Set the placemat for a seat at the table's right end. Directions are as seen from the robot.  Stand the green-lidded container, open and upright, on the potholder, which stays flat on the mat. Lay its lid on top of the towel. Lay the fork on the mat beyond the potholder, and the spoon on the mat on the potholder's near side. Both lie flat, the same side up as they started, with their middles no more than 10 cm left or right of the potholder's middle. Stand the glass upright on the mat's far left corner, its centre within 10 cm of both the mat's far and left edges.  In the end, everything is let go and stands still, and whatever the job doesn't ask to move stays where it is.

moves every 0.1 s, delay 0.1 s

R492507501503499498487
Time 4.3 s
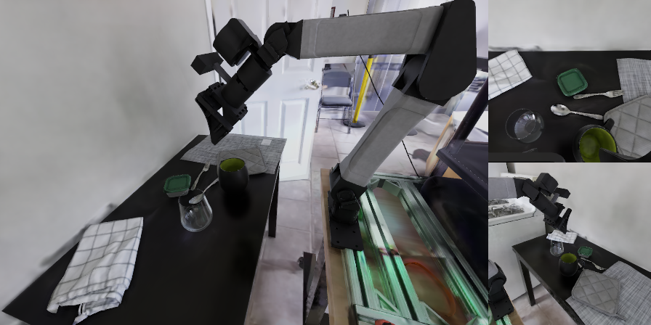C533 R480553362430567522530500595074

R485513502506498495487
R474523503510497491484
R466533505513496487491
R463539508515495485481
R465538510517496485493
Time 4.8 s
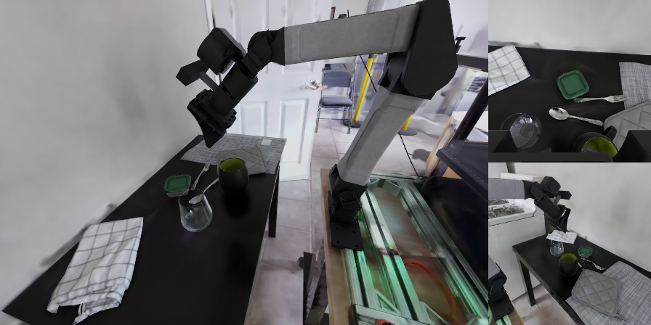C533 R473558362433570524526492596042

R465534511518495486493
R464531511518495487507
R464532511517495486500
R465534511517495485500
R466536509517494484500
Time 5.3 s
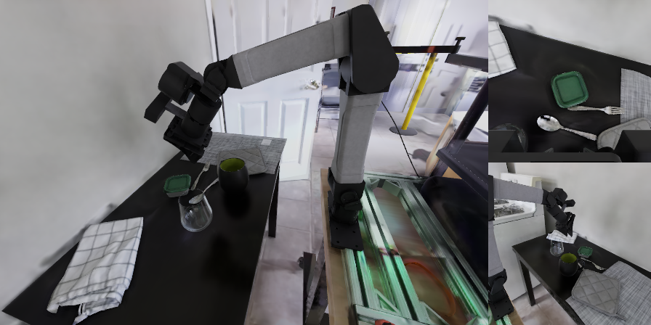C533 R459570364443575533517471594036

R468538508517494483500
R469538508516493483500
R472537508515494483500
R483530507512495485500
R489528505510496485500
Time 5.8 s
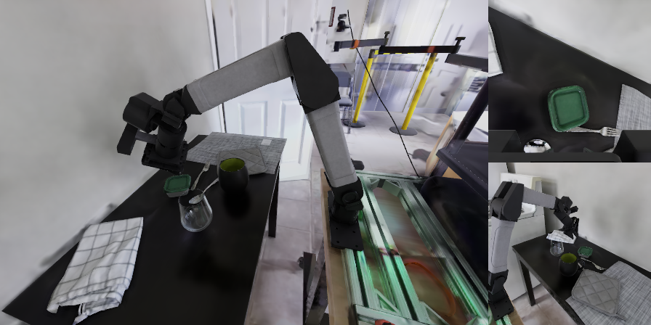C533 R443580367451576542505454589036

R495526503509496485500
R499524502507497486500
R503528500506497484500
R505530500506497484500
R503530500505497484500
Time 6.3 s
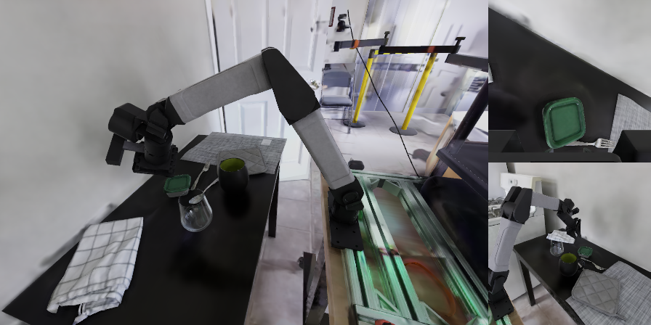C533 R437583369453575547501447585036

R506529499505497484500
R506528499504497485500
R507527499504497485500
R506527499504497485500
R506528499504497485500
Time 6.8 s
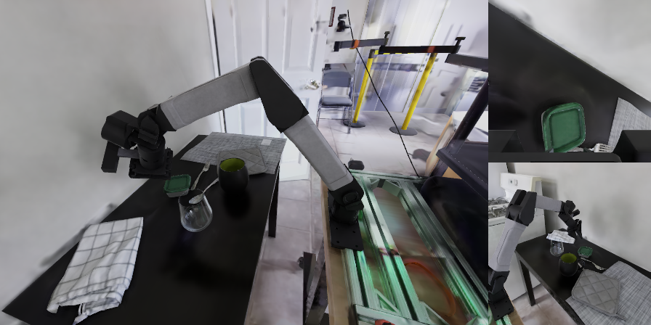C533 R434585369456575549497444583036

R509527498504498486500
R512526497503498486500
R513524497502498487500
R512523497502498488500
R511522498502499489500
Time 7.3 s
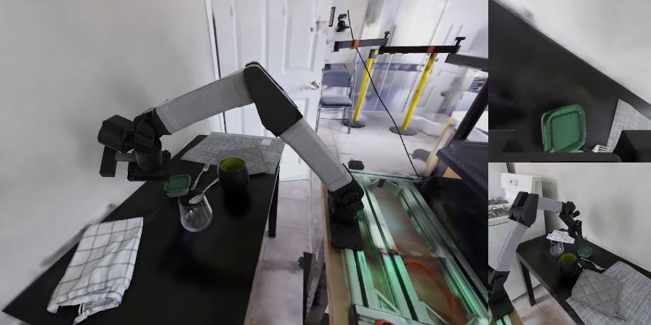C533 R433587370458576550494443582036

R511522498502499489500
R511521498501499490500
R509514498501499493500
R505505499501499496500
hold
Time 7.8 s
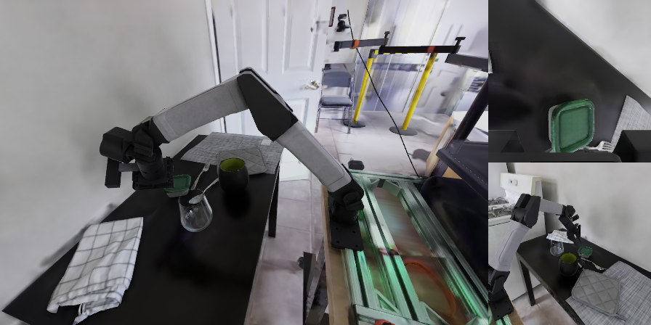C533 R435592369465579551488443581036

hold
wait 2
R498510502
R497518504
R497519504
R496524505
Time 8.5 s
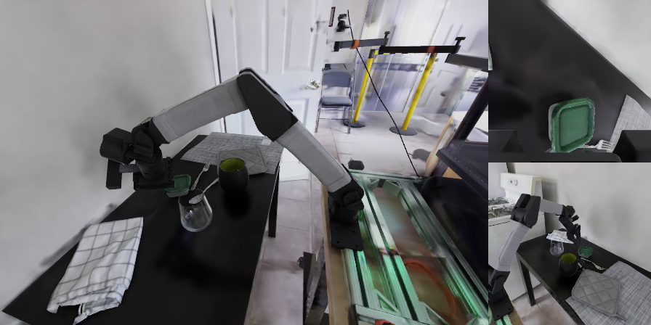C533 R436593369466579551486442580036

R494524506
R493522507499501503500
R492519507499501504500
R492515506499501504500
R492514506499501504500
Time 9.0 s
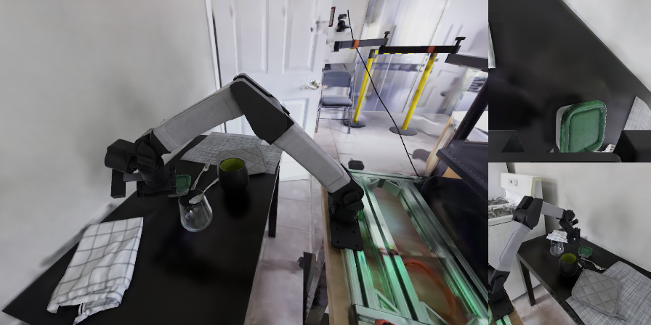C533 R436599369467579551485442580036

R493514507499501504500
R494515507499501504500
R494516508499501503500
R495515508499501503500
R495512508499501503500
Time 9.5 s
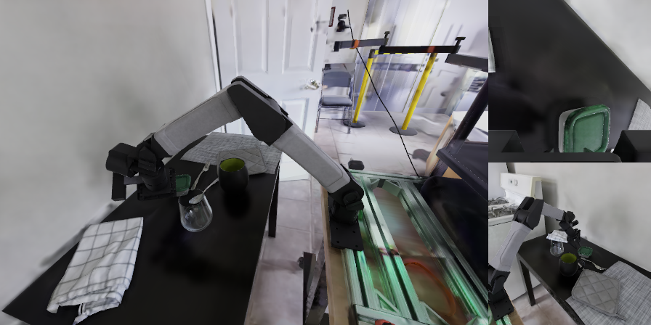C533 R435602369466579551485442580036

R495509507499501503500
R495507506499501503500
R495507506499501503500
R496507506499501503500
R496506505499501503500
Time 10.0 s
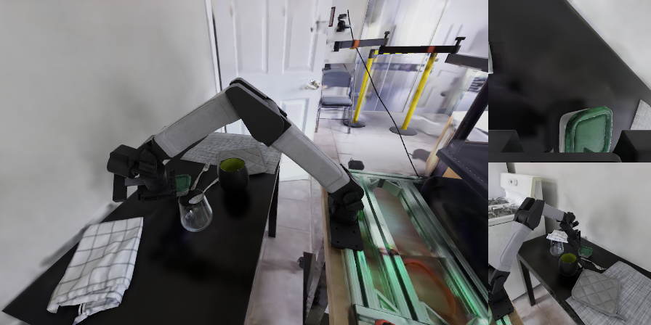C533 R435603370466579551486442580036

R498505503
R498503500
R499502498
R499501497
R500501497
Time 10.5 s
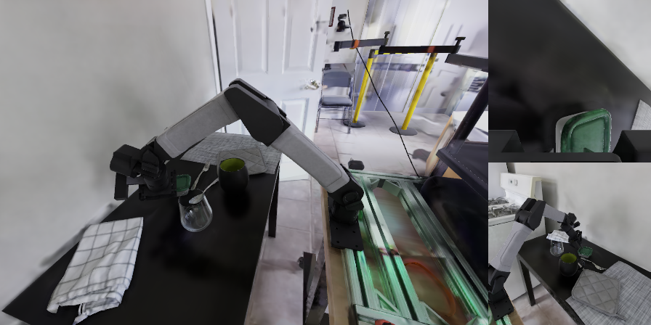C533 R434604372465578552488441580036

R501501498
R501501498
hold
hold
R500499499500500500493
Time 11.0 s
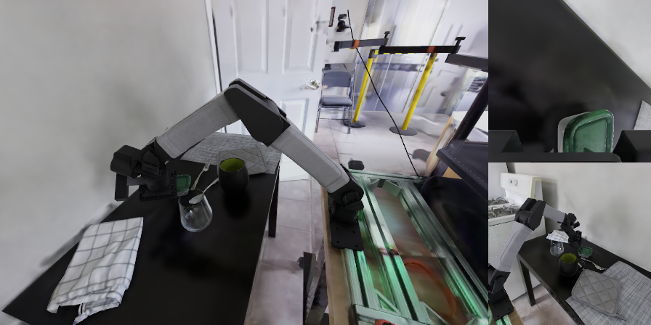C533 R434605371465579551488442581036

R500499500500500500493
R500499500500500500487
R500499500500500500487
R500499500500500500487
R500499500500500500491
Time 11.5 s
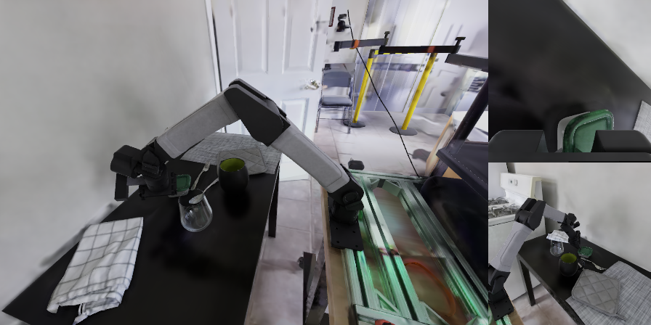C533 R434605371464578551488442581013

R500499500500500500495
R500499500500500500493
R500499500500500500495
R500499500500500500495
R498487500500500502490
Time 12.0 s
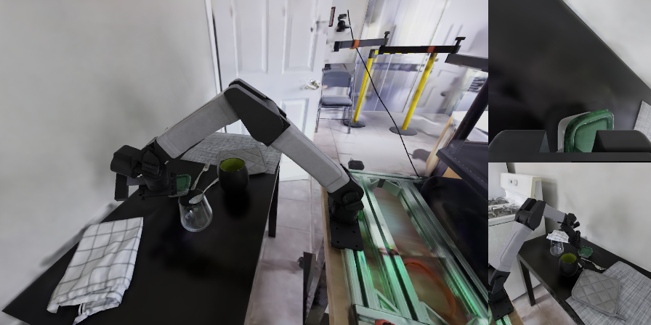C533 R434605371464578551488442581011

R496476500500500503490
R500462498500500502490
R504448496500500500490
R504450497
R503456498
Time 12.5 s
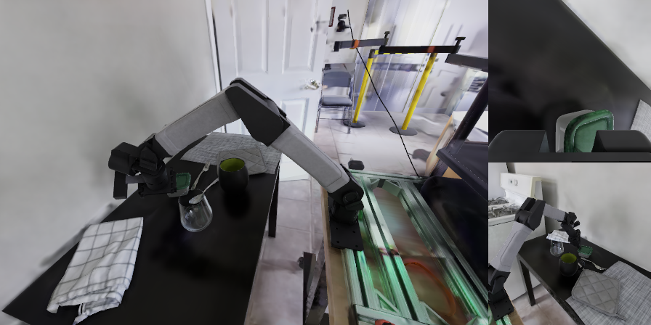C533 R434602371466579550486443581011

R503465498
R502469498
R500468498500501504490
R498468498500501505490
R497470498500501505490
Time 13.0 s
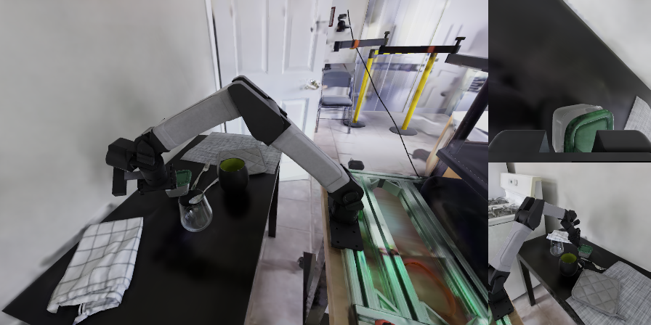C533 R436599371468580550484443581011

R497476499500501505490
R498488499500501503490
hold
R502508499
R502509499
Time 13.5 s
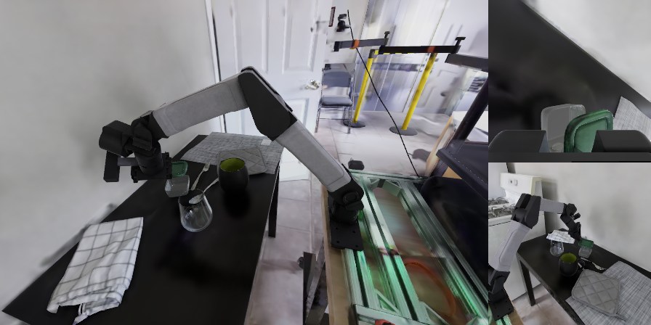C533 R434589371464578551489442581011

R501509500
R501509501
R500508501
R500508501
R500508501
R500508501
R500508501
R500507501
R500504501
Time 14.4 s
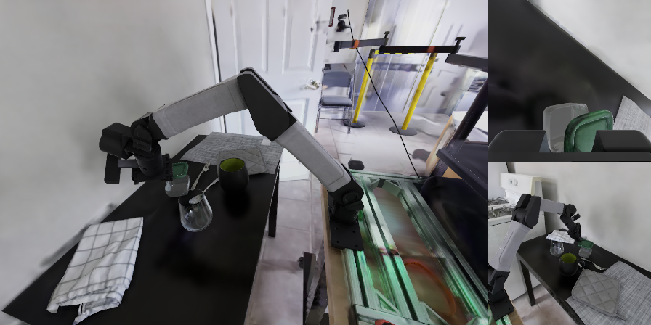C533 R435591371465579550488443581011

hold
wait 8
R496498491500495500490
R492497481499491499490
R487496468498484498490
R483495457497478497490
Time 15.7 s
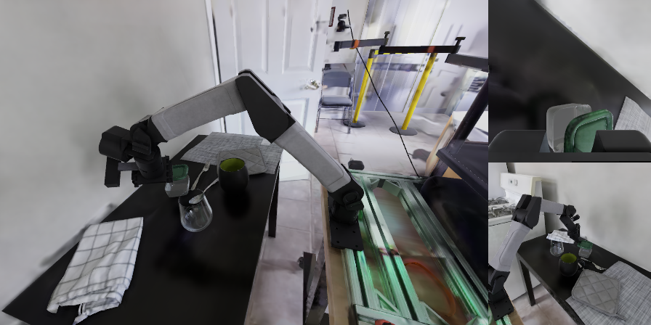C533 R434592369465579550485443581011

R480494451496475497490
R479493450496474498490
R479495451496473498490
R480498452496473498490
R479498451497473499490
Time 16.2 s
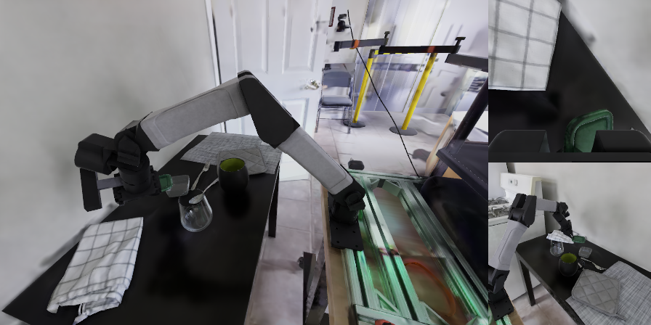C533 R429591352456582538462445575011

R476498450497472501490
R475501449498472503490
R473503449498472504490
R473505450498472505490
R475509451499473504490
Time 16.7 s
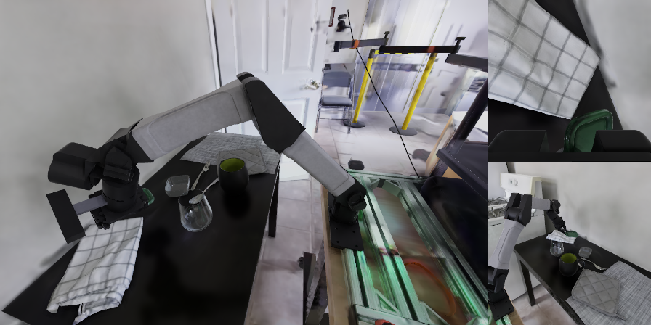C533 R422589335447582522442446561011

R481510464499479503490
R483516468500481502490
R485518471500483502490
R487518477500486502490
R490522481499489501490
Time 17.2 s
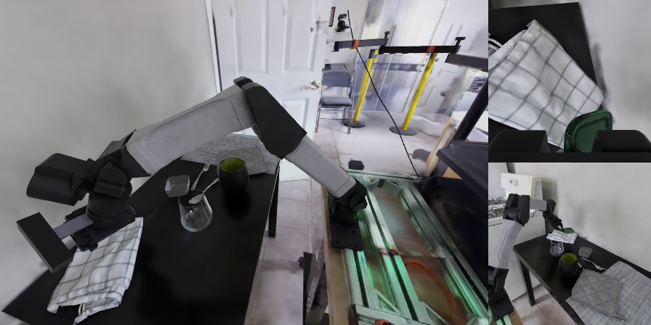C533 R416590323439579511434442548011

R492525485499491500490
R492527488499492499490
R494527490499493499490
R495524490499494499490
R496521491499494499490
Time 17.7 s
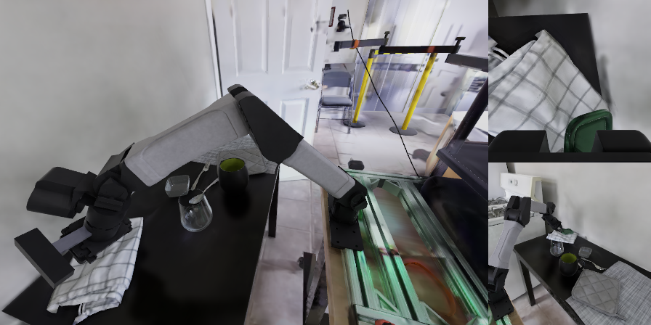C533 R413595321438578509432441544011

R496519492499495499490
R496520492499495499490
R496521492499495499490
R496518492499495499490
R497513492498495500490
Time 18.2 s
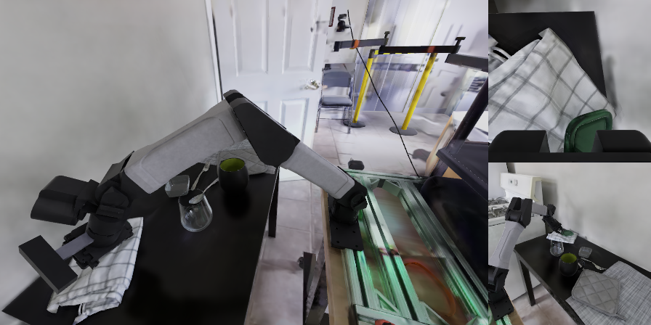C533 R412599321439578509431442543011

R498510493498495500490
R497508493498495500490
R499509493499495500490
R499509494499495499490
R500509495499496499490
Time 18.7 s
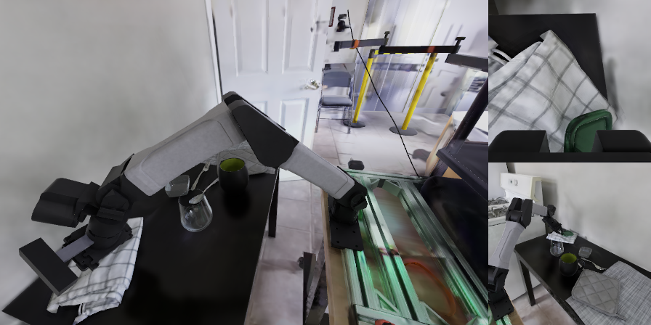C533 R412600320438578507431441543011

R500506496
R500505497
R501504499
R501503499
R501502500
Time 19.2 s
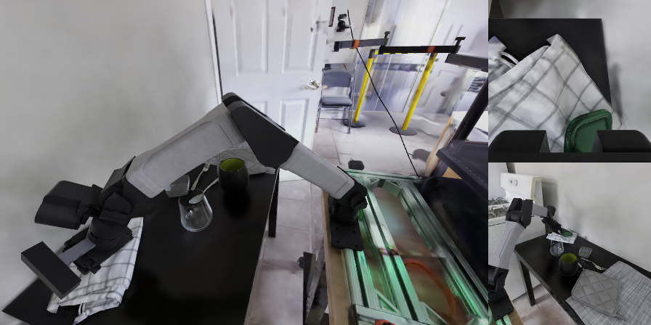C533 R412601319438578504430442541011

hold
hold
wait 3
R500500500500501500520
R500500500500501500520
R500500500500501500519
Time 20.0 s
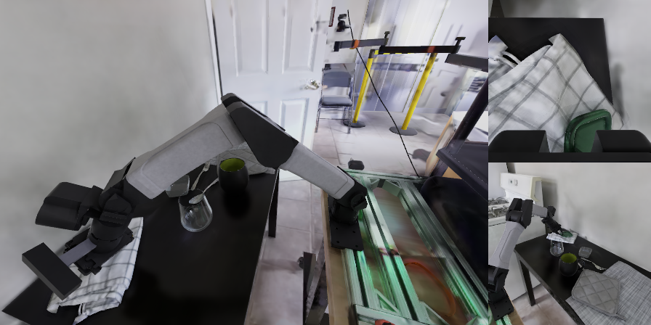C533 R412602319438579504429442541022

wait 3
R498490500499500502500
R496482500499500504500
R499474499499500504500
R502467499499500503500
R506460499
R510453500499500502500
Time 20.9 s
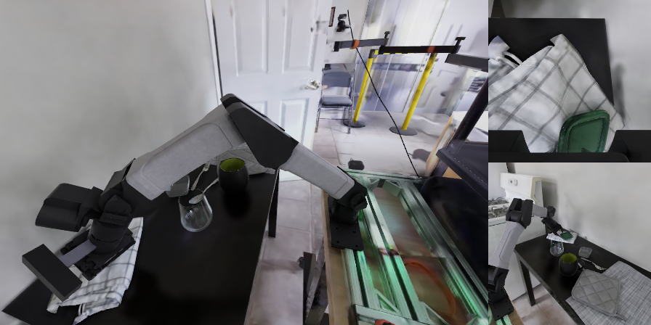C533 R412602318439579504429443541031

R517446510497504500500
R522441519495509498500
R522447532491514497500
R521457542489519497500
R520468553488522496500
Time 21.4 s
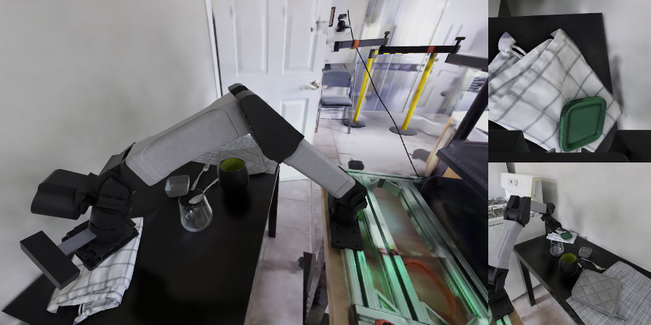C533 R417596321443582505429447546031

R522475556487524495500
R522475551487523495500
R521474545487523496500
R520475541488523496500
R520479541488523496500
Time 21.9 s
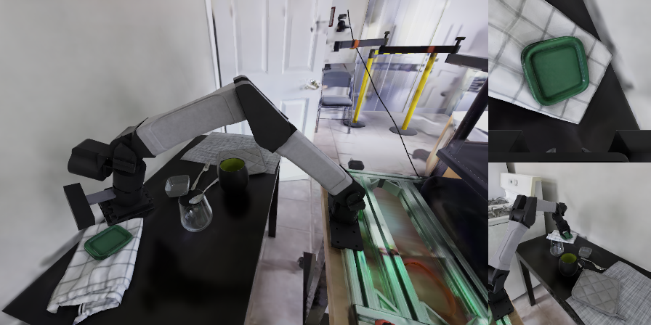C533 R423595342453587511442460571031

R522487542489523495500
R524495544489524493500
R525502542490523492500
R523505536491521492500
R521506524493515492500
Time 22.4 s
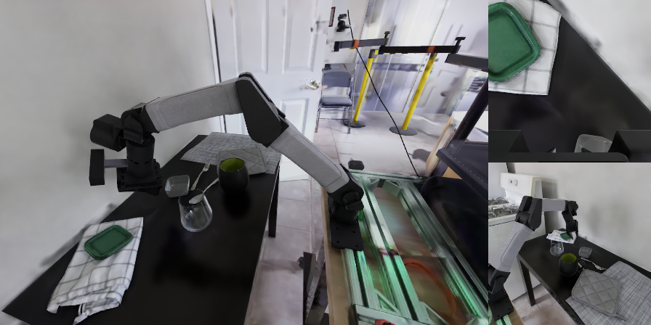C533 R428592359458590514464469588031

R518504518494513493500
R515501515494511495500
R514499515495511496500
R513498515495510496500
R512498516496509497500
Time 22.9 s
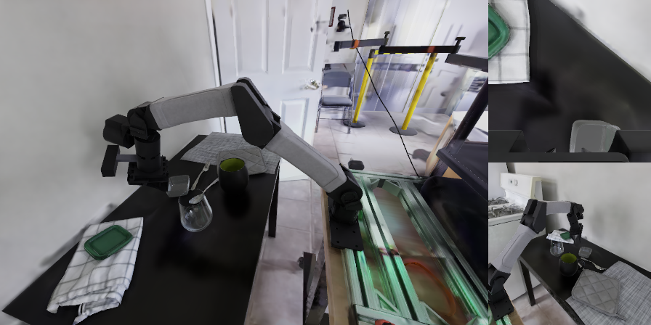C533 R431595365466593515475475594031

R511498512497507497500
R511498509497506497500
R510498508497506497500
R509498510497507497500
R510498513497507497500
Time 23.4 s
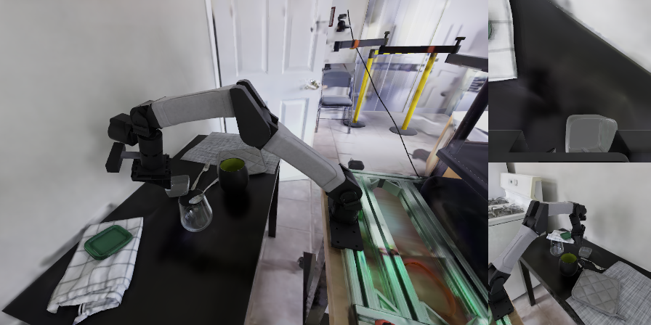C533 R432596368468593516480477595031

R510497512497506498500
R510497509498505498500
R509496505498504498500
R508496502498503498500
R508496502498503498500
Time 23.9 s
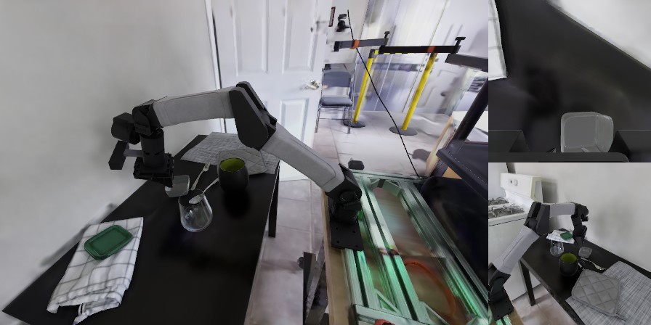C533 R433596371469594516484478596031

R507496502498502498500
R506496503
R504496503
R502498503
R501498501
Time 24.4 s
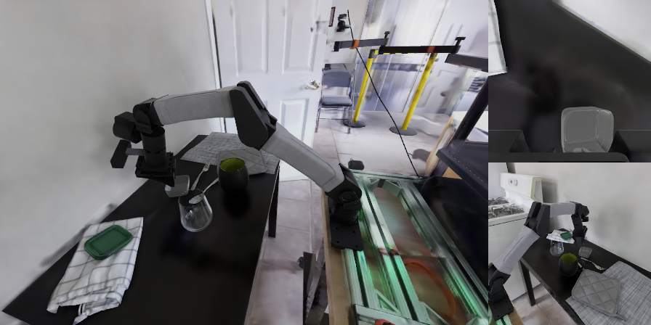C533 R435596371471595516485480597031

R499498499
R498498499
R498498499
R498498499
hold
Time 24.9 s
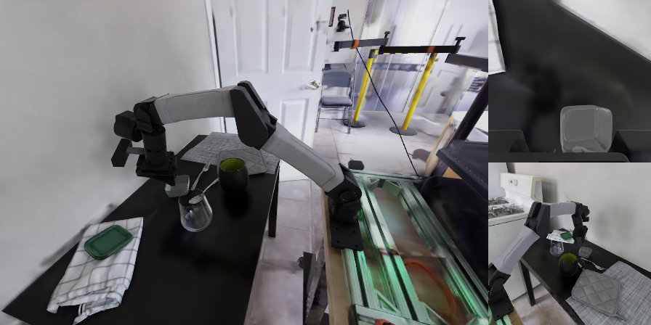C533 R435595372471595515486480597031

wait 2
R498510501500501499500
R497519502499501497500
R497520502499501497500
R499524501499501496500
R502522501499501496500
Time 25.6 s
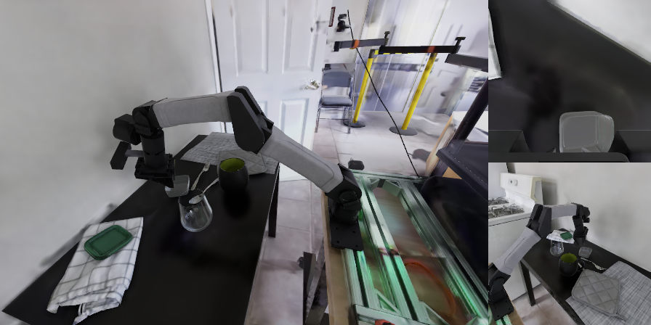C533 R434599372472595515486480597031

R501518501
R499515502
R499513502
R498515502
R498518502500501499500
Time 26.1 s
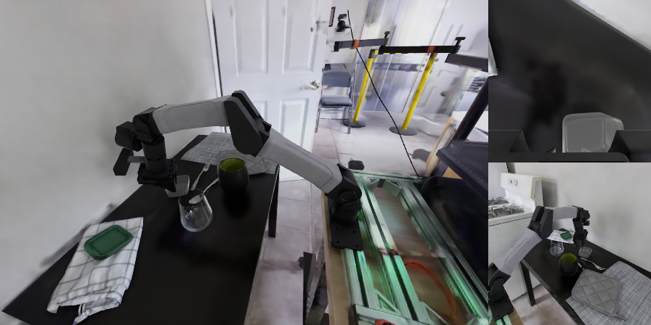C533 R434602372475596514486482597031

R497519503
R496521503
R495516503
R495512503
R495510503
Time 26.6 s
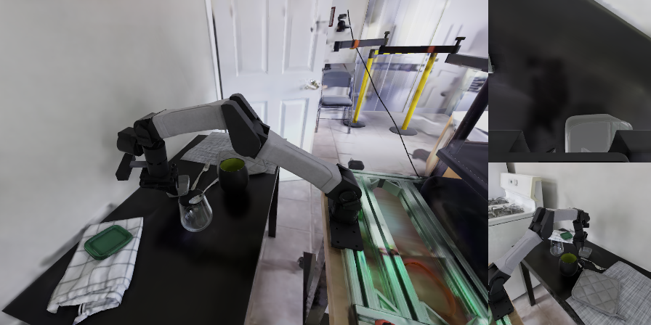C533 R435606372477596514485482597031

R495509503
R496509503
R496509503
R497508503
R499507502
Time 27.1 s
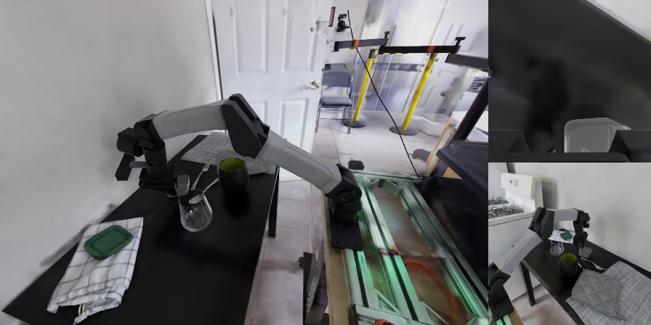C533 R434607372476596514486482597031

R499504502
R500503502
R501501502
R501501501
hold
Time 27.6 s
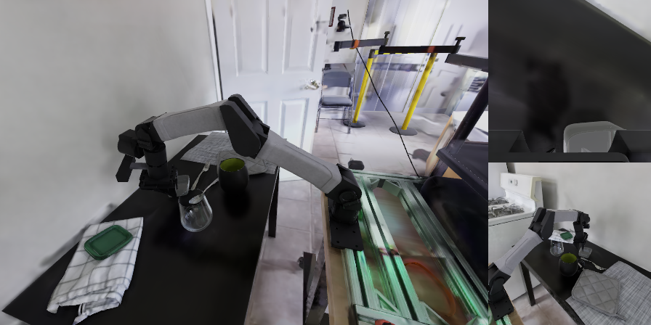C533 R433608372475596515486482597031

hold
R501500500500500499493
R501498500500500499493
R501498500500500500487
R500496500500500500487
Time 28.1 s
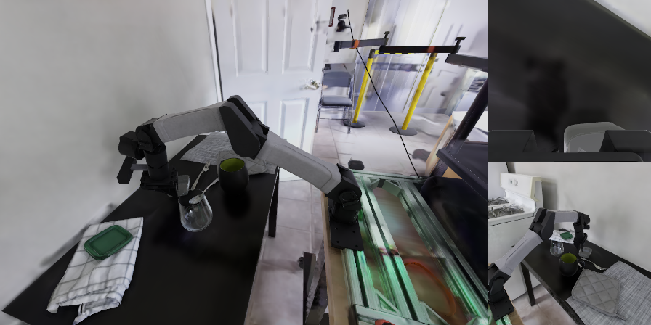C533 R434610372476596514486482597020

R500494500500500500489
R500494500500500500495
R501495500500500500495
R502498499
R503500499
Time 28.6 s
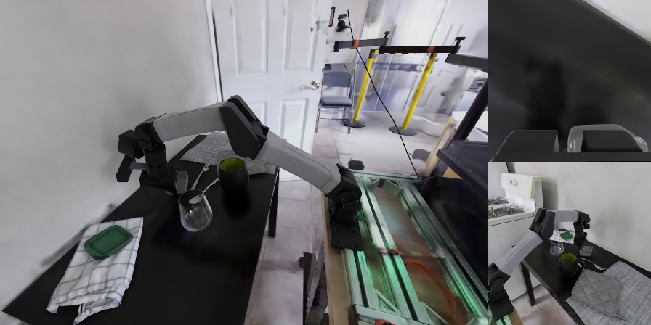C533 R433609372475596514487482597002

R503499499
R499488500501500502498
R496476501501499505498
R498462500502499507498
R501448499502499508498
R502449499502499508498
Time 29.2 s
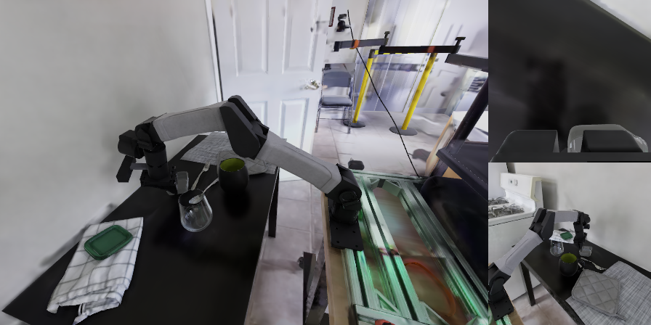C533 R434608372476596514486482597002

R500454499502499508498
R500467499502499506498
R501479499501499504498
R501486499
R501485499501499503498
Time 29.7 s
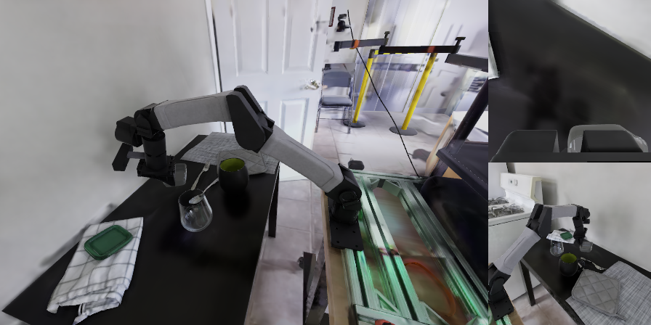C533 R434600372472595515487481597002

R497481500502499504498
R495482500502499505498
R495486500501499504498
R496494501
R497502501
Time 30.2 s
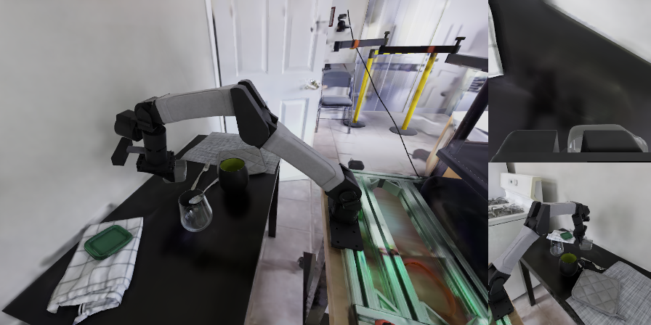C533 R435595372469594516488480597002

R497505501
R497505501
R497505500
R497505500
R497505501
R498505501
R498504501
R498504500
R498505500
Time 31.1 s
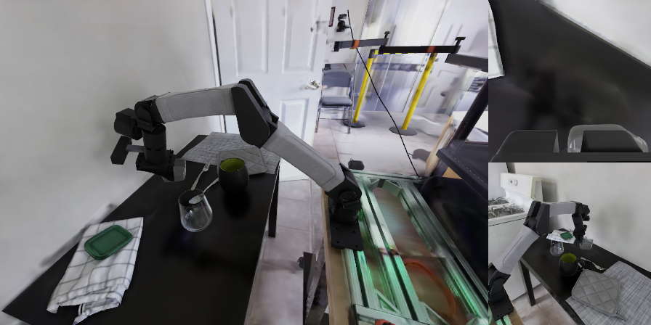C533 R434594372469594516487479597002

R499505500
R500506500
R501506499
R501505499
R501504499
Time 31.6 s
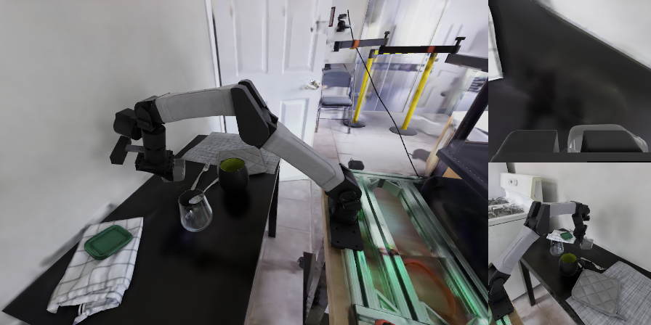C533 R434595372468593516487479597002

R501501500
hold
R501498500
R501498500
R506492506499505501498
R512487512498509501498
R520478520497515502498
R527470527496520503498
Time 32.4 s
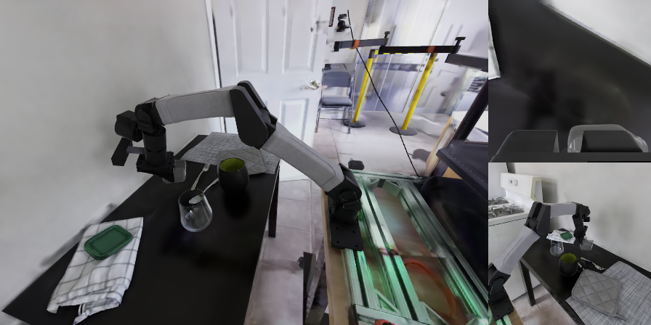C533 R434596374469594516489480597002

R534462529495523504498
R538455527494524504498
R540452524494524504498
R540455522494524503498
R542462521493524502498
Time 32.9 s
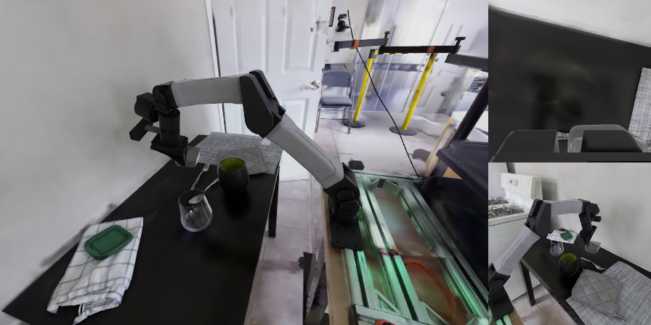C533 R442588387469593521516483597002

R543467521492524502498
R544469522492524502498
R544470522492524502498
R545474521493524502498
R544479520493523501498
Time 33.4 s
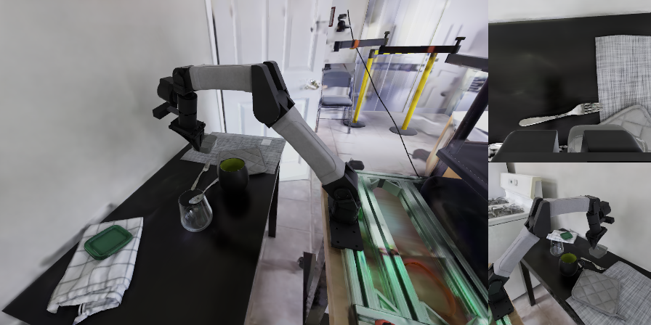C533 R454582401474593524543489590002

R544486519492524501498
R543492518491525500498
R542501515491527500498
R540507512491528499498
R536515508491529499498
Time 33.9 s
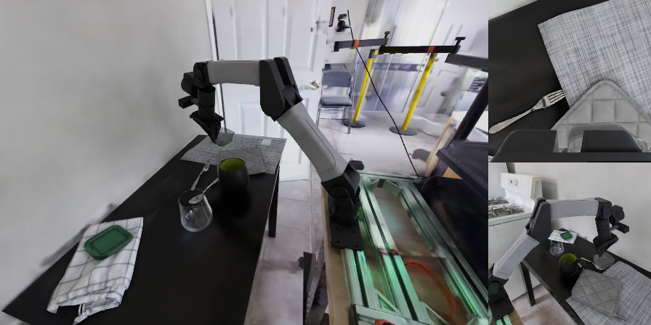C533 R468583414481595525568494573002

R529517509492530500498
R525521510494530500498
R520522512496529501498
R514520509497522501498
R510521506498517500498
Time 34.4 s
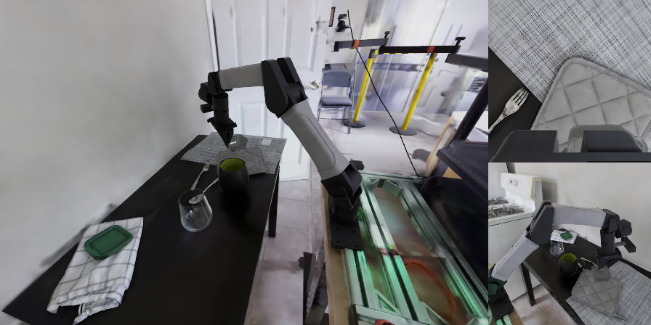C533 R479591418490597521588498548002

R506522505499513500498
R505520502499510499498
R506522501499508498498
R507521502499507498498
R507522502499506498498
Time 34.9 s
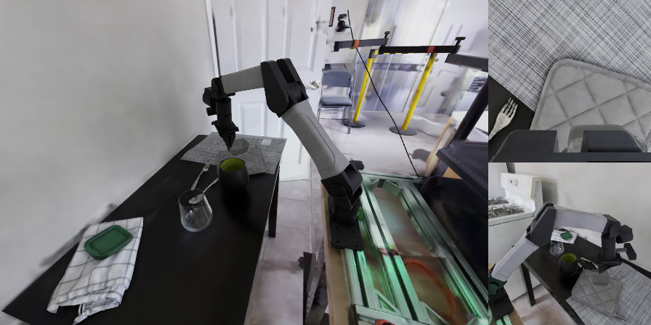C533 R479595420491597521592500539002

R508521502499506498498
R507520502499505498498
R507519501499505497498
R506519501499504497498
R507520500499504497498
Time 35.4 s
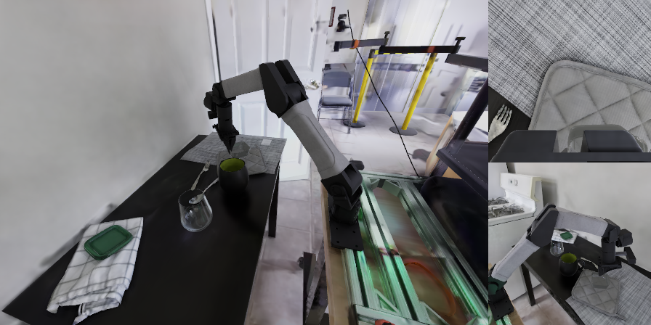C533 R479599420491597521593500537002

R508518499499504497498
R508515498499504497498
R508512499499504497498
R508510499499504497498
R508510499499504497498
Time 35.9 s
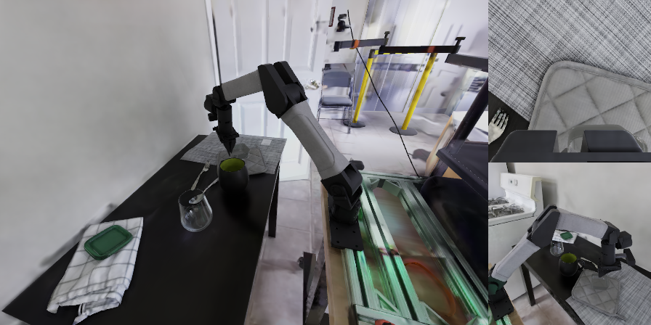C533 R479602421491597521593500537002

R508510499499504497498
R508509499499503497498
R506506499500502498498
R503503500
hold
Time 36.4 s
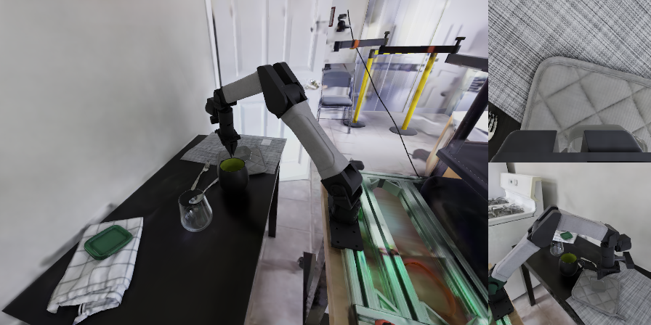C533 R481604420495598520594498534002

R498496501
R498496501
R499496501
R499496500
R499496500
R499496500
R499496500
R499496500
R499497500500500501522
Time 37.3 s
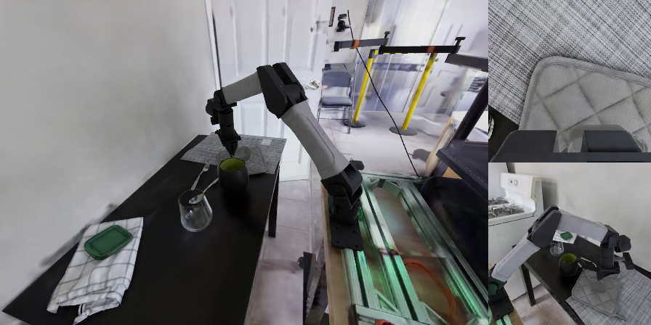C533 R481605420495598521594498534002

R499497500500500501522
R499497500500500501516
R499497500
R499497500
R499497500
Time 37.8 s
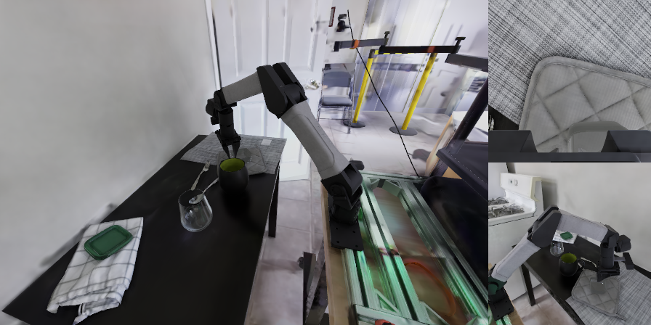C533 R481605420495598521594498534024

R499497500
R497489502501500502500
R495481504503500503500
R496473503503500503500
R497465502502500503500
R500459498
R503457494499500500500
R499459486500503498500
R492462481501506496500
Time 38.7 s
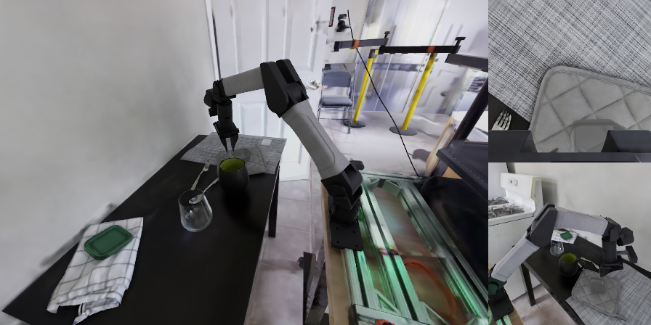C533 R479596422491597524594500533024

R482478475503510496500
R472491470506512496500
R468506467507514495508
R468512470509517496508
R470515473511519496505
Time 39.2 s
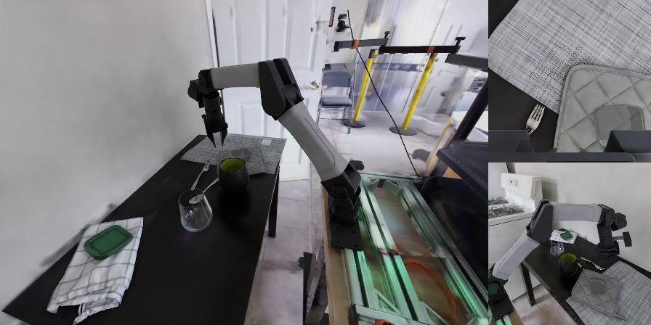C533 R468587415493594534597499524030

R471518476512520497500
R473522475513520497500
R475524472513520498500
R478525469513519498500
R481524468513519498500
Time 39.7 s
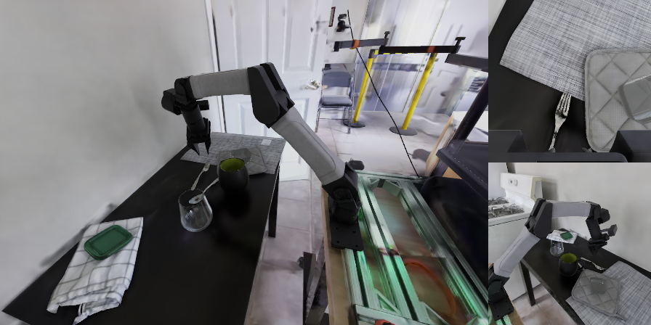C533 R455588403499587549600499504032

R491524478509515497500
R496524480508513495500
R500521482508512495500
R503518487506510495500
R502518485506508495500
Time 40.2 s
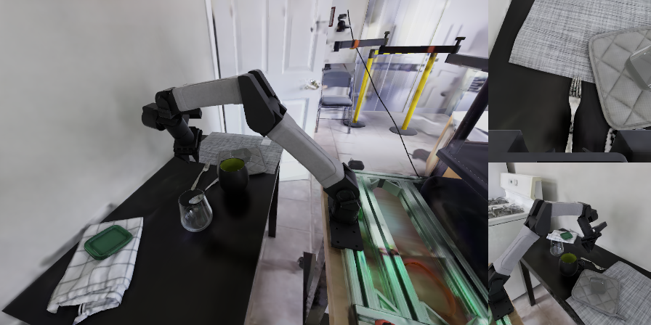C533 R448591394504581559599502489032

R501517484505507495500
R502518484505506494500
R502519485504505494500
R504518488503504493500
R505516490503504493500
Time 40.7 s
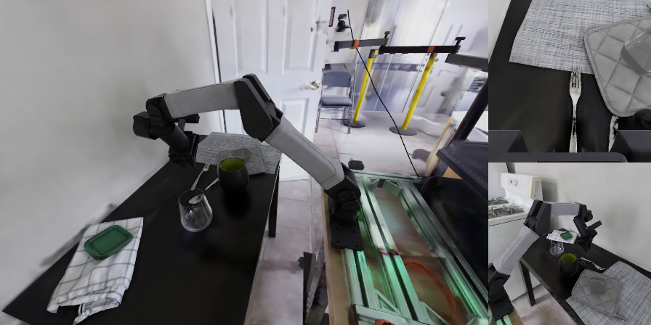C533 R446593389507577563598505482032

R504516491503504494500
R505516489503503493500
R504517488503503493500
R504517489502502493500
R506516492501501493500
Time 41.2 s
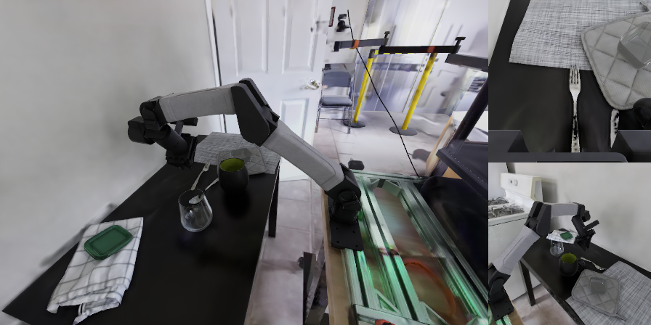C533 R444593386509575565597507478032

R508516495501500493500
R508515497501500493500
R508515497500500493500
R508515497500500493500
R507515496500500493500
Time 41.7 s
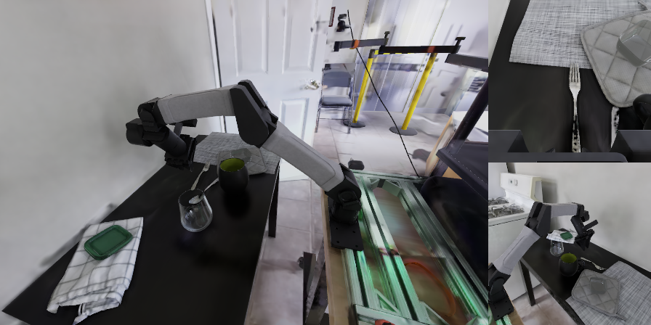C533 R444593386510575566597506478032

R506513496500500494500
R503507497500499496500
hold
R498494501
R498494502
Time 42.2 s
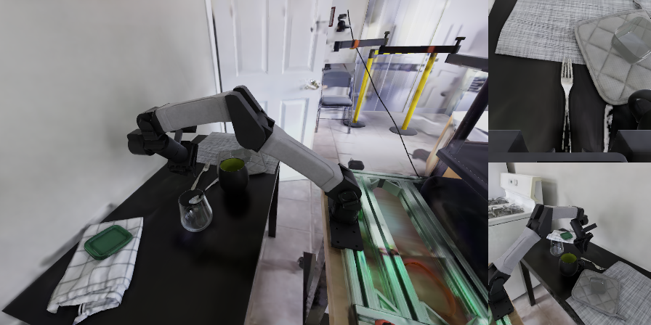C533 R447598384516574565598499478032

R497495501
R498495501
R498496501
R498497501
R499497501
R499497501
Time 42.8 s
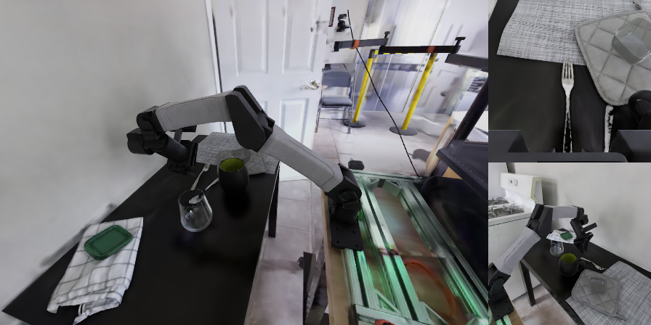C533 R446598384515574566598500478032

R499498501
R499498501
R501502509
R503507518
R504513526
R506514531
R502506527501500503500
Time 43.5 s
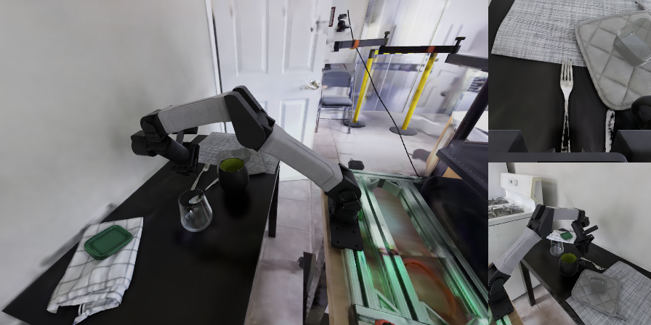C533 R448602388517574565598497478032

R497504520501499505500
R493502513501498506500
R494504509501498505500
R495504508501498505500
R495502507501499505500
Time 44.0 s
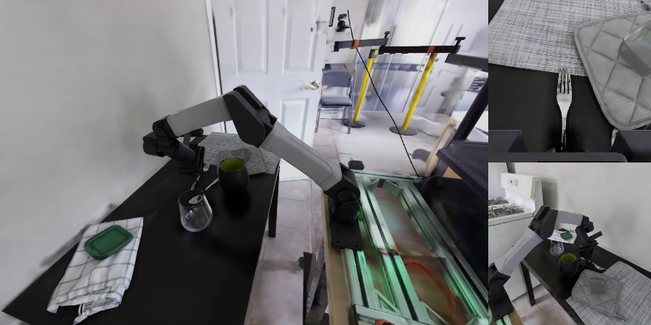C533 R450607394517574565598496478032

R496501507501500504500
R496499508501500505500
R496501507500500504500
R498504507500500503500
R498502506500500503500
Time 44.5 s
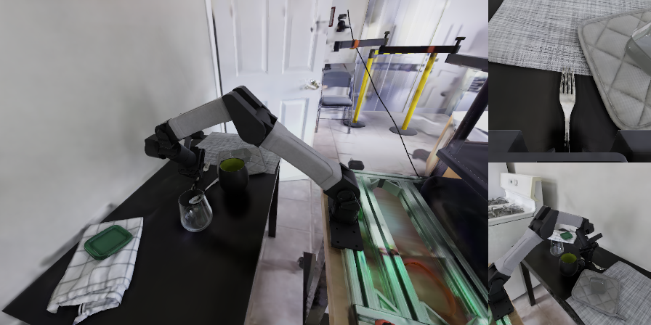C533 R449610395516574566598498479032

R499502504
R500502503
R501501502
R500500502
R500500502
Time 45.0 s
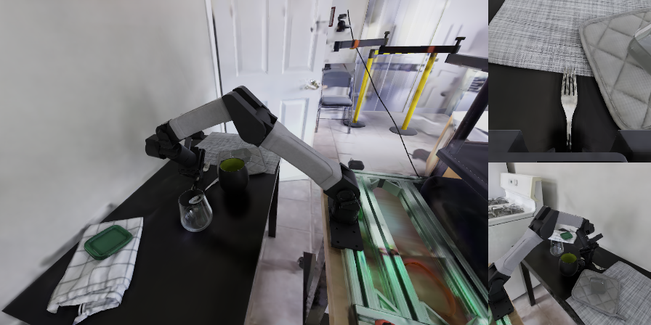C533 R449610396515574566598499479032

R500498502
R499496502
R499496502
R499497501
R498497498
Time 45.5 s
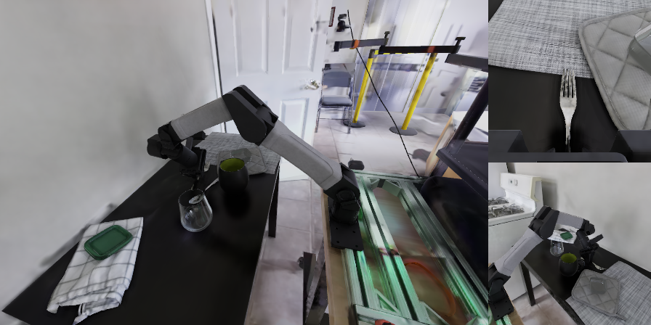C533 R449611397515574566598500479032

R498498497
R499500497
R499501497
R499501497499500500495
R499500498500500500495
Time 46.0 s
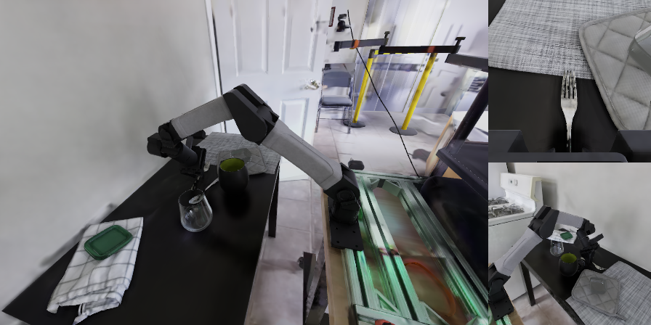C533 R449610397514574566598501479031

R500500499500500500492
R500500500500500500492
R501500500500500500495
R500500500500500500493
R500500500500500500492
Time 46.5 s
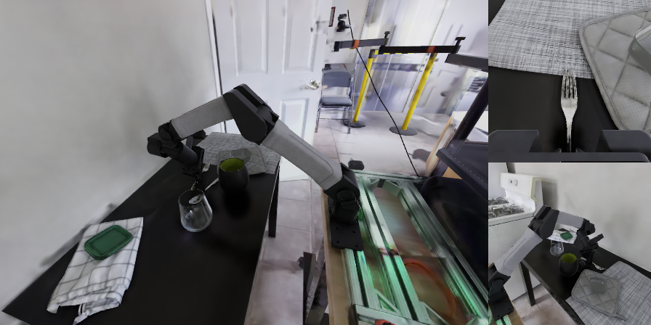C533 R449610397514574566598501479015

R500500500500500500495
R500500500500500500495
R500500500500500500495
R500500500500500500495
R500500500500500500495
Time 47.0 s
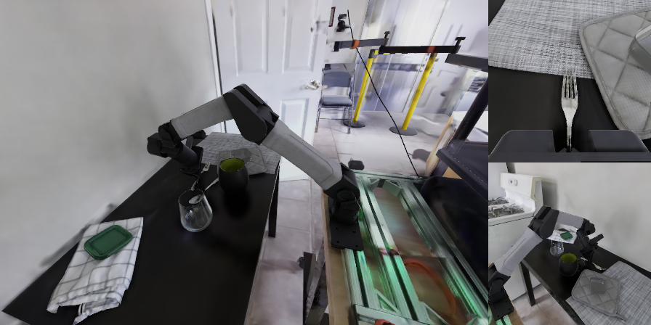C533 R449610397514574566598501479006

R500500500500500500495
R498489501501500502506
R495478501501500503500
R498463499501500501500
R502451496500500499500
R504459496
R507474495499500497500
R510490494499500495500
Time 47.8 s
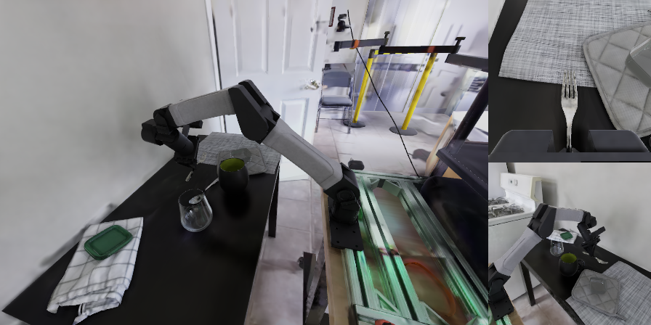C533 R447599398511574567598505479006

R509499495499500495500
R506499496499500496500
R504499496
R502499497
R500501498
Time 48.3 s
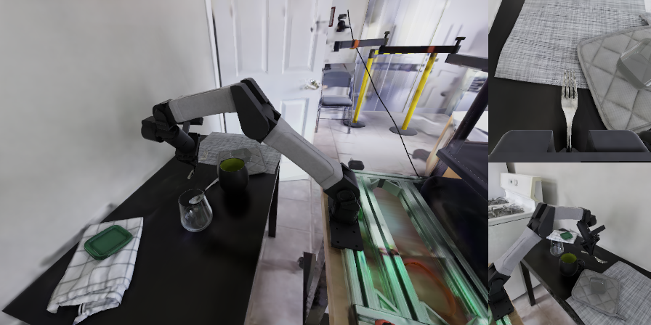C533 R449596397513574566598501479006

R500504498
R500506499
R500506500
R500506501
R500506501
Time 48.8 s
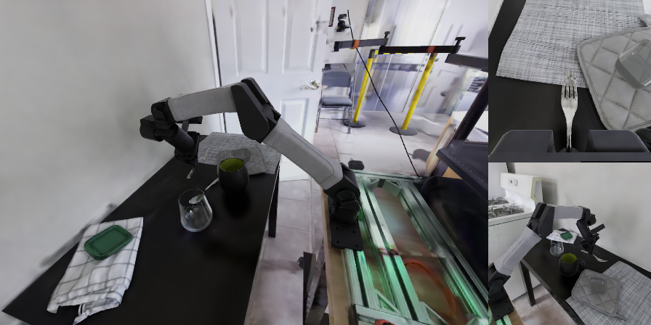C533 R449596396513574566598501479006

R500506501
R500506501
R501505511501500500500
R502504521501499501500
R504503535501498502500
R506502547501497503500
R507498554501496504500
R504494555501495506500
R500490552502493507500
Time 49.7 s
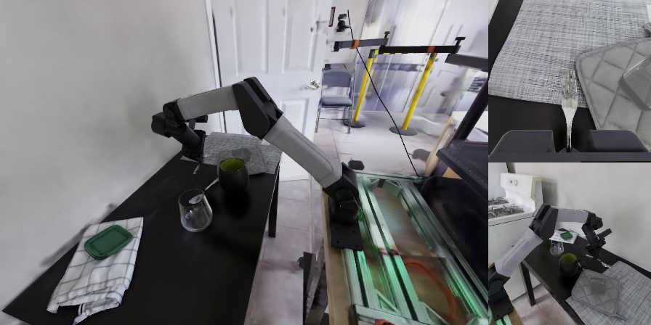C533 R452599408514574565598500479006

R497489548502492507500
R497491547502492507500
R498492548502492507500
R498494550502492507500
R497498551503492507500
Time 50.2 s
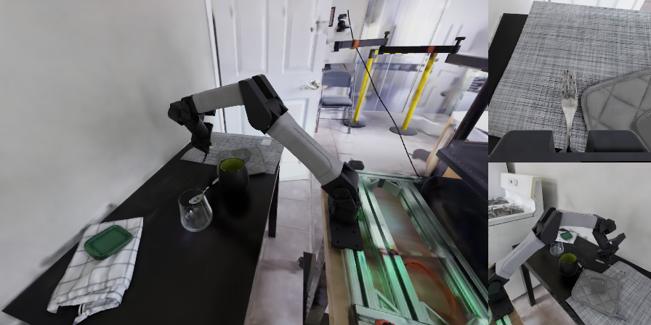C533 R455598426508575566598505483006

R495501549503492507500
R494504538503493505500
R493508529502493504500
R492509523502494504500
R492506518502495504500
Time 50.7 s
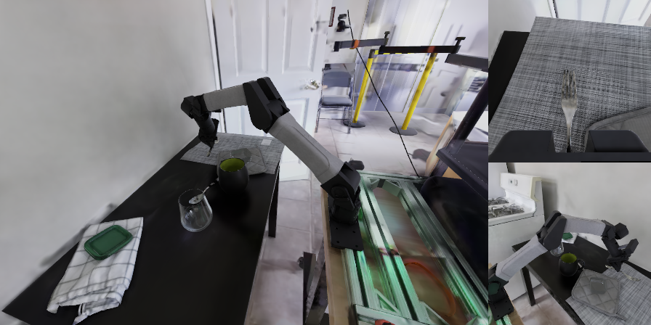C533 R457600440502575566599509486006

R491507515502496504500
R493507516503497503500
R495507517503498503500
R496507516503498503500
R496506515502498503500
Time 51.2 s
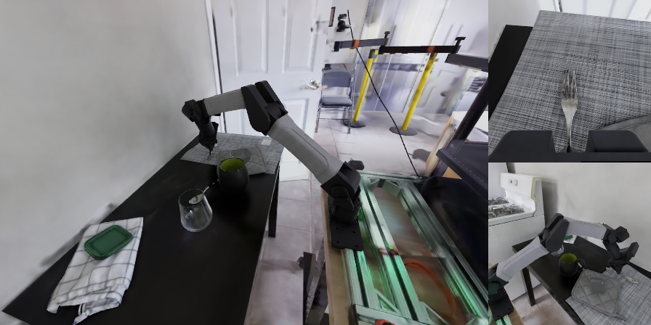C533 R456605441500575566599510489006

R496505514502498503500
R497508513502498503500
R497509513502498502500
R498506512502498502500
R499506510
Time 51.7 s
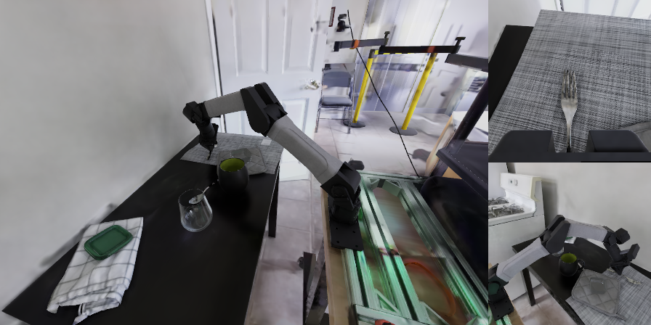C533 R455606443499574567599511489006

R500505510
R500504510
R500504509
R500504509
R500504508
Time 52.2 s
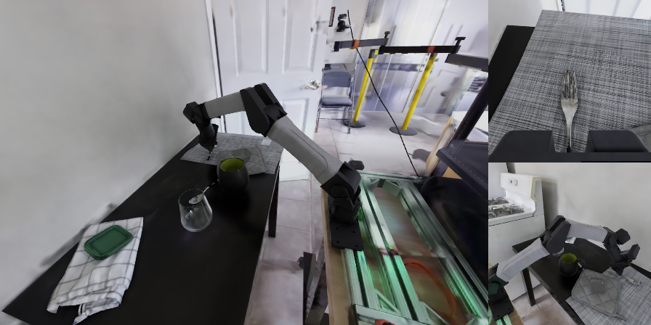C533 R455607444498574567599512490006

R501504504
R500504501
R500502498
R500502498
R500502497
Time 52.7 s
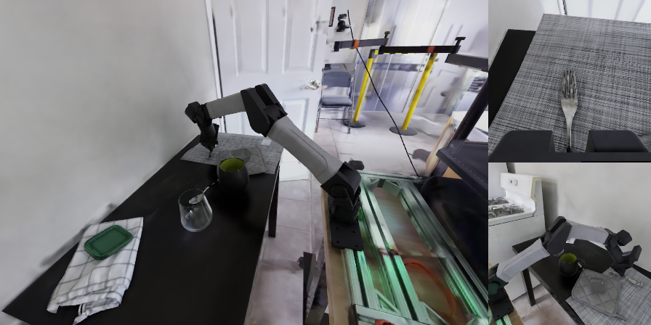C533 R455607446496573568599513491006

R501501497
R501501497
R501501498
hold
R500498500
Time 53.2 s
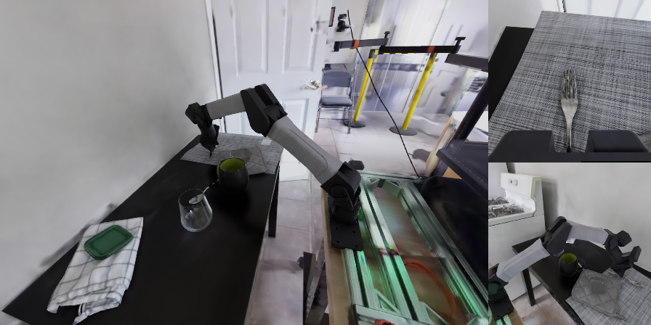C533 R455608446497574568599512491006

R500498500
R500498500
R500498500500500501518
R500498500500501501518
R500498500500500501512
R499496500
R499496500
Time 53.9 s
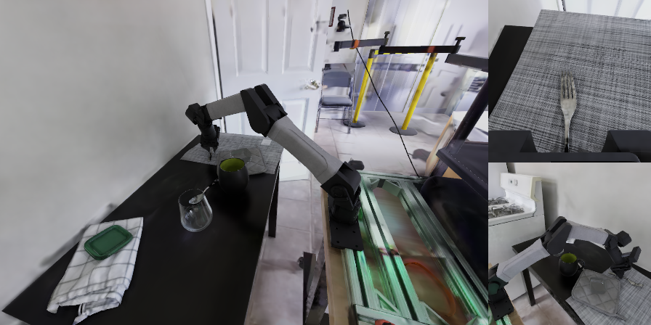C533 R456609445497574567599512491024

R498496500
R498495501
R497487503502500502500
R495479504503500504500
R495471501504500504500
R496463499504500504500
R499452491503498503500
R502443483502497502500
R505445469501491500500
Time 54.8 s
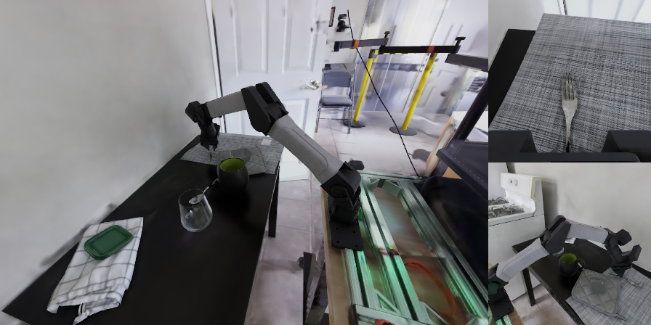C533 R455605445496573568599514491024

R506453458499486498500
R507464452498483496500
R502469455499481497500
R501471457500480498500
R501470458501479499508
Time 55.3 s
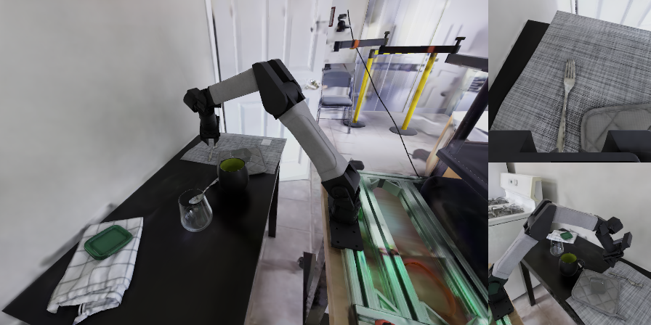C533 R459593430489576564599510506024

R500467459502478500508
R498465460503478501500
R498465460504478502500
R499467458504478502500
R501470457504478501500
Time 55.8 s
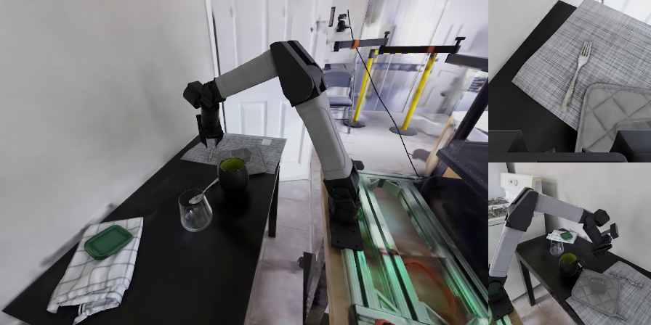C533 R462586413476577559595508530032

R501472457505478501500
R501474457505478501500
R502477457506479501500
R503479456506479502500
R503482456507479502500
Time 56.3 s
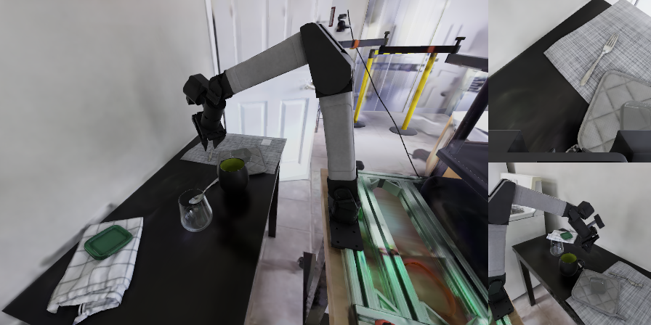C533 R464579395462576553585506553032

R503483456508478502500
R502485457509479503500
R503487457509479504500
R503489457509479504500
R503489457510480504500
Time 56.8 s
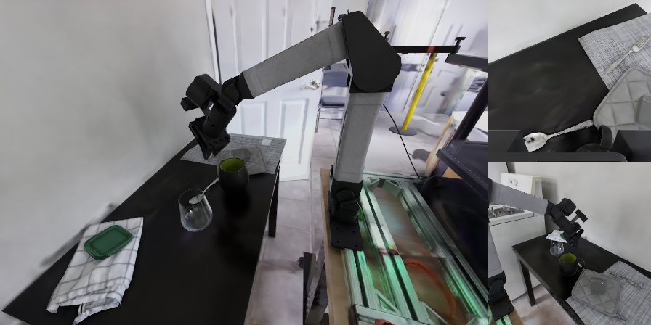C533 R467577377448572546568502573032

R502489457511480505500
R502490458511481505500
R503490461512483505500
R502490467512486505500
R502490479510491505500
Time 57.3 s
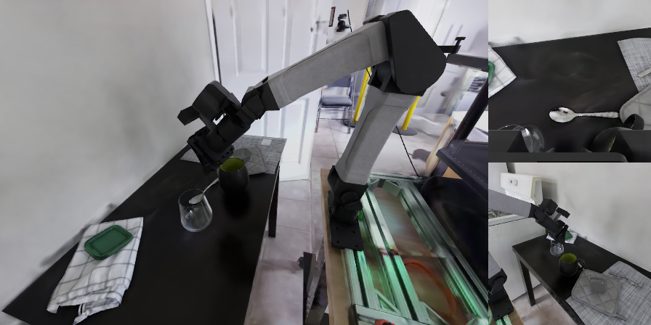C533 R470577357434567535545498589032

R502490486510494505500
R502490490509495504500
R502490489509495504500
R502491491508496504500
R502491494508498504500
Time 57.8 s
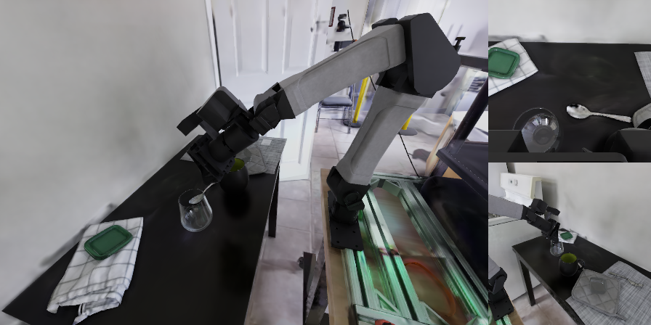C533 R471577348428562531534493594032

R502492498507499503500
R501491499506499503500
R501492499506499503500
R502492497506499503500
R502493495506499502500
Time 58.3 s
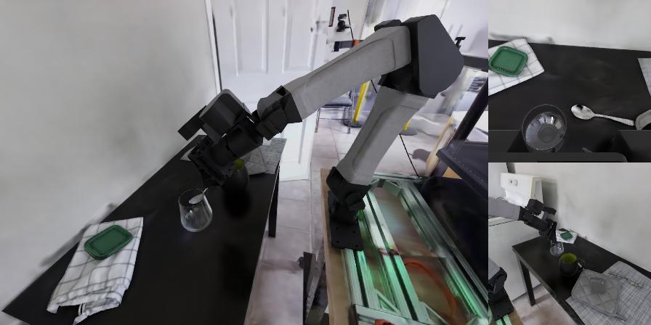C533 R471577345426560530530490595032

R502492498506500502500
R501492502505501502500
R502493505504501502500
R502493505504501502500
R502493505504501502500
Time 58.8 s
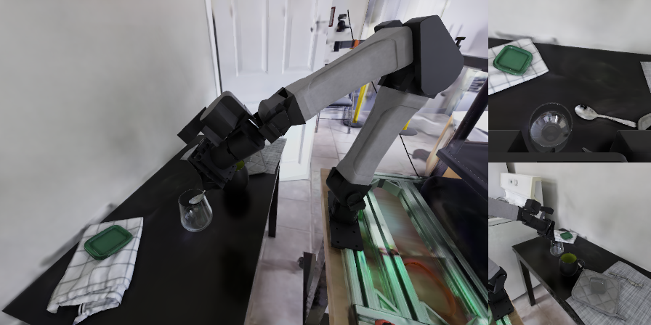C533 R471577343425559529528488595032

R501493505504502502500
R500494504503502502500
R500496502
hold
hold
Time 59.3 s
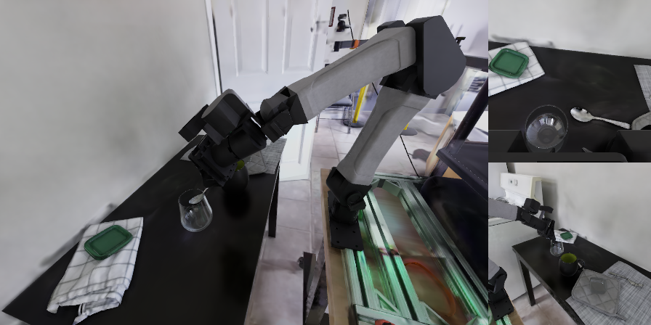C533 R471575344424557533530485594032

hold
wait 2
R491503502
R481505504
R468508508
R458511509
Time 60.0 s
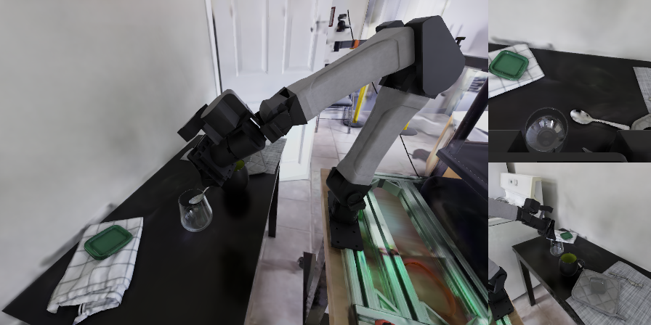C533 R470576344424556533530484594032

R463504508
R467503505498498503500
R472506503498497504500
R476507503498497502500
R481512503498498501500
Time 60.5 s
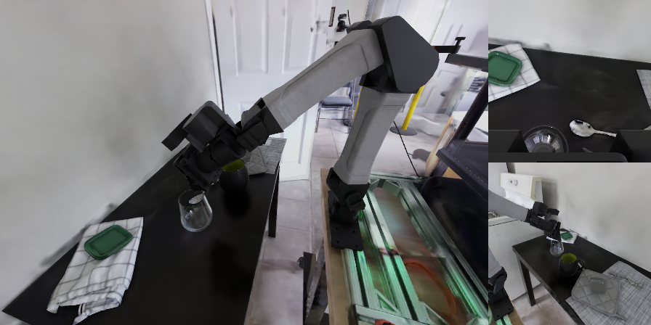C533 R461581348425557535531483594032

R486512502497498501500
R487513501497498502500
R491516501498498500500
R494519501498498499500
R497522501498498497500
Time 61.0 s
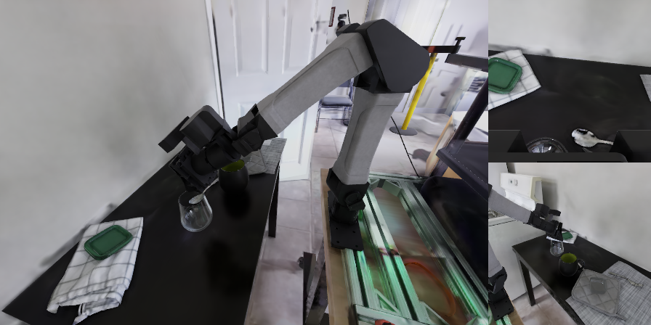C533 R458582348423554535531484594032

R498523501498499497500
R498523502498499497500
R499523502498499497500
R499521502498499496500
R499518502498499496500
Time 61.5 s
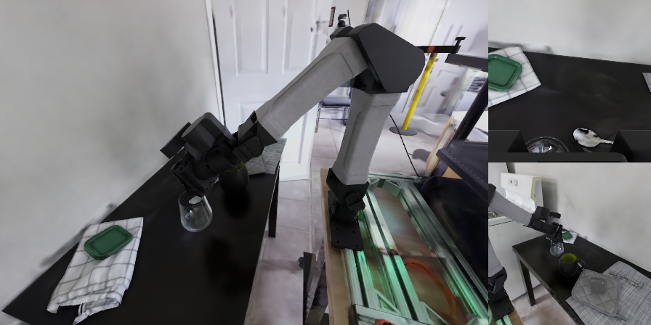C533 R457585348423553534531484594032

R499515502498499497500
R499514501498499497500
R499514501498498497500
R500513501498499496500
R501509500498499497500
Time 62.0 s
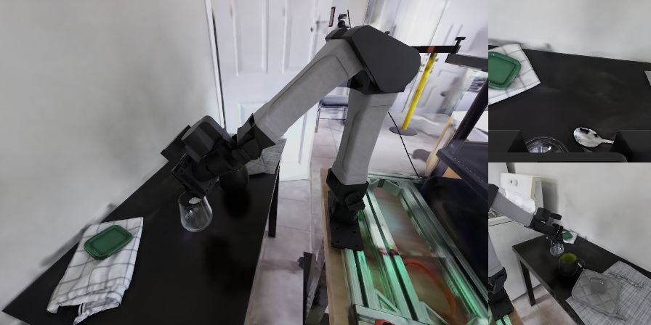C533 R457588349423555534530484594032

R500504499
hold
hold
hold
hold
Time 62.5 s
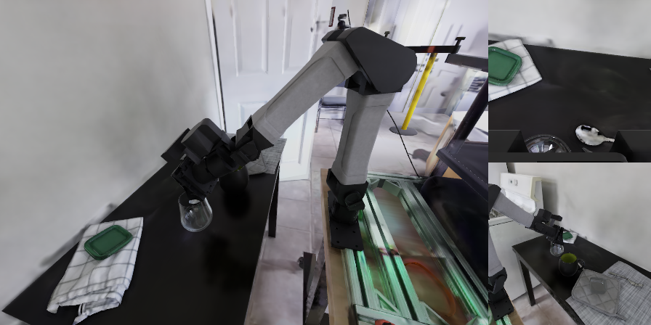C533 R457589349424556532529485595032

R501500500500500500467
R501500500500500500467
R501500500500500500482
R501500501501500500492
R501500501501500500492
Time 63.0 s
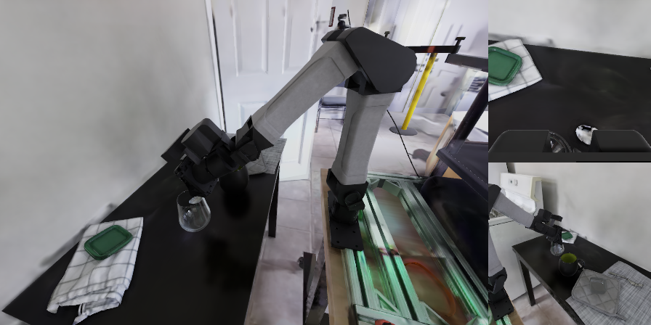C533 R457589349424556532529486595009

R501500501500500500491
R498490500500500502492
R496480500500500504491
R497471500500500503492
R499461499500500502492
R500452499500500501491
R499444498500500503493
R496450498500500505493
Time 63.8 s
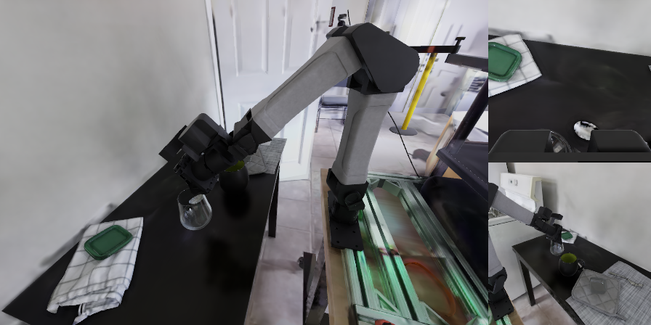C533 R458586349427560532528484595007

R496459498500500506493
R496470498500500506493
R496474498500500505493
R494472498500500507493
R492470498500500508493
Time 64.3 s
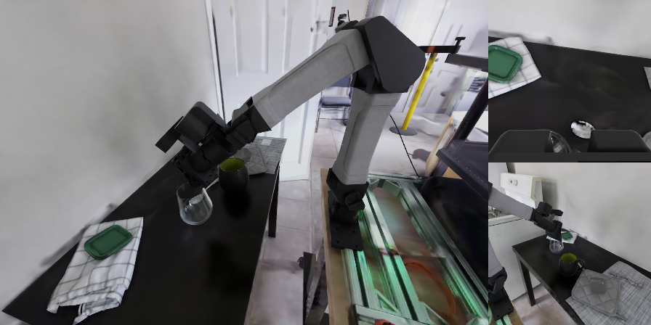C533 R459582349428562532528483595007

R491470499500500509493
R492475500500501508493
R495486500500501505493
R498498500
R499504500
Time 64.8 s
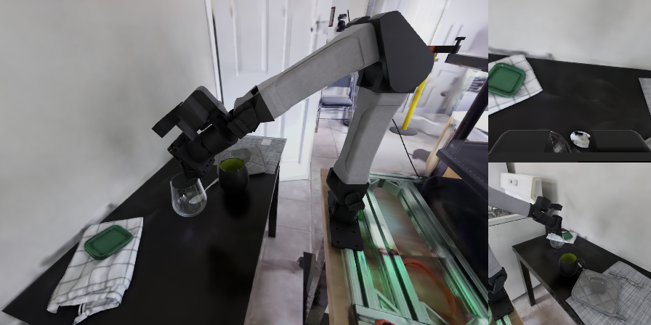C533 R457574349424557532529486595007

R499504500
R499504500
R499504500
R499504500
R499504499
R499504499
R499504499
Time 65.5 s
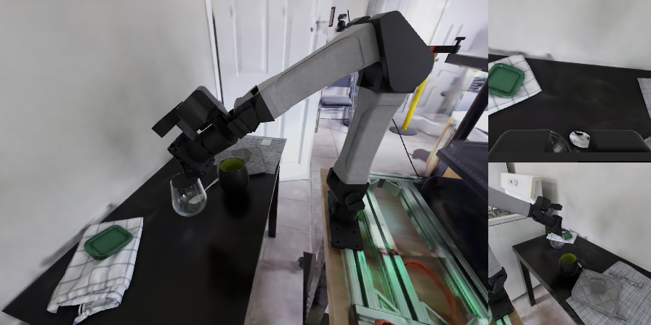C533 R457574349424556532529485594007

R499504500
R500505500
R501505500
R501505500
R502506500
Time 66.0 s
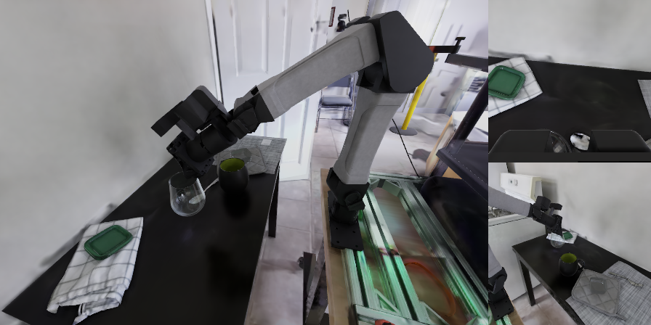C533 R457574349423555532529485594007

R502505500
R502504500
R501502500
R499502510
R497501520500501499493
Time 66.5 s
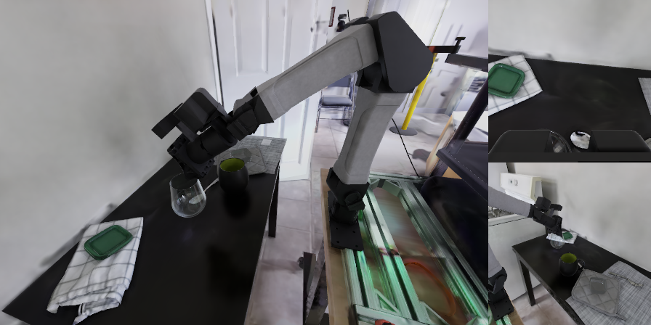C533 R457575349424556532529485594007

R494501533
R492500543500501499493
R489496545501500500493
R484491542501498502493
R480484540501496504493
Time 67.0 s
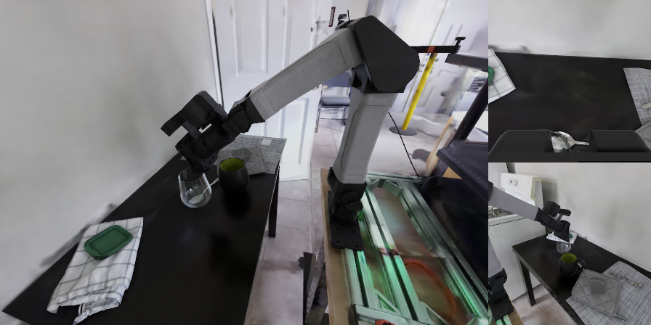C533 R458580363430560538537484592007

R477479541501496506493
R477478543502496506493
R478480543502496505493
R479483542502496504493
R480484542502496504493
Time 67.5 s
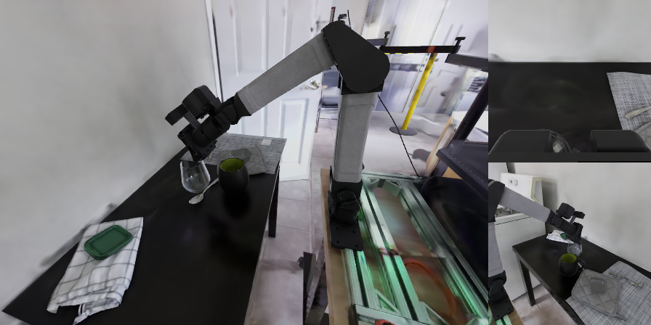C533 R454580381431560541541485590007

R481484543502496504493
R481483544502496504493
R481482545502496504493
R481483545502496504493
R483484544502496503493
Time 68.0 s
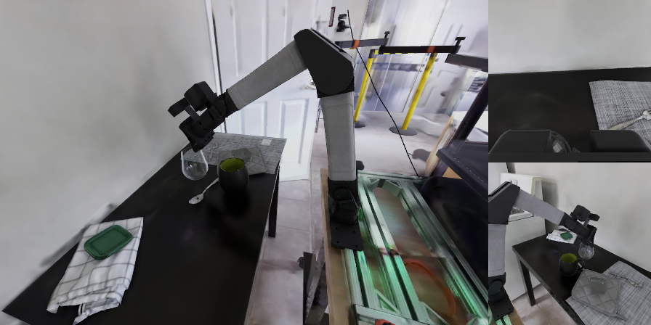C533 R450580399432559543544486589007

R485487544501496502493
R487488543501497501493
R490490542501497500493
R492493541500497499493
R493495541499497498493
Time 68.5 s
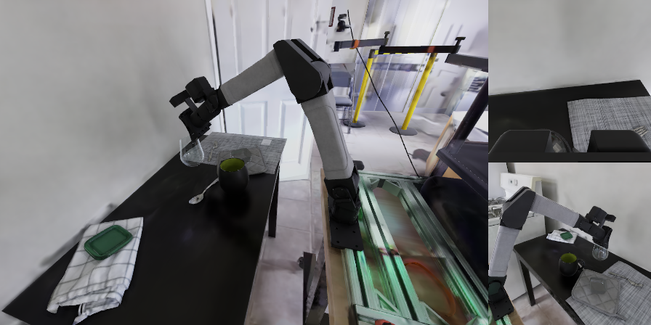C533 R445578418431555547548485587007

R494496541499497497493
R495496541499497497493
R496496540499497497493
R496497539498497497493
R497499539498497497493
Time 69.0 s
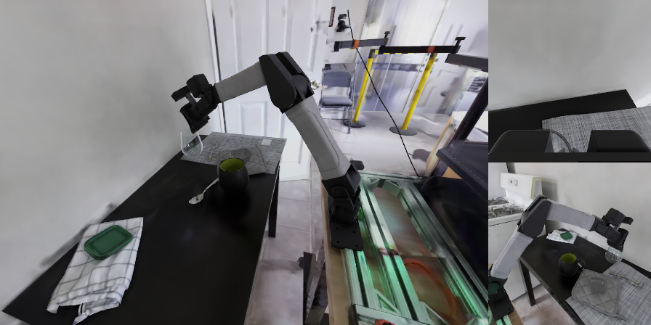C533 R440578436432554550551485585007

R498500535498497497493
R502502523497497497493
R504507514497496496493
R504511508497495496493
R502508504497495497493
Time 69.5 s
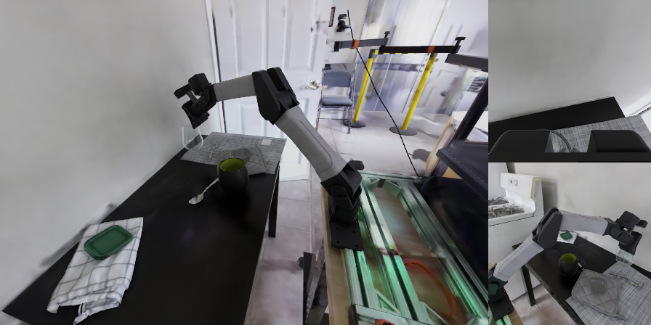C533 R438580450434554552553485583007

R503509503498495498493
R504508502498496498493
R505506503499496499493
R505508503499496499493
R504510503499496499493
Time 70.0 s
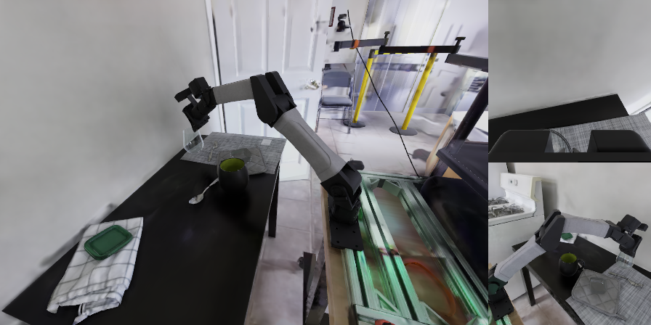C533 R438584450434555551552486584007

R504512503500496499493
R503512504500496499493
R502512504500496499493
R502507504501496500493
R502504505501496500493
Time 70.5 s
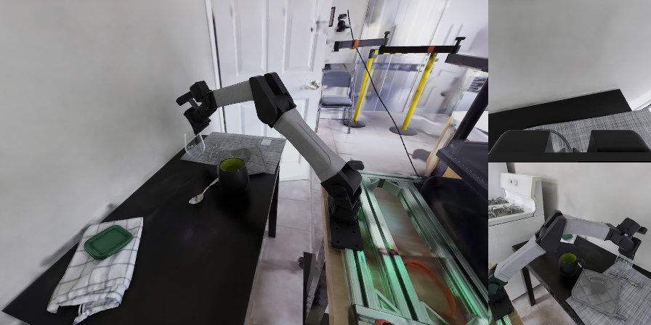C533 R439588450435557550552486584007

R502502504501496500493
R501498504501496501493
R501498504501496501493
R502498504501496501493
R502499504501497500493
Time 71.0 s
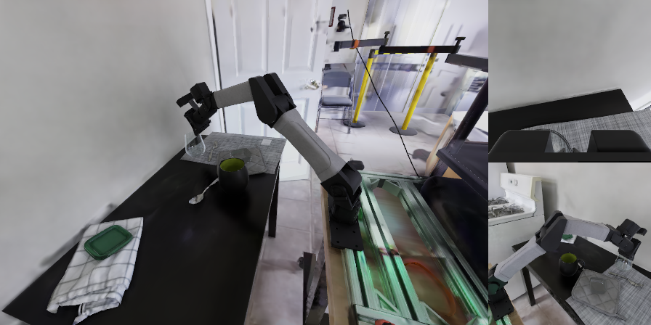C533 R439588451434557550551486585007

R501500502
hold
R498500498
R498500498
R498500498
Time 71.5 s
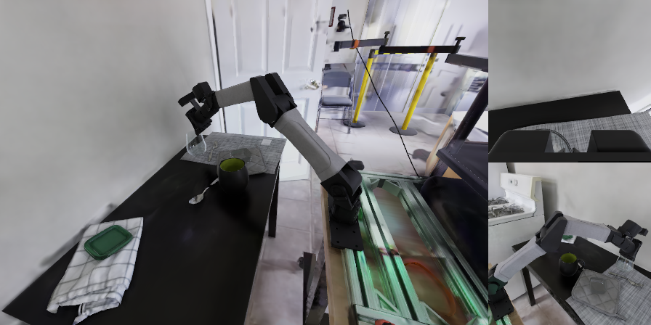C533 R440588452433556549550485586007

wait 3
R500500500499500500523
R501500501499500500523
R500500500499500500521
hold
hold
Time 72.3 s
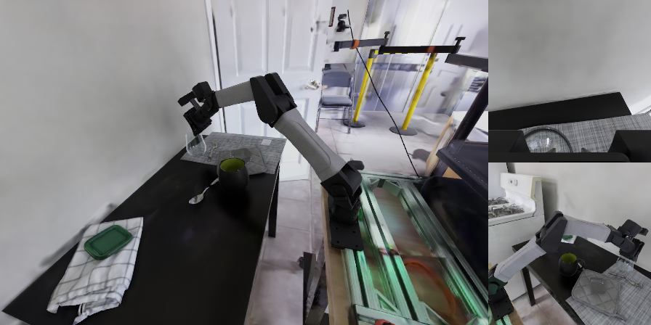C533 R439588452433556548549485586031

R502503499
R501496500500501500500
R500489500501500501500
R500480499
R500473498502501502500
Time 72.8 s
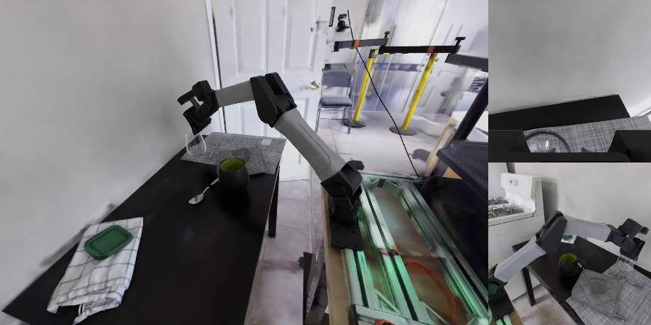C533 R439586452432554549549485586031

R501469495
R504470492
R505464483500499496500
R506457475502498493500
R508470462503494486500
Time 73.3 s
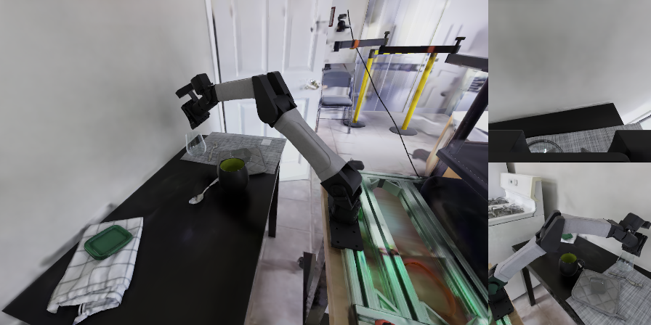C533 R438579453431552550549484586031

R512482452505491480500
R516489447507488476521
R520493448508487474521
R524498452508486473511
R526502455508486473500
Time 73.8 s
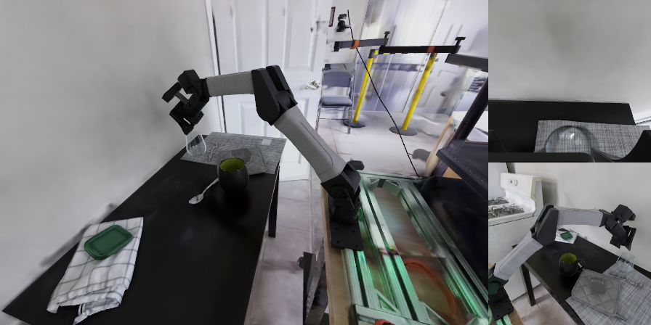C533 R436578436435563542531472591053

R529505455507486472500
R529504454507485472500
R528501453506484473500
R528499453506482474500
R529498454506481475500
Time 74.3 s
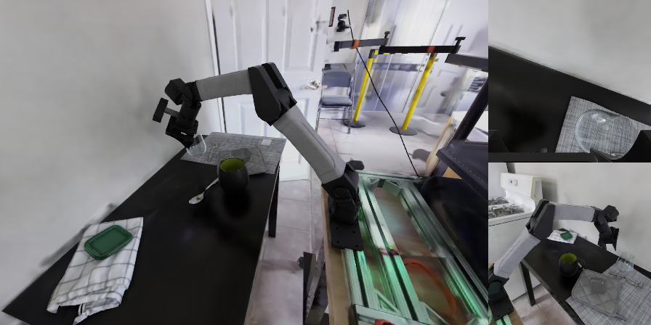C533 R438585419447578532501463593052

R530498455505481475500
R529498455505480476500
R528498455504480477500
R529498455503479477500
R529498455503478477500
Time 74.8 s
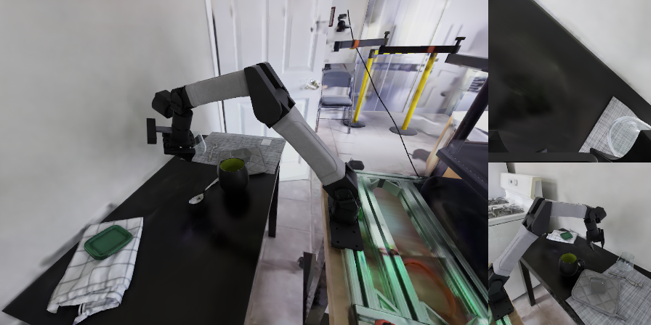C533 R441590402460589522468465588052

R529497456502478478500
R530499456502477478500
R530500457500477479500
R530502457500476479500
R528501459498476480500
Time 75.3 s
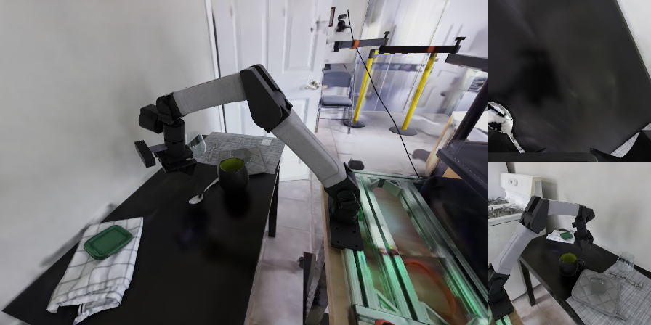C533 R445594385475596511439475575052

R527502461498478482500
R525501471498483485500
R523503475497485487500
R522504478497487487500
R522504479496488488500
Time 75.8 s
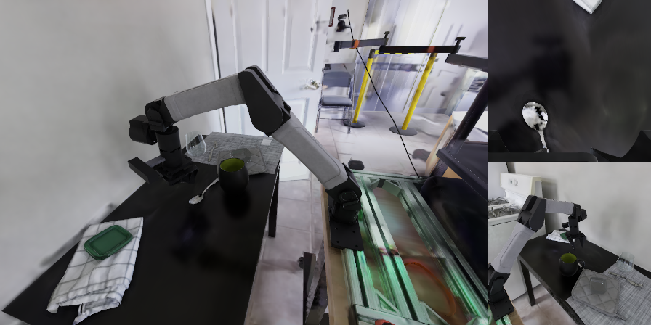C533 R447595374486599506421486560052

R521505479496489488500
R519505481497490489500
R518505485498492491500
R517506487498493491500
R517506487497493491500
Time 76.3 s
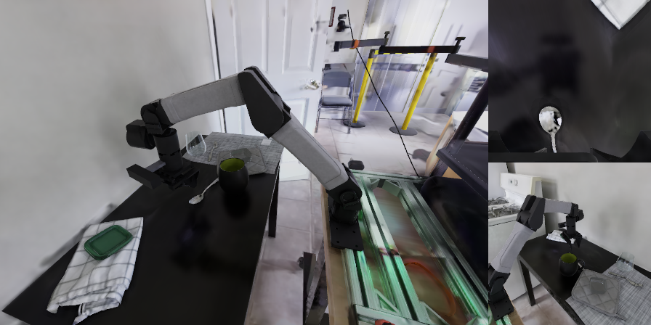C533 R449596369491600502415491552052

R518507486497493490500
R518508485497493490500
R516507487498494491500
R515507490498495492500
R515506493499496493500
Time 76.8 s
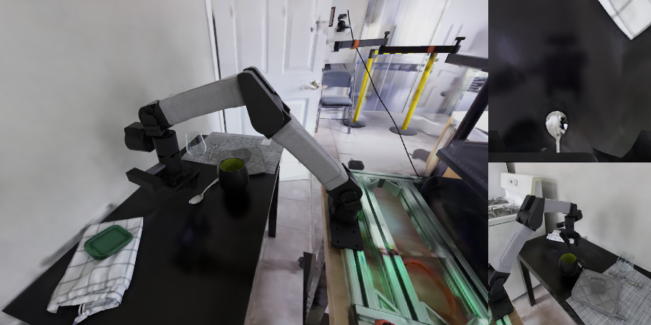C533 R449596366494600500412495548052

R515506495499497493500
R515506495499498493500
R515506495499498493500
R514505495499498493500
R511504496499498495500
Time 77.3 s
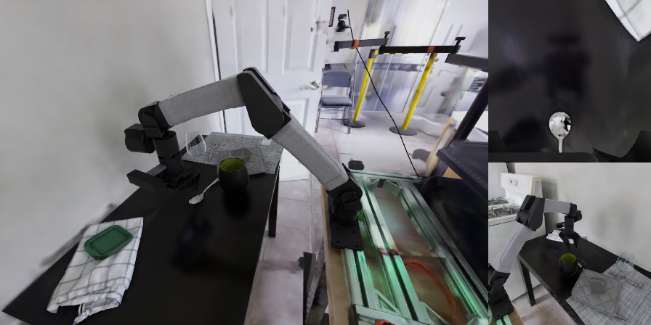C533 R451597365497600499411497546052

R506502498500499497500
R503501499
hold
R498499501
R498499501
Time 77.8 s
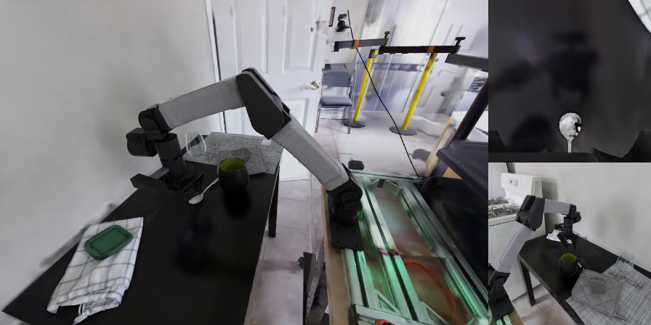C533 R454598364501600498411502545052

R498499501
R498499501
R498499501
R498499501
R498499501
R498499501
R497508499
R495517498500502501500
R495518498
R495523499
R494523500500502502500
R494522501501502503500
R492519501501502504500
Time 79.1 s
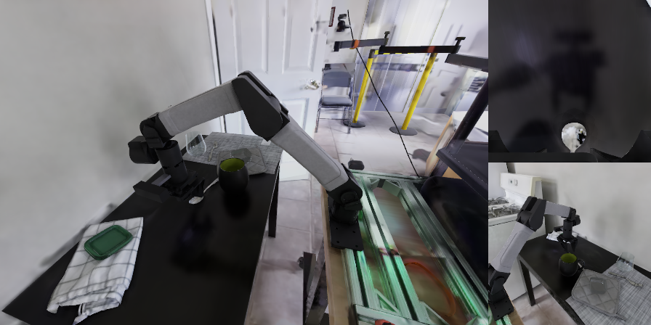C533 R454603363503600498411504545052

R492516501501502504500
R491514501501503504500
R492514501501503504500
R493515501501502503500
R495516501500502502500
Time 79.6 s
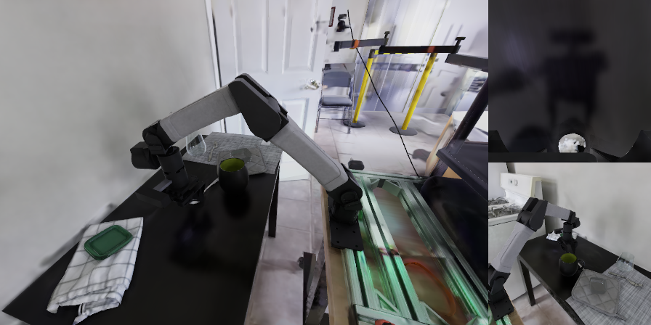C533 R454607363502600498411503545052

R494513501500502502500
R495509501500502503500
R495507501501502503500
R495505502501502503500
R494503502501502503500
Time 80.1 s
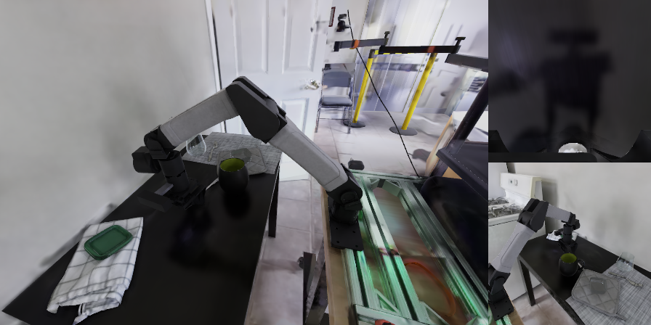C533 R454610363503600498411504545052

R494503501501502503500
R496503501500502503500
R498503501
hold
R498498501
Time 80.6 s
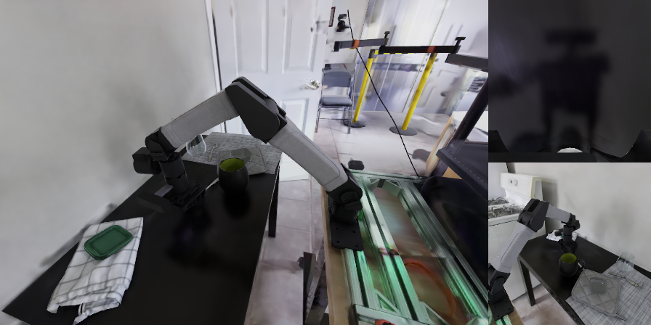C533 R453612363501600498411501546052

R498497501
R499497501
R499498501
R499498501
R499498501
R499498501
R499498500
R499498500
R499498500500500500495
R499498500500500500495
R499498500500500500492
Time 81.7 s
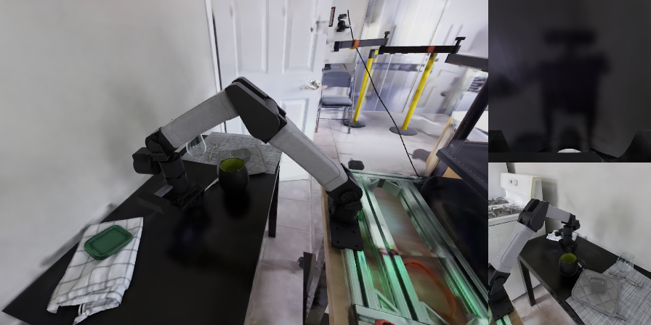C533 R453612363500600498411501546047

R499498500500500500492
R500499500500500500492
R501499499500500499492
R502500499500500499492
R502500500500500499492
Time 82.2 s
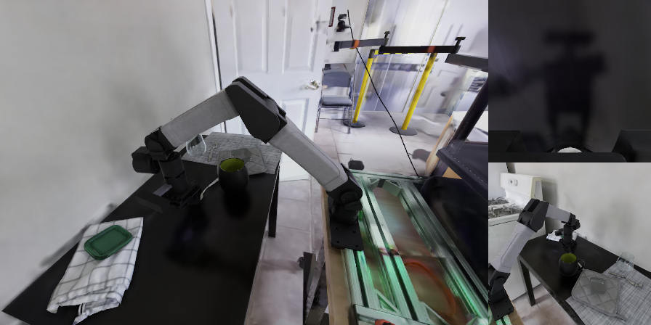C533 R452611363499600499411500546033

R503501500500500499495
R503501500500500499495
R496494501500500501506
R490486503501500503500
R489481503500500501500
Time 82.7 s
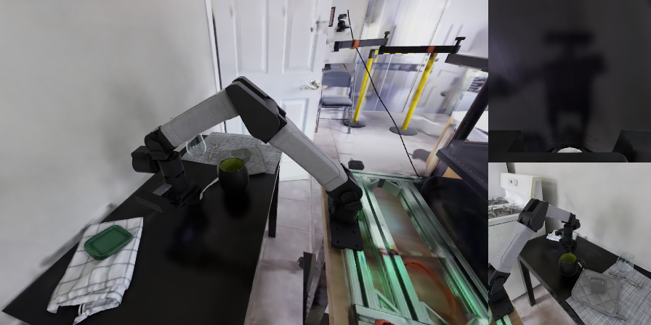C533 R451610363498600499411499546032

R492481503500500497500
R498476503499500495500
R505472502499500493500
R511480501499500492500
R513490500499500493500
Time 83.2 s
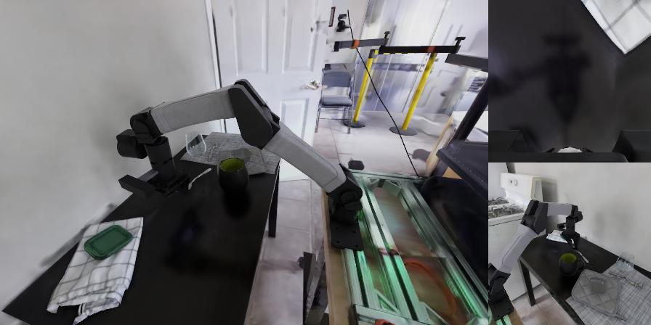C533 R444598364494600499411495546032

R515502500499500492500
R514509500499500493500
R509508501499500495500
R506506501500500497500
R506506501500500497500
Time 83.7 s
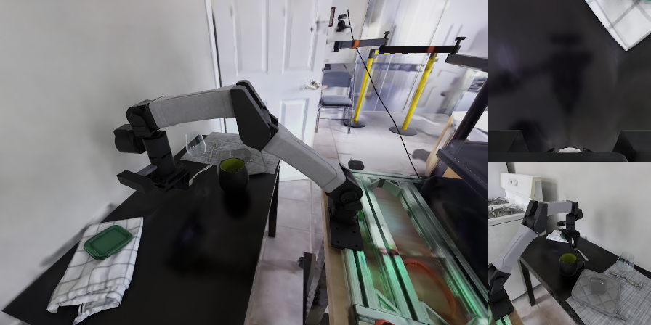C533 R446596364497600499411498546032

R505506501
R504506501
R503504501
R501502501
hold
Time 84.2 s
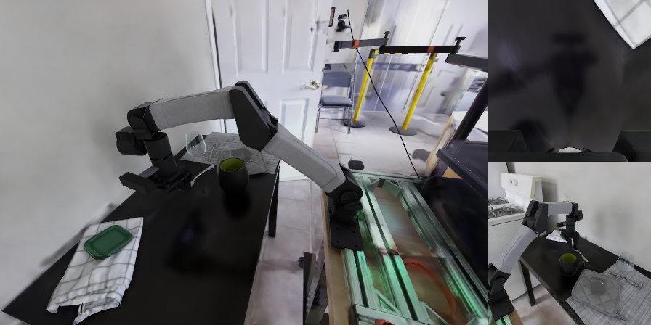C533 R447597364500600499411500546032

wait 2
R503490498500496501500
R507480495501492501500
R513460491501489504500
R515433488502487509500
R506429491502490512500
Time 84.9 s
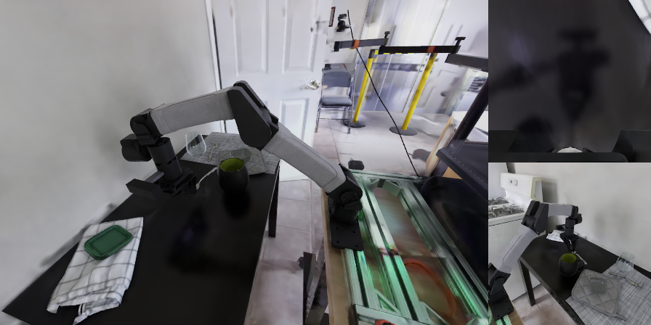C533 R452599364507600497410507543032

R505426492503497515500
R511436492502504513500
R520450499502513509500
R527456505501521507500
R529465515500526506500
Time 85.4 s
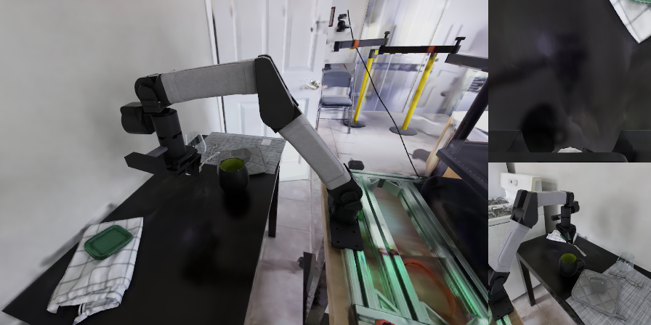C533 R457581362498600499410499544032

R529472523500529506500
R529477529500531506500
R527479529500531506500
R524479526500530507500
R522478525501529507500
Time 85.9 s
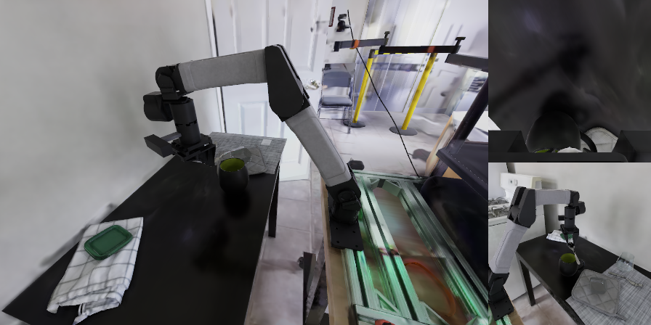C533 R469579372500600498431502573032

R521478525501529508500
R521479525502529508500
R522480525502530507500
R520480525502530508500
R519481525502530508500
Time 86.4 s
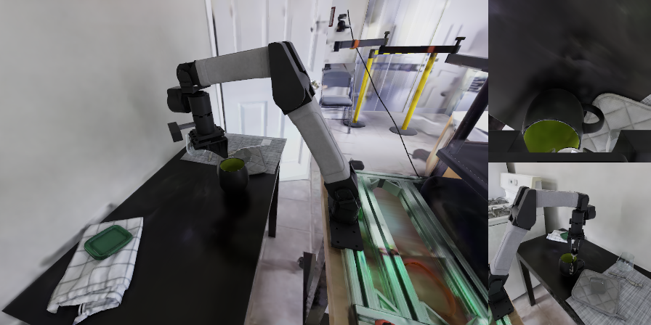C533 R480579384502600498462503593032

R520482525502529507500
R520482525503529507500
R520482524503529507500
R520483524503529507500
R520484525503529506500
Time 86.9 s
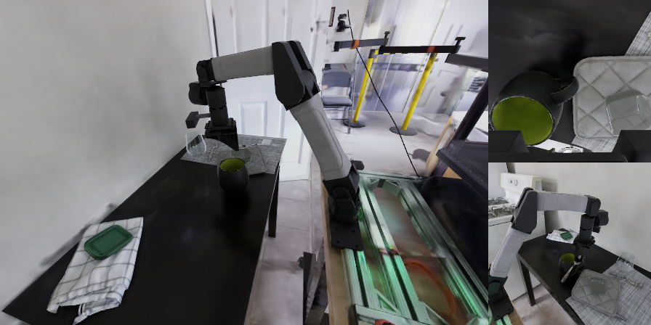C533 R490579395501600497499503600032

R519486525503529506500
R518487525503529505500
R517489526503529505500
R516491527503529505500
R515495529503529504500
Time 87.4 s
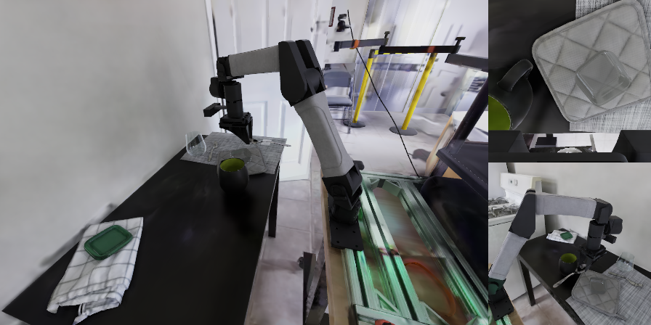C533 R502579405500600498535502594032

R515498529502529503500
R515502529502529502500
R516503529502529502500
R517503530503529502500
R517504531503529502500
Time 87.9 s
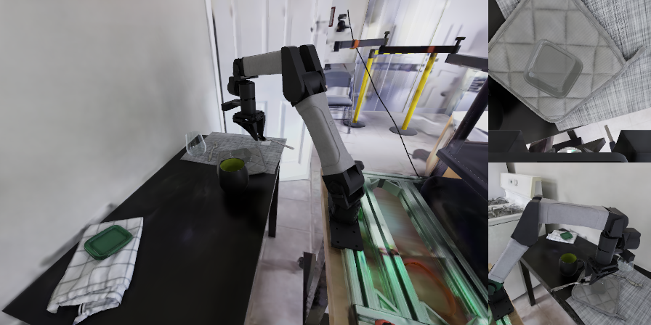C533 R511582417500600498566502575032

R517507532504529502500
R517510532504529502500
R517513533504529502500
R516514536506529502500
R515514539507529503500
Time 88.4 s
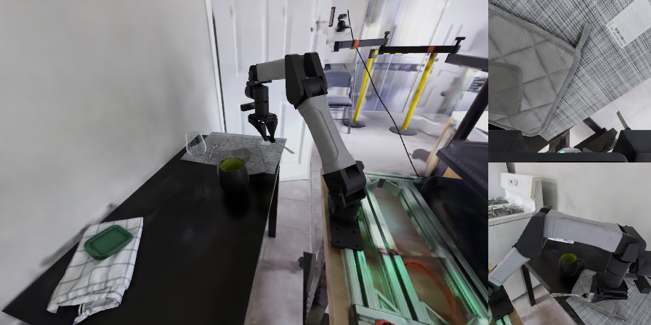C533 R522589425502600494589501546032

R514514541508530503500
R509515541510530503500
R505516538510530503500
R501517534510529502500
R498517532509527502500
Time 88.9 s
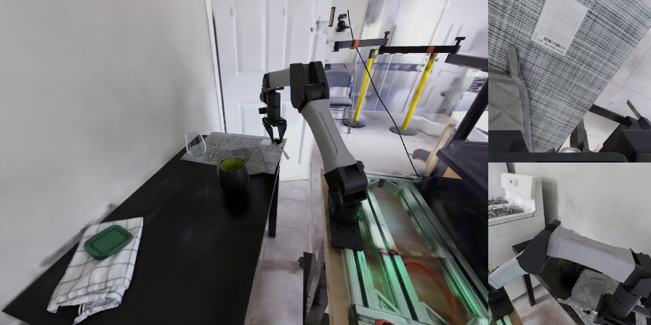C533 R531598434502600493599499511032

R496512529510521502500
R495510526510519502500
R494508524510517502500
R494509520509515502500
R495509516507513502500
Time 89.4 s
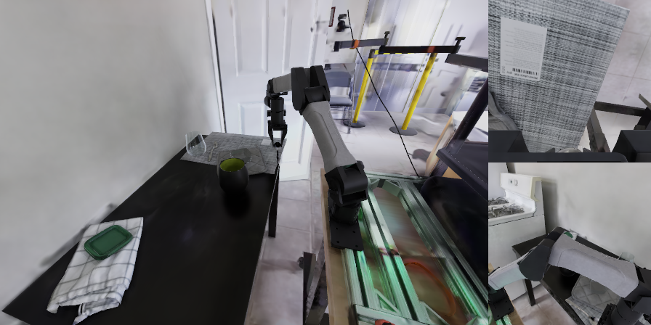C533 R532604438501600495599498487032

R496509515507509502500
R495507516507506502500
R495507515507504502500
R495507515507504502500
R495506513506503501500
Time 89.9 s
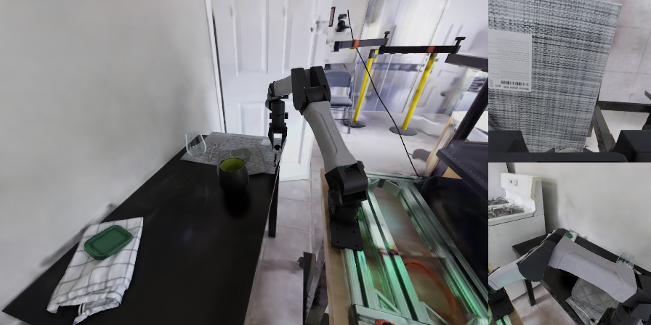C533 R532608439501600496598498479032

R495503513506502501500
R495501514506502501500
R496501514506502501500
R496501513506502501500
R496500513506501501500
R496500512506501501500
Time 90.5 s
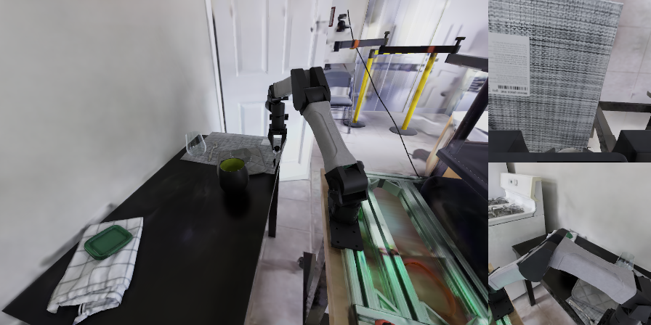C533 R532609439501600497597499477032

R497499509504501501500
R498499505
R499498502
R499498501
R500498500
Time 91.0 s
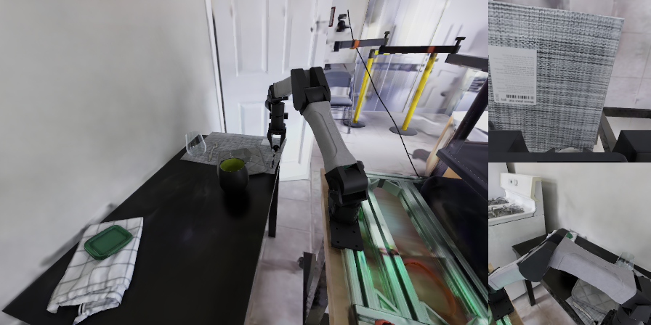C533 R531610442500600501597500476032

R500498500
R500498500
R500498500
R500498500
R500498500
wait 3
R500498500500499500514
R500498500500499500509
R500498500500499500505
R500499499500499500495
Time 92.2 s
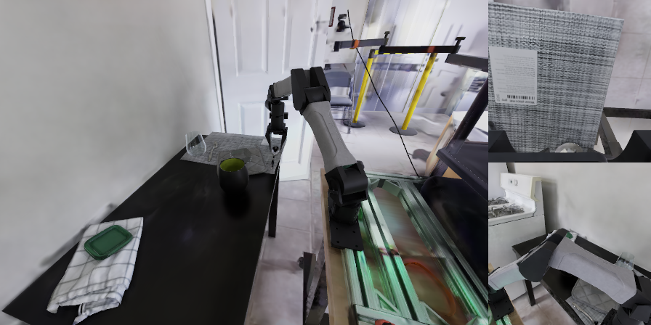C533 R531609442500600501597501476042

hold
hold
hold
hold
R500491501501500500500
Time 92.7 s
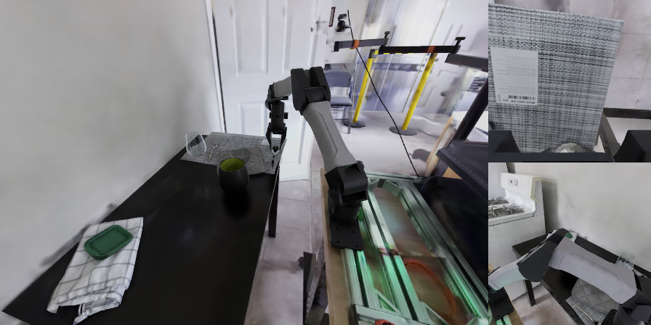C533 R531609442500600501597501476041

R499484504503500501500
R500475503
R500468501502500500500
R500463497500500500500
R501462494
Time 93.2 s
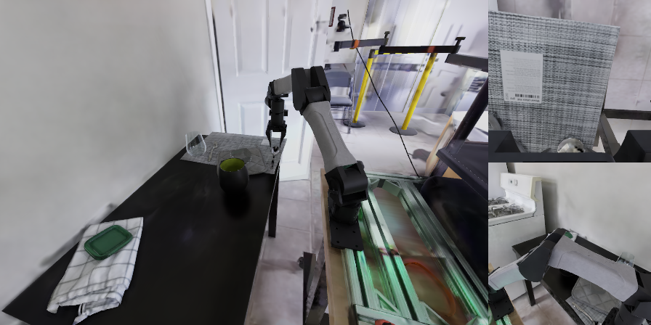C533 R530605444499600503597502476041

R505459484497500499500
R507457474496500499500
R508457472497500499517
R507455474500500500517
R507460475501500500524
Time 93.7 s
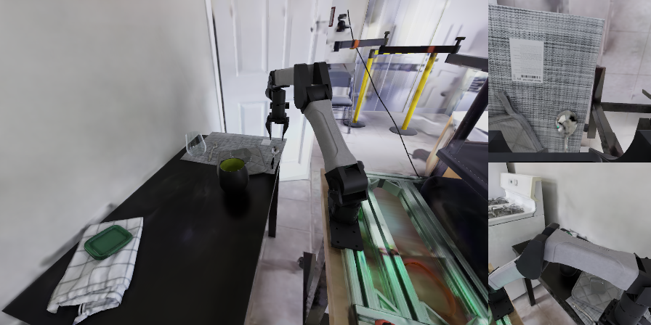C533 R531594440500600501597500476054

R507468475499500500514
R508472474498500500508
R508473473
R507478477
R506482484
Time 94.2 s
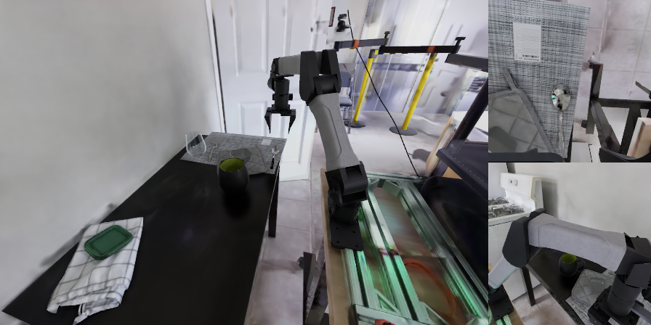C533 R533584433500600501597501476074

R504488490
R504492491
R504493491
R504493491
R503493493
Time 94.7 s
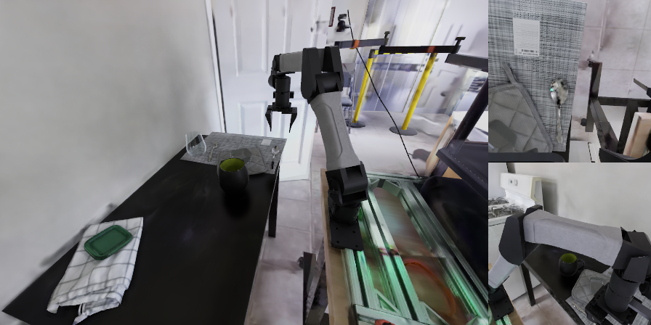C533 R533582431500600501597501476074

R503493496
R501495498
hold
hold
R499502500
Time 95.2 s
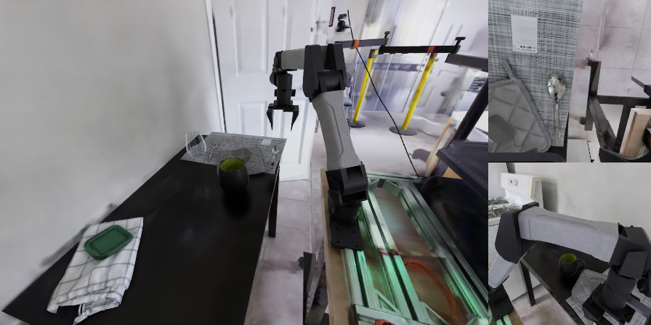C533 R534580430500600501597501476074

R499502500
R499502501
R499502501
hold
hold
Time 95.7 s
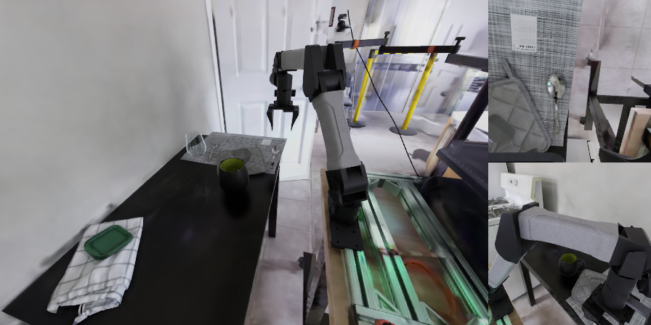C533 R534580430500600501597501476074

hold
hold
hold
hold
hold
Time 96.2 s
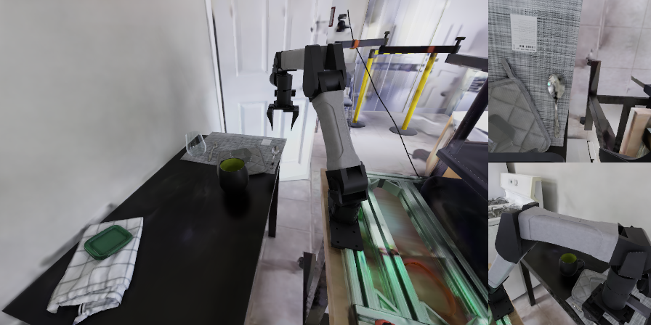C533 R534580430500600501597501476074

hold
hold
hold
hold
hold
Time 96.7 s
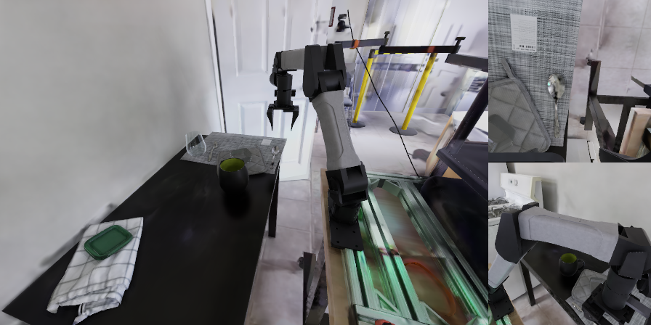C533 R534580430500600501597501476074

done
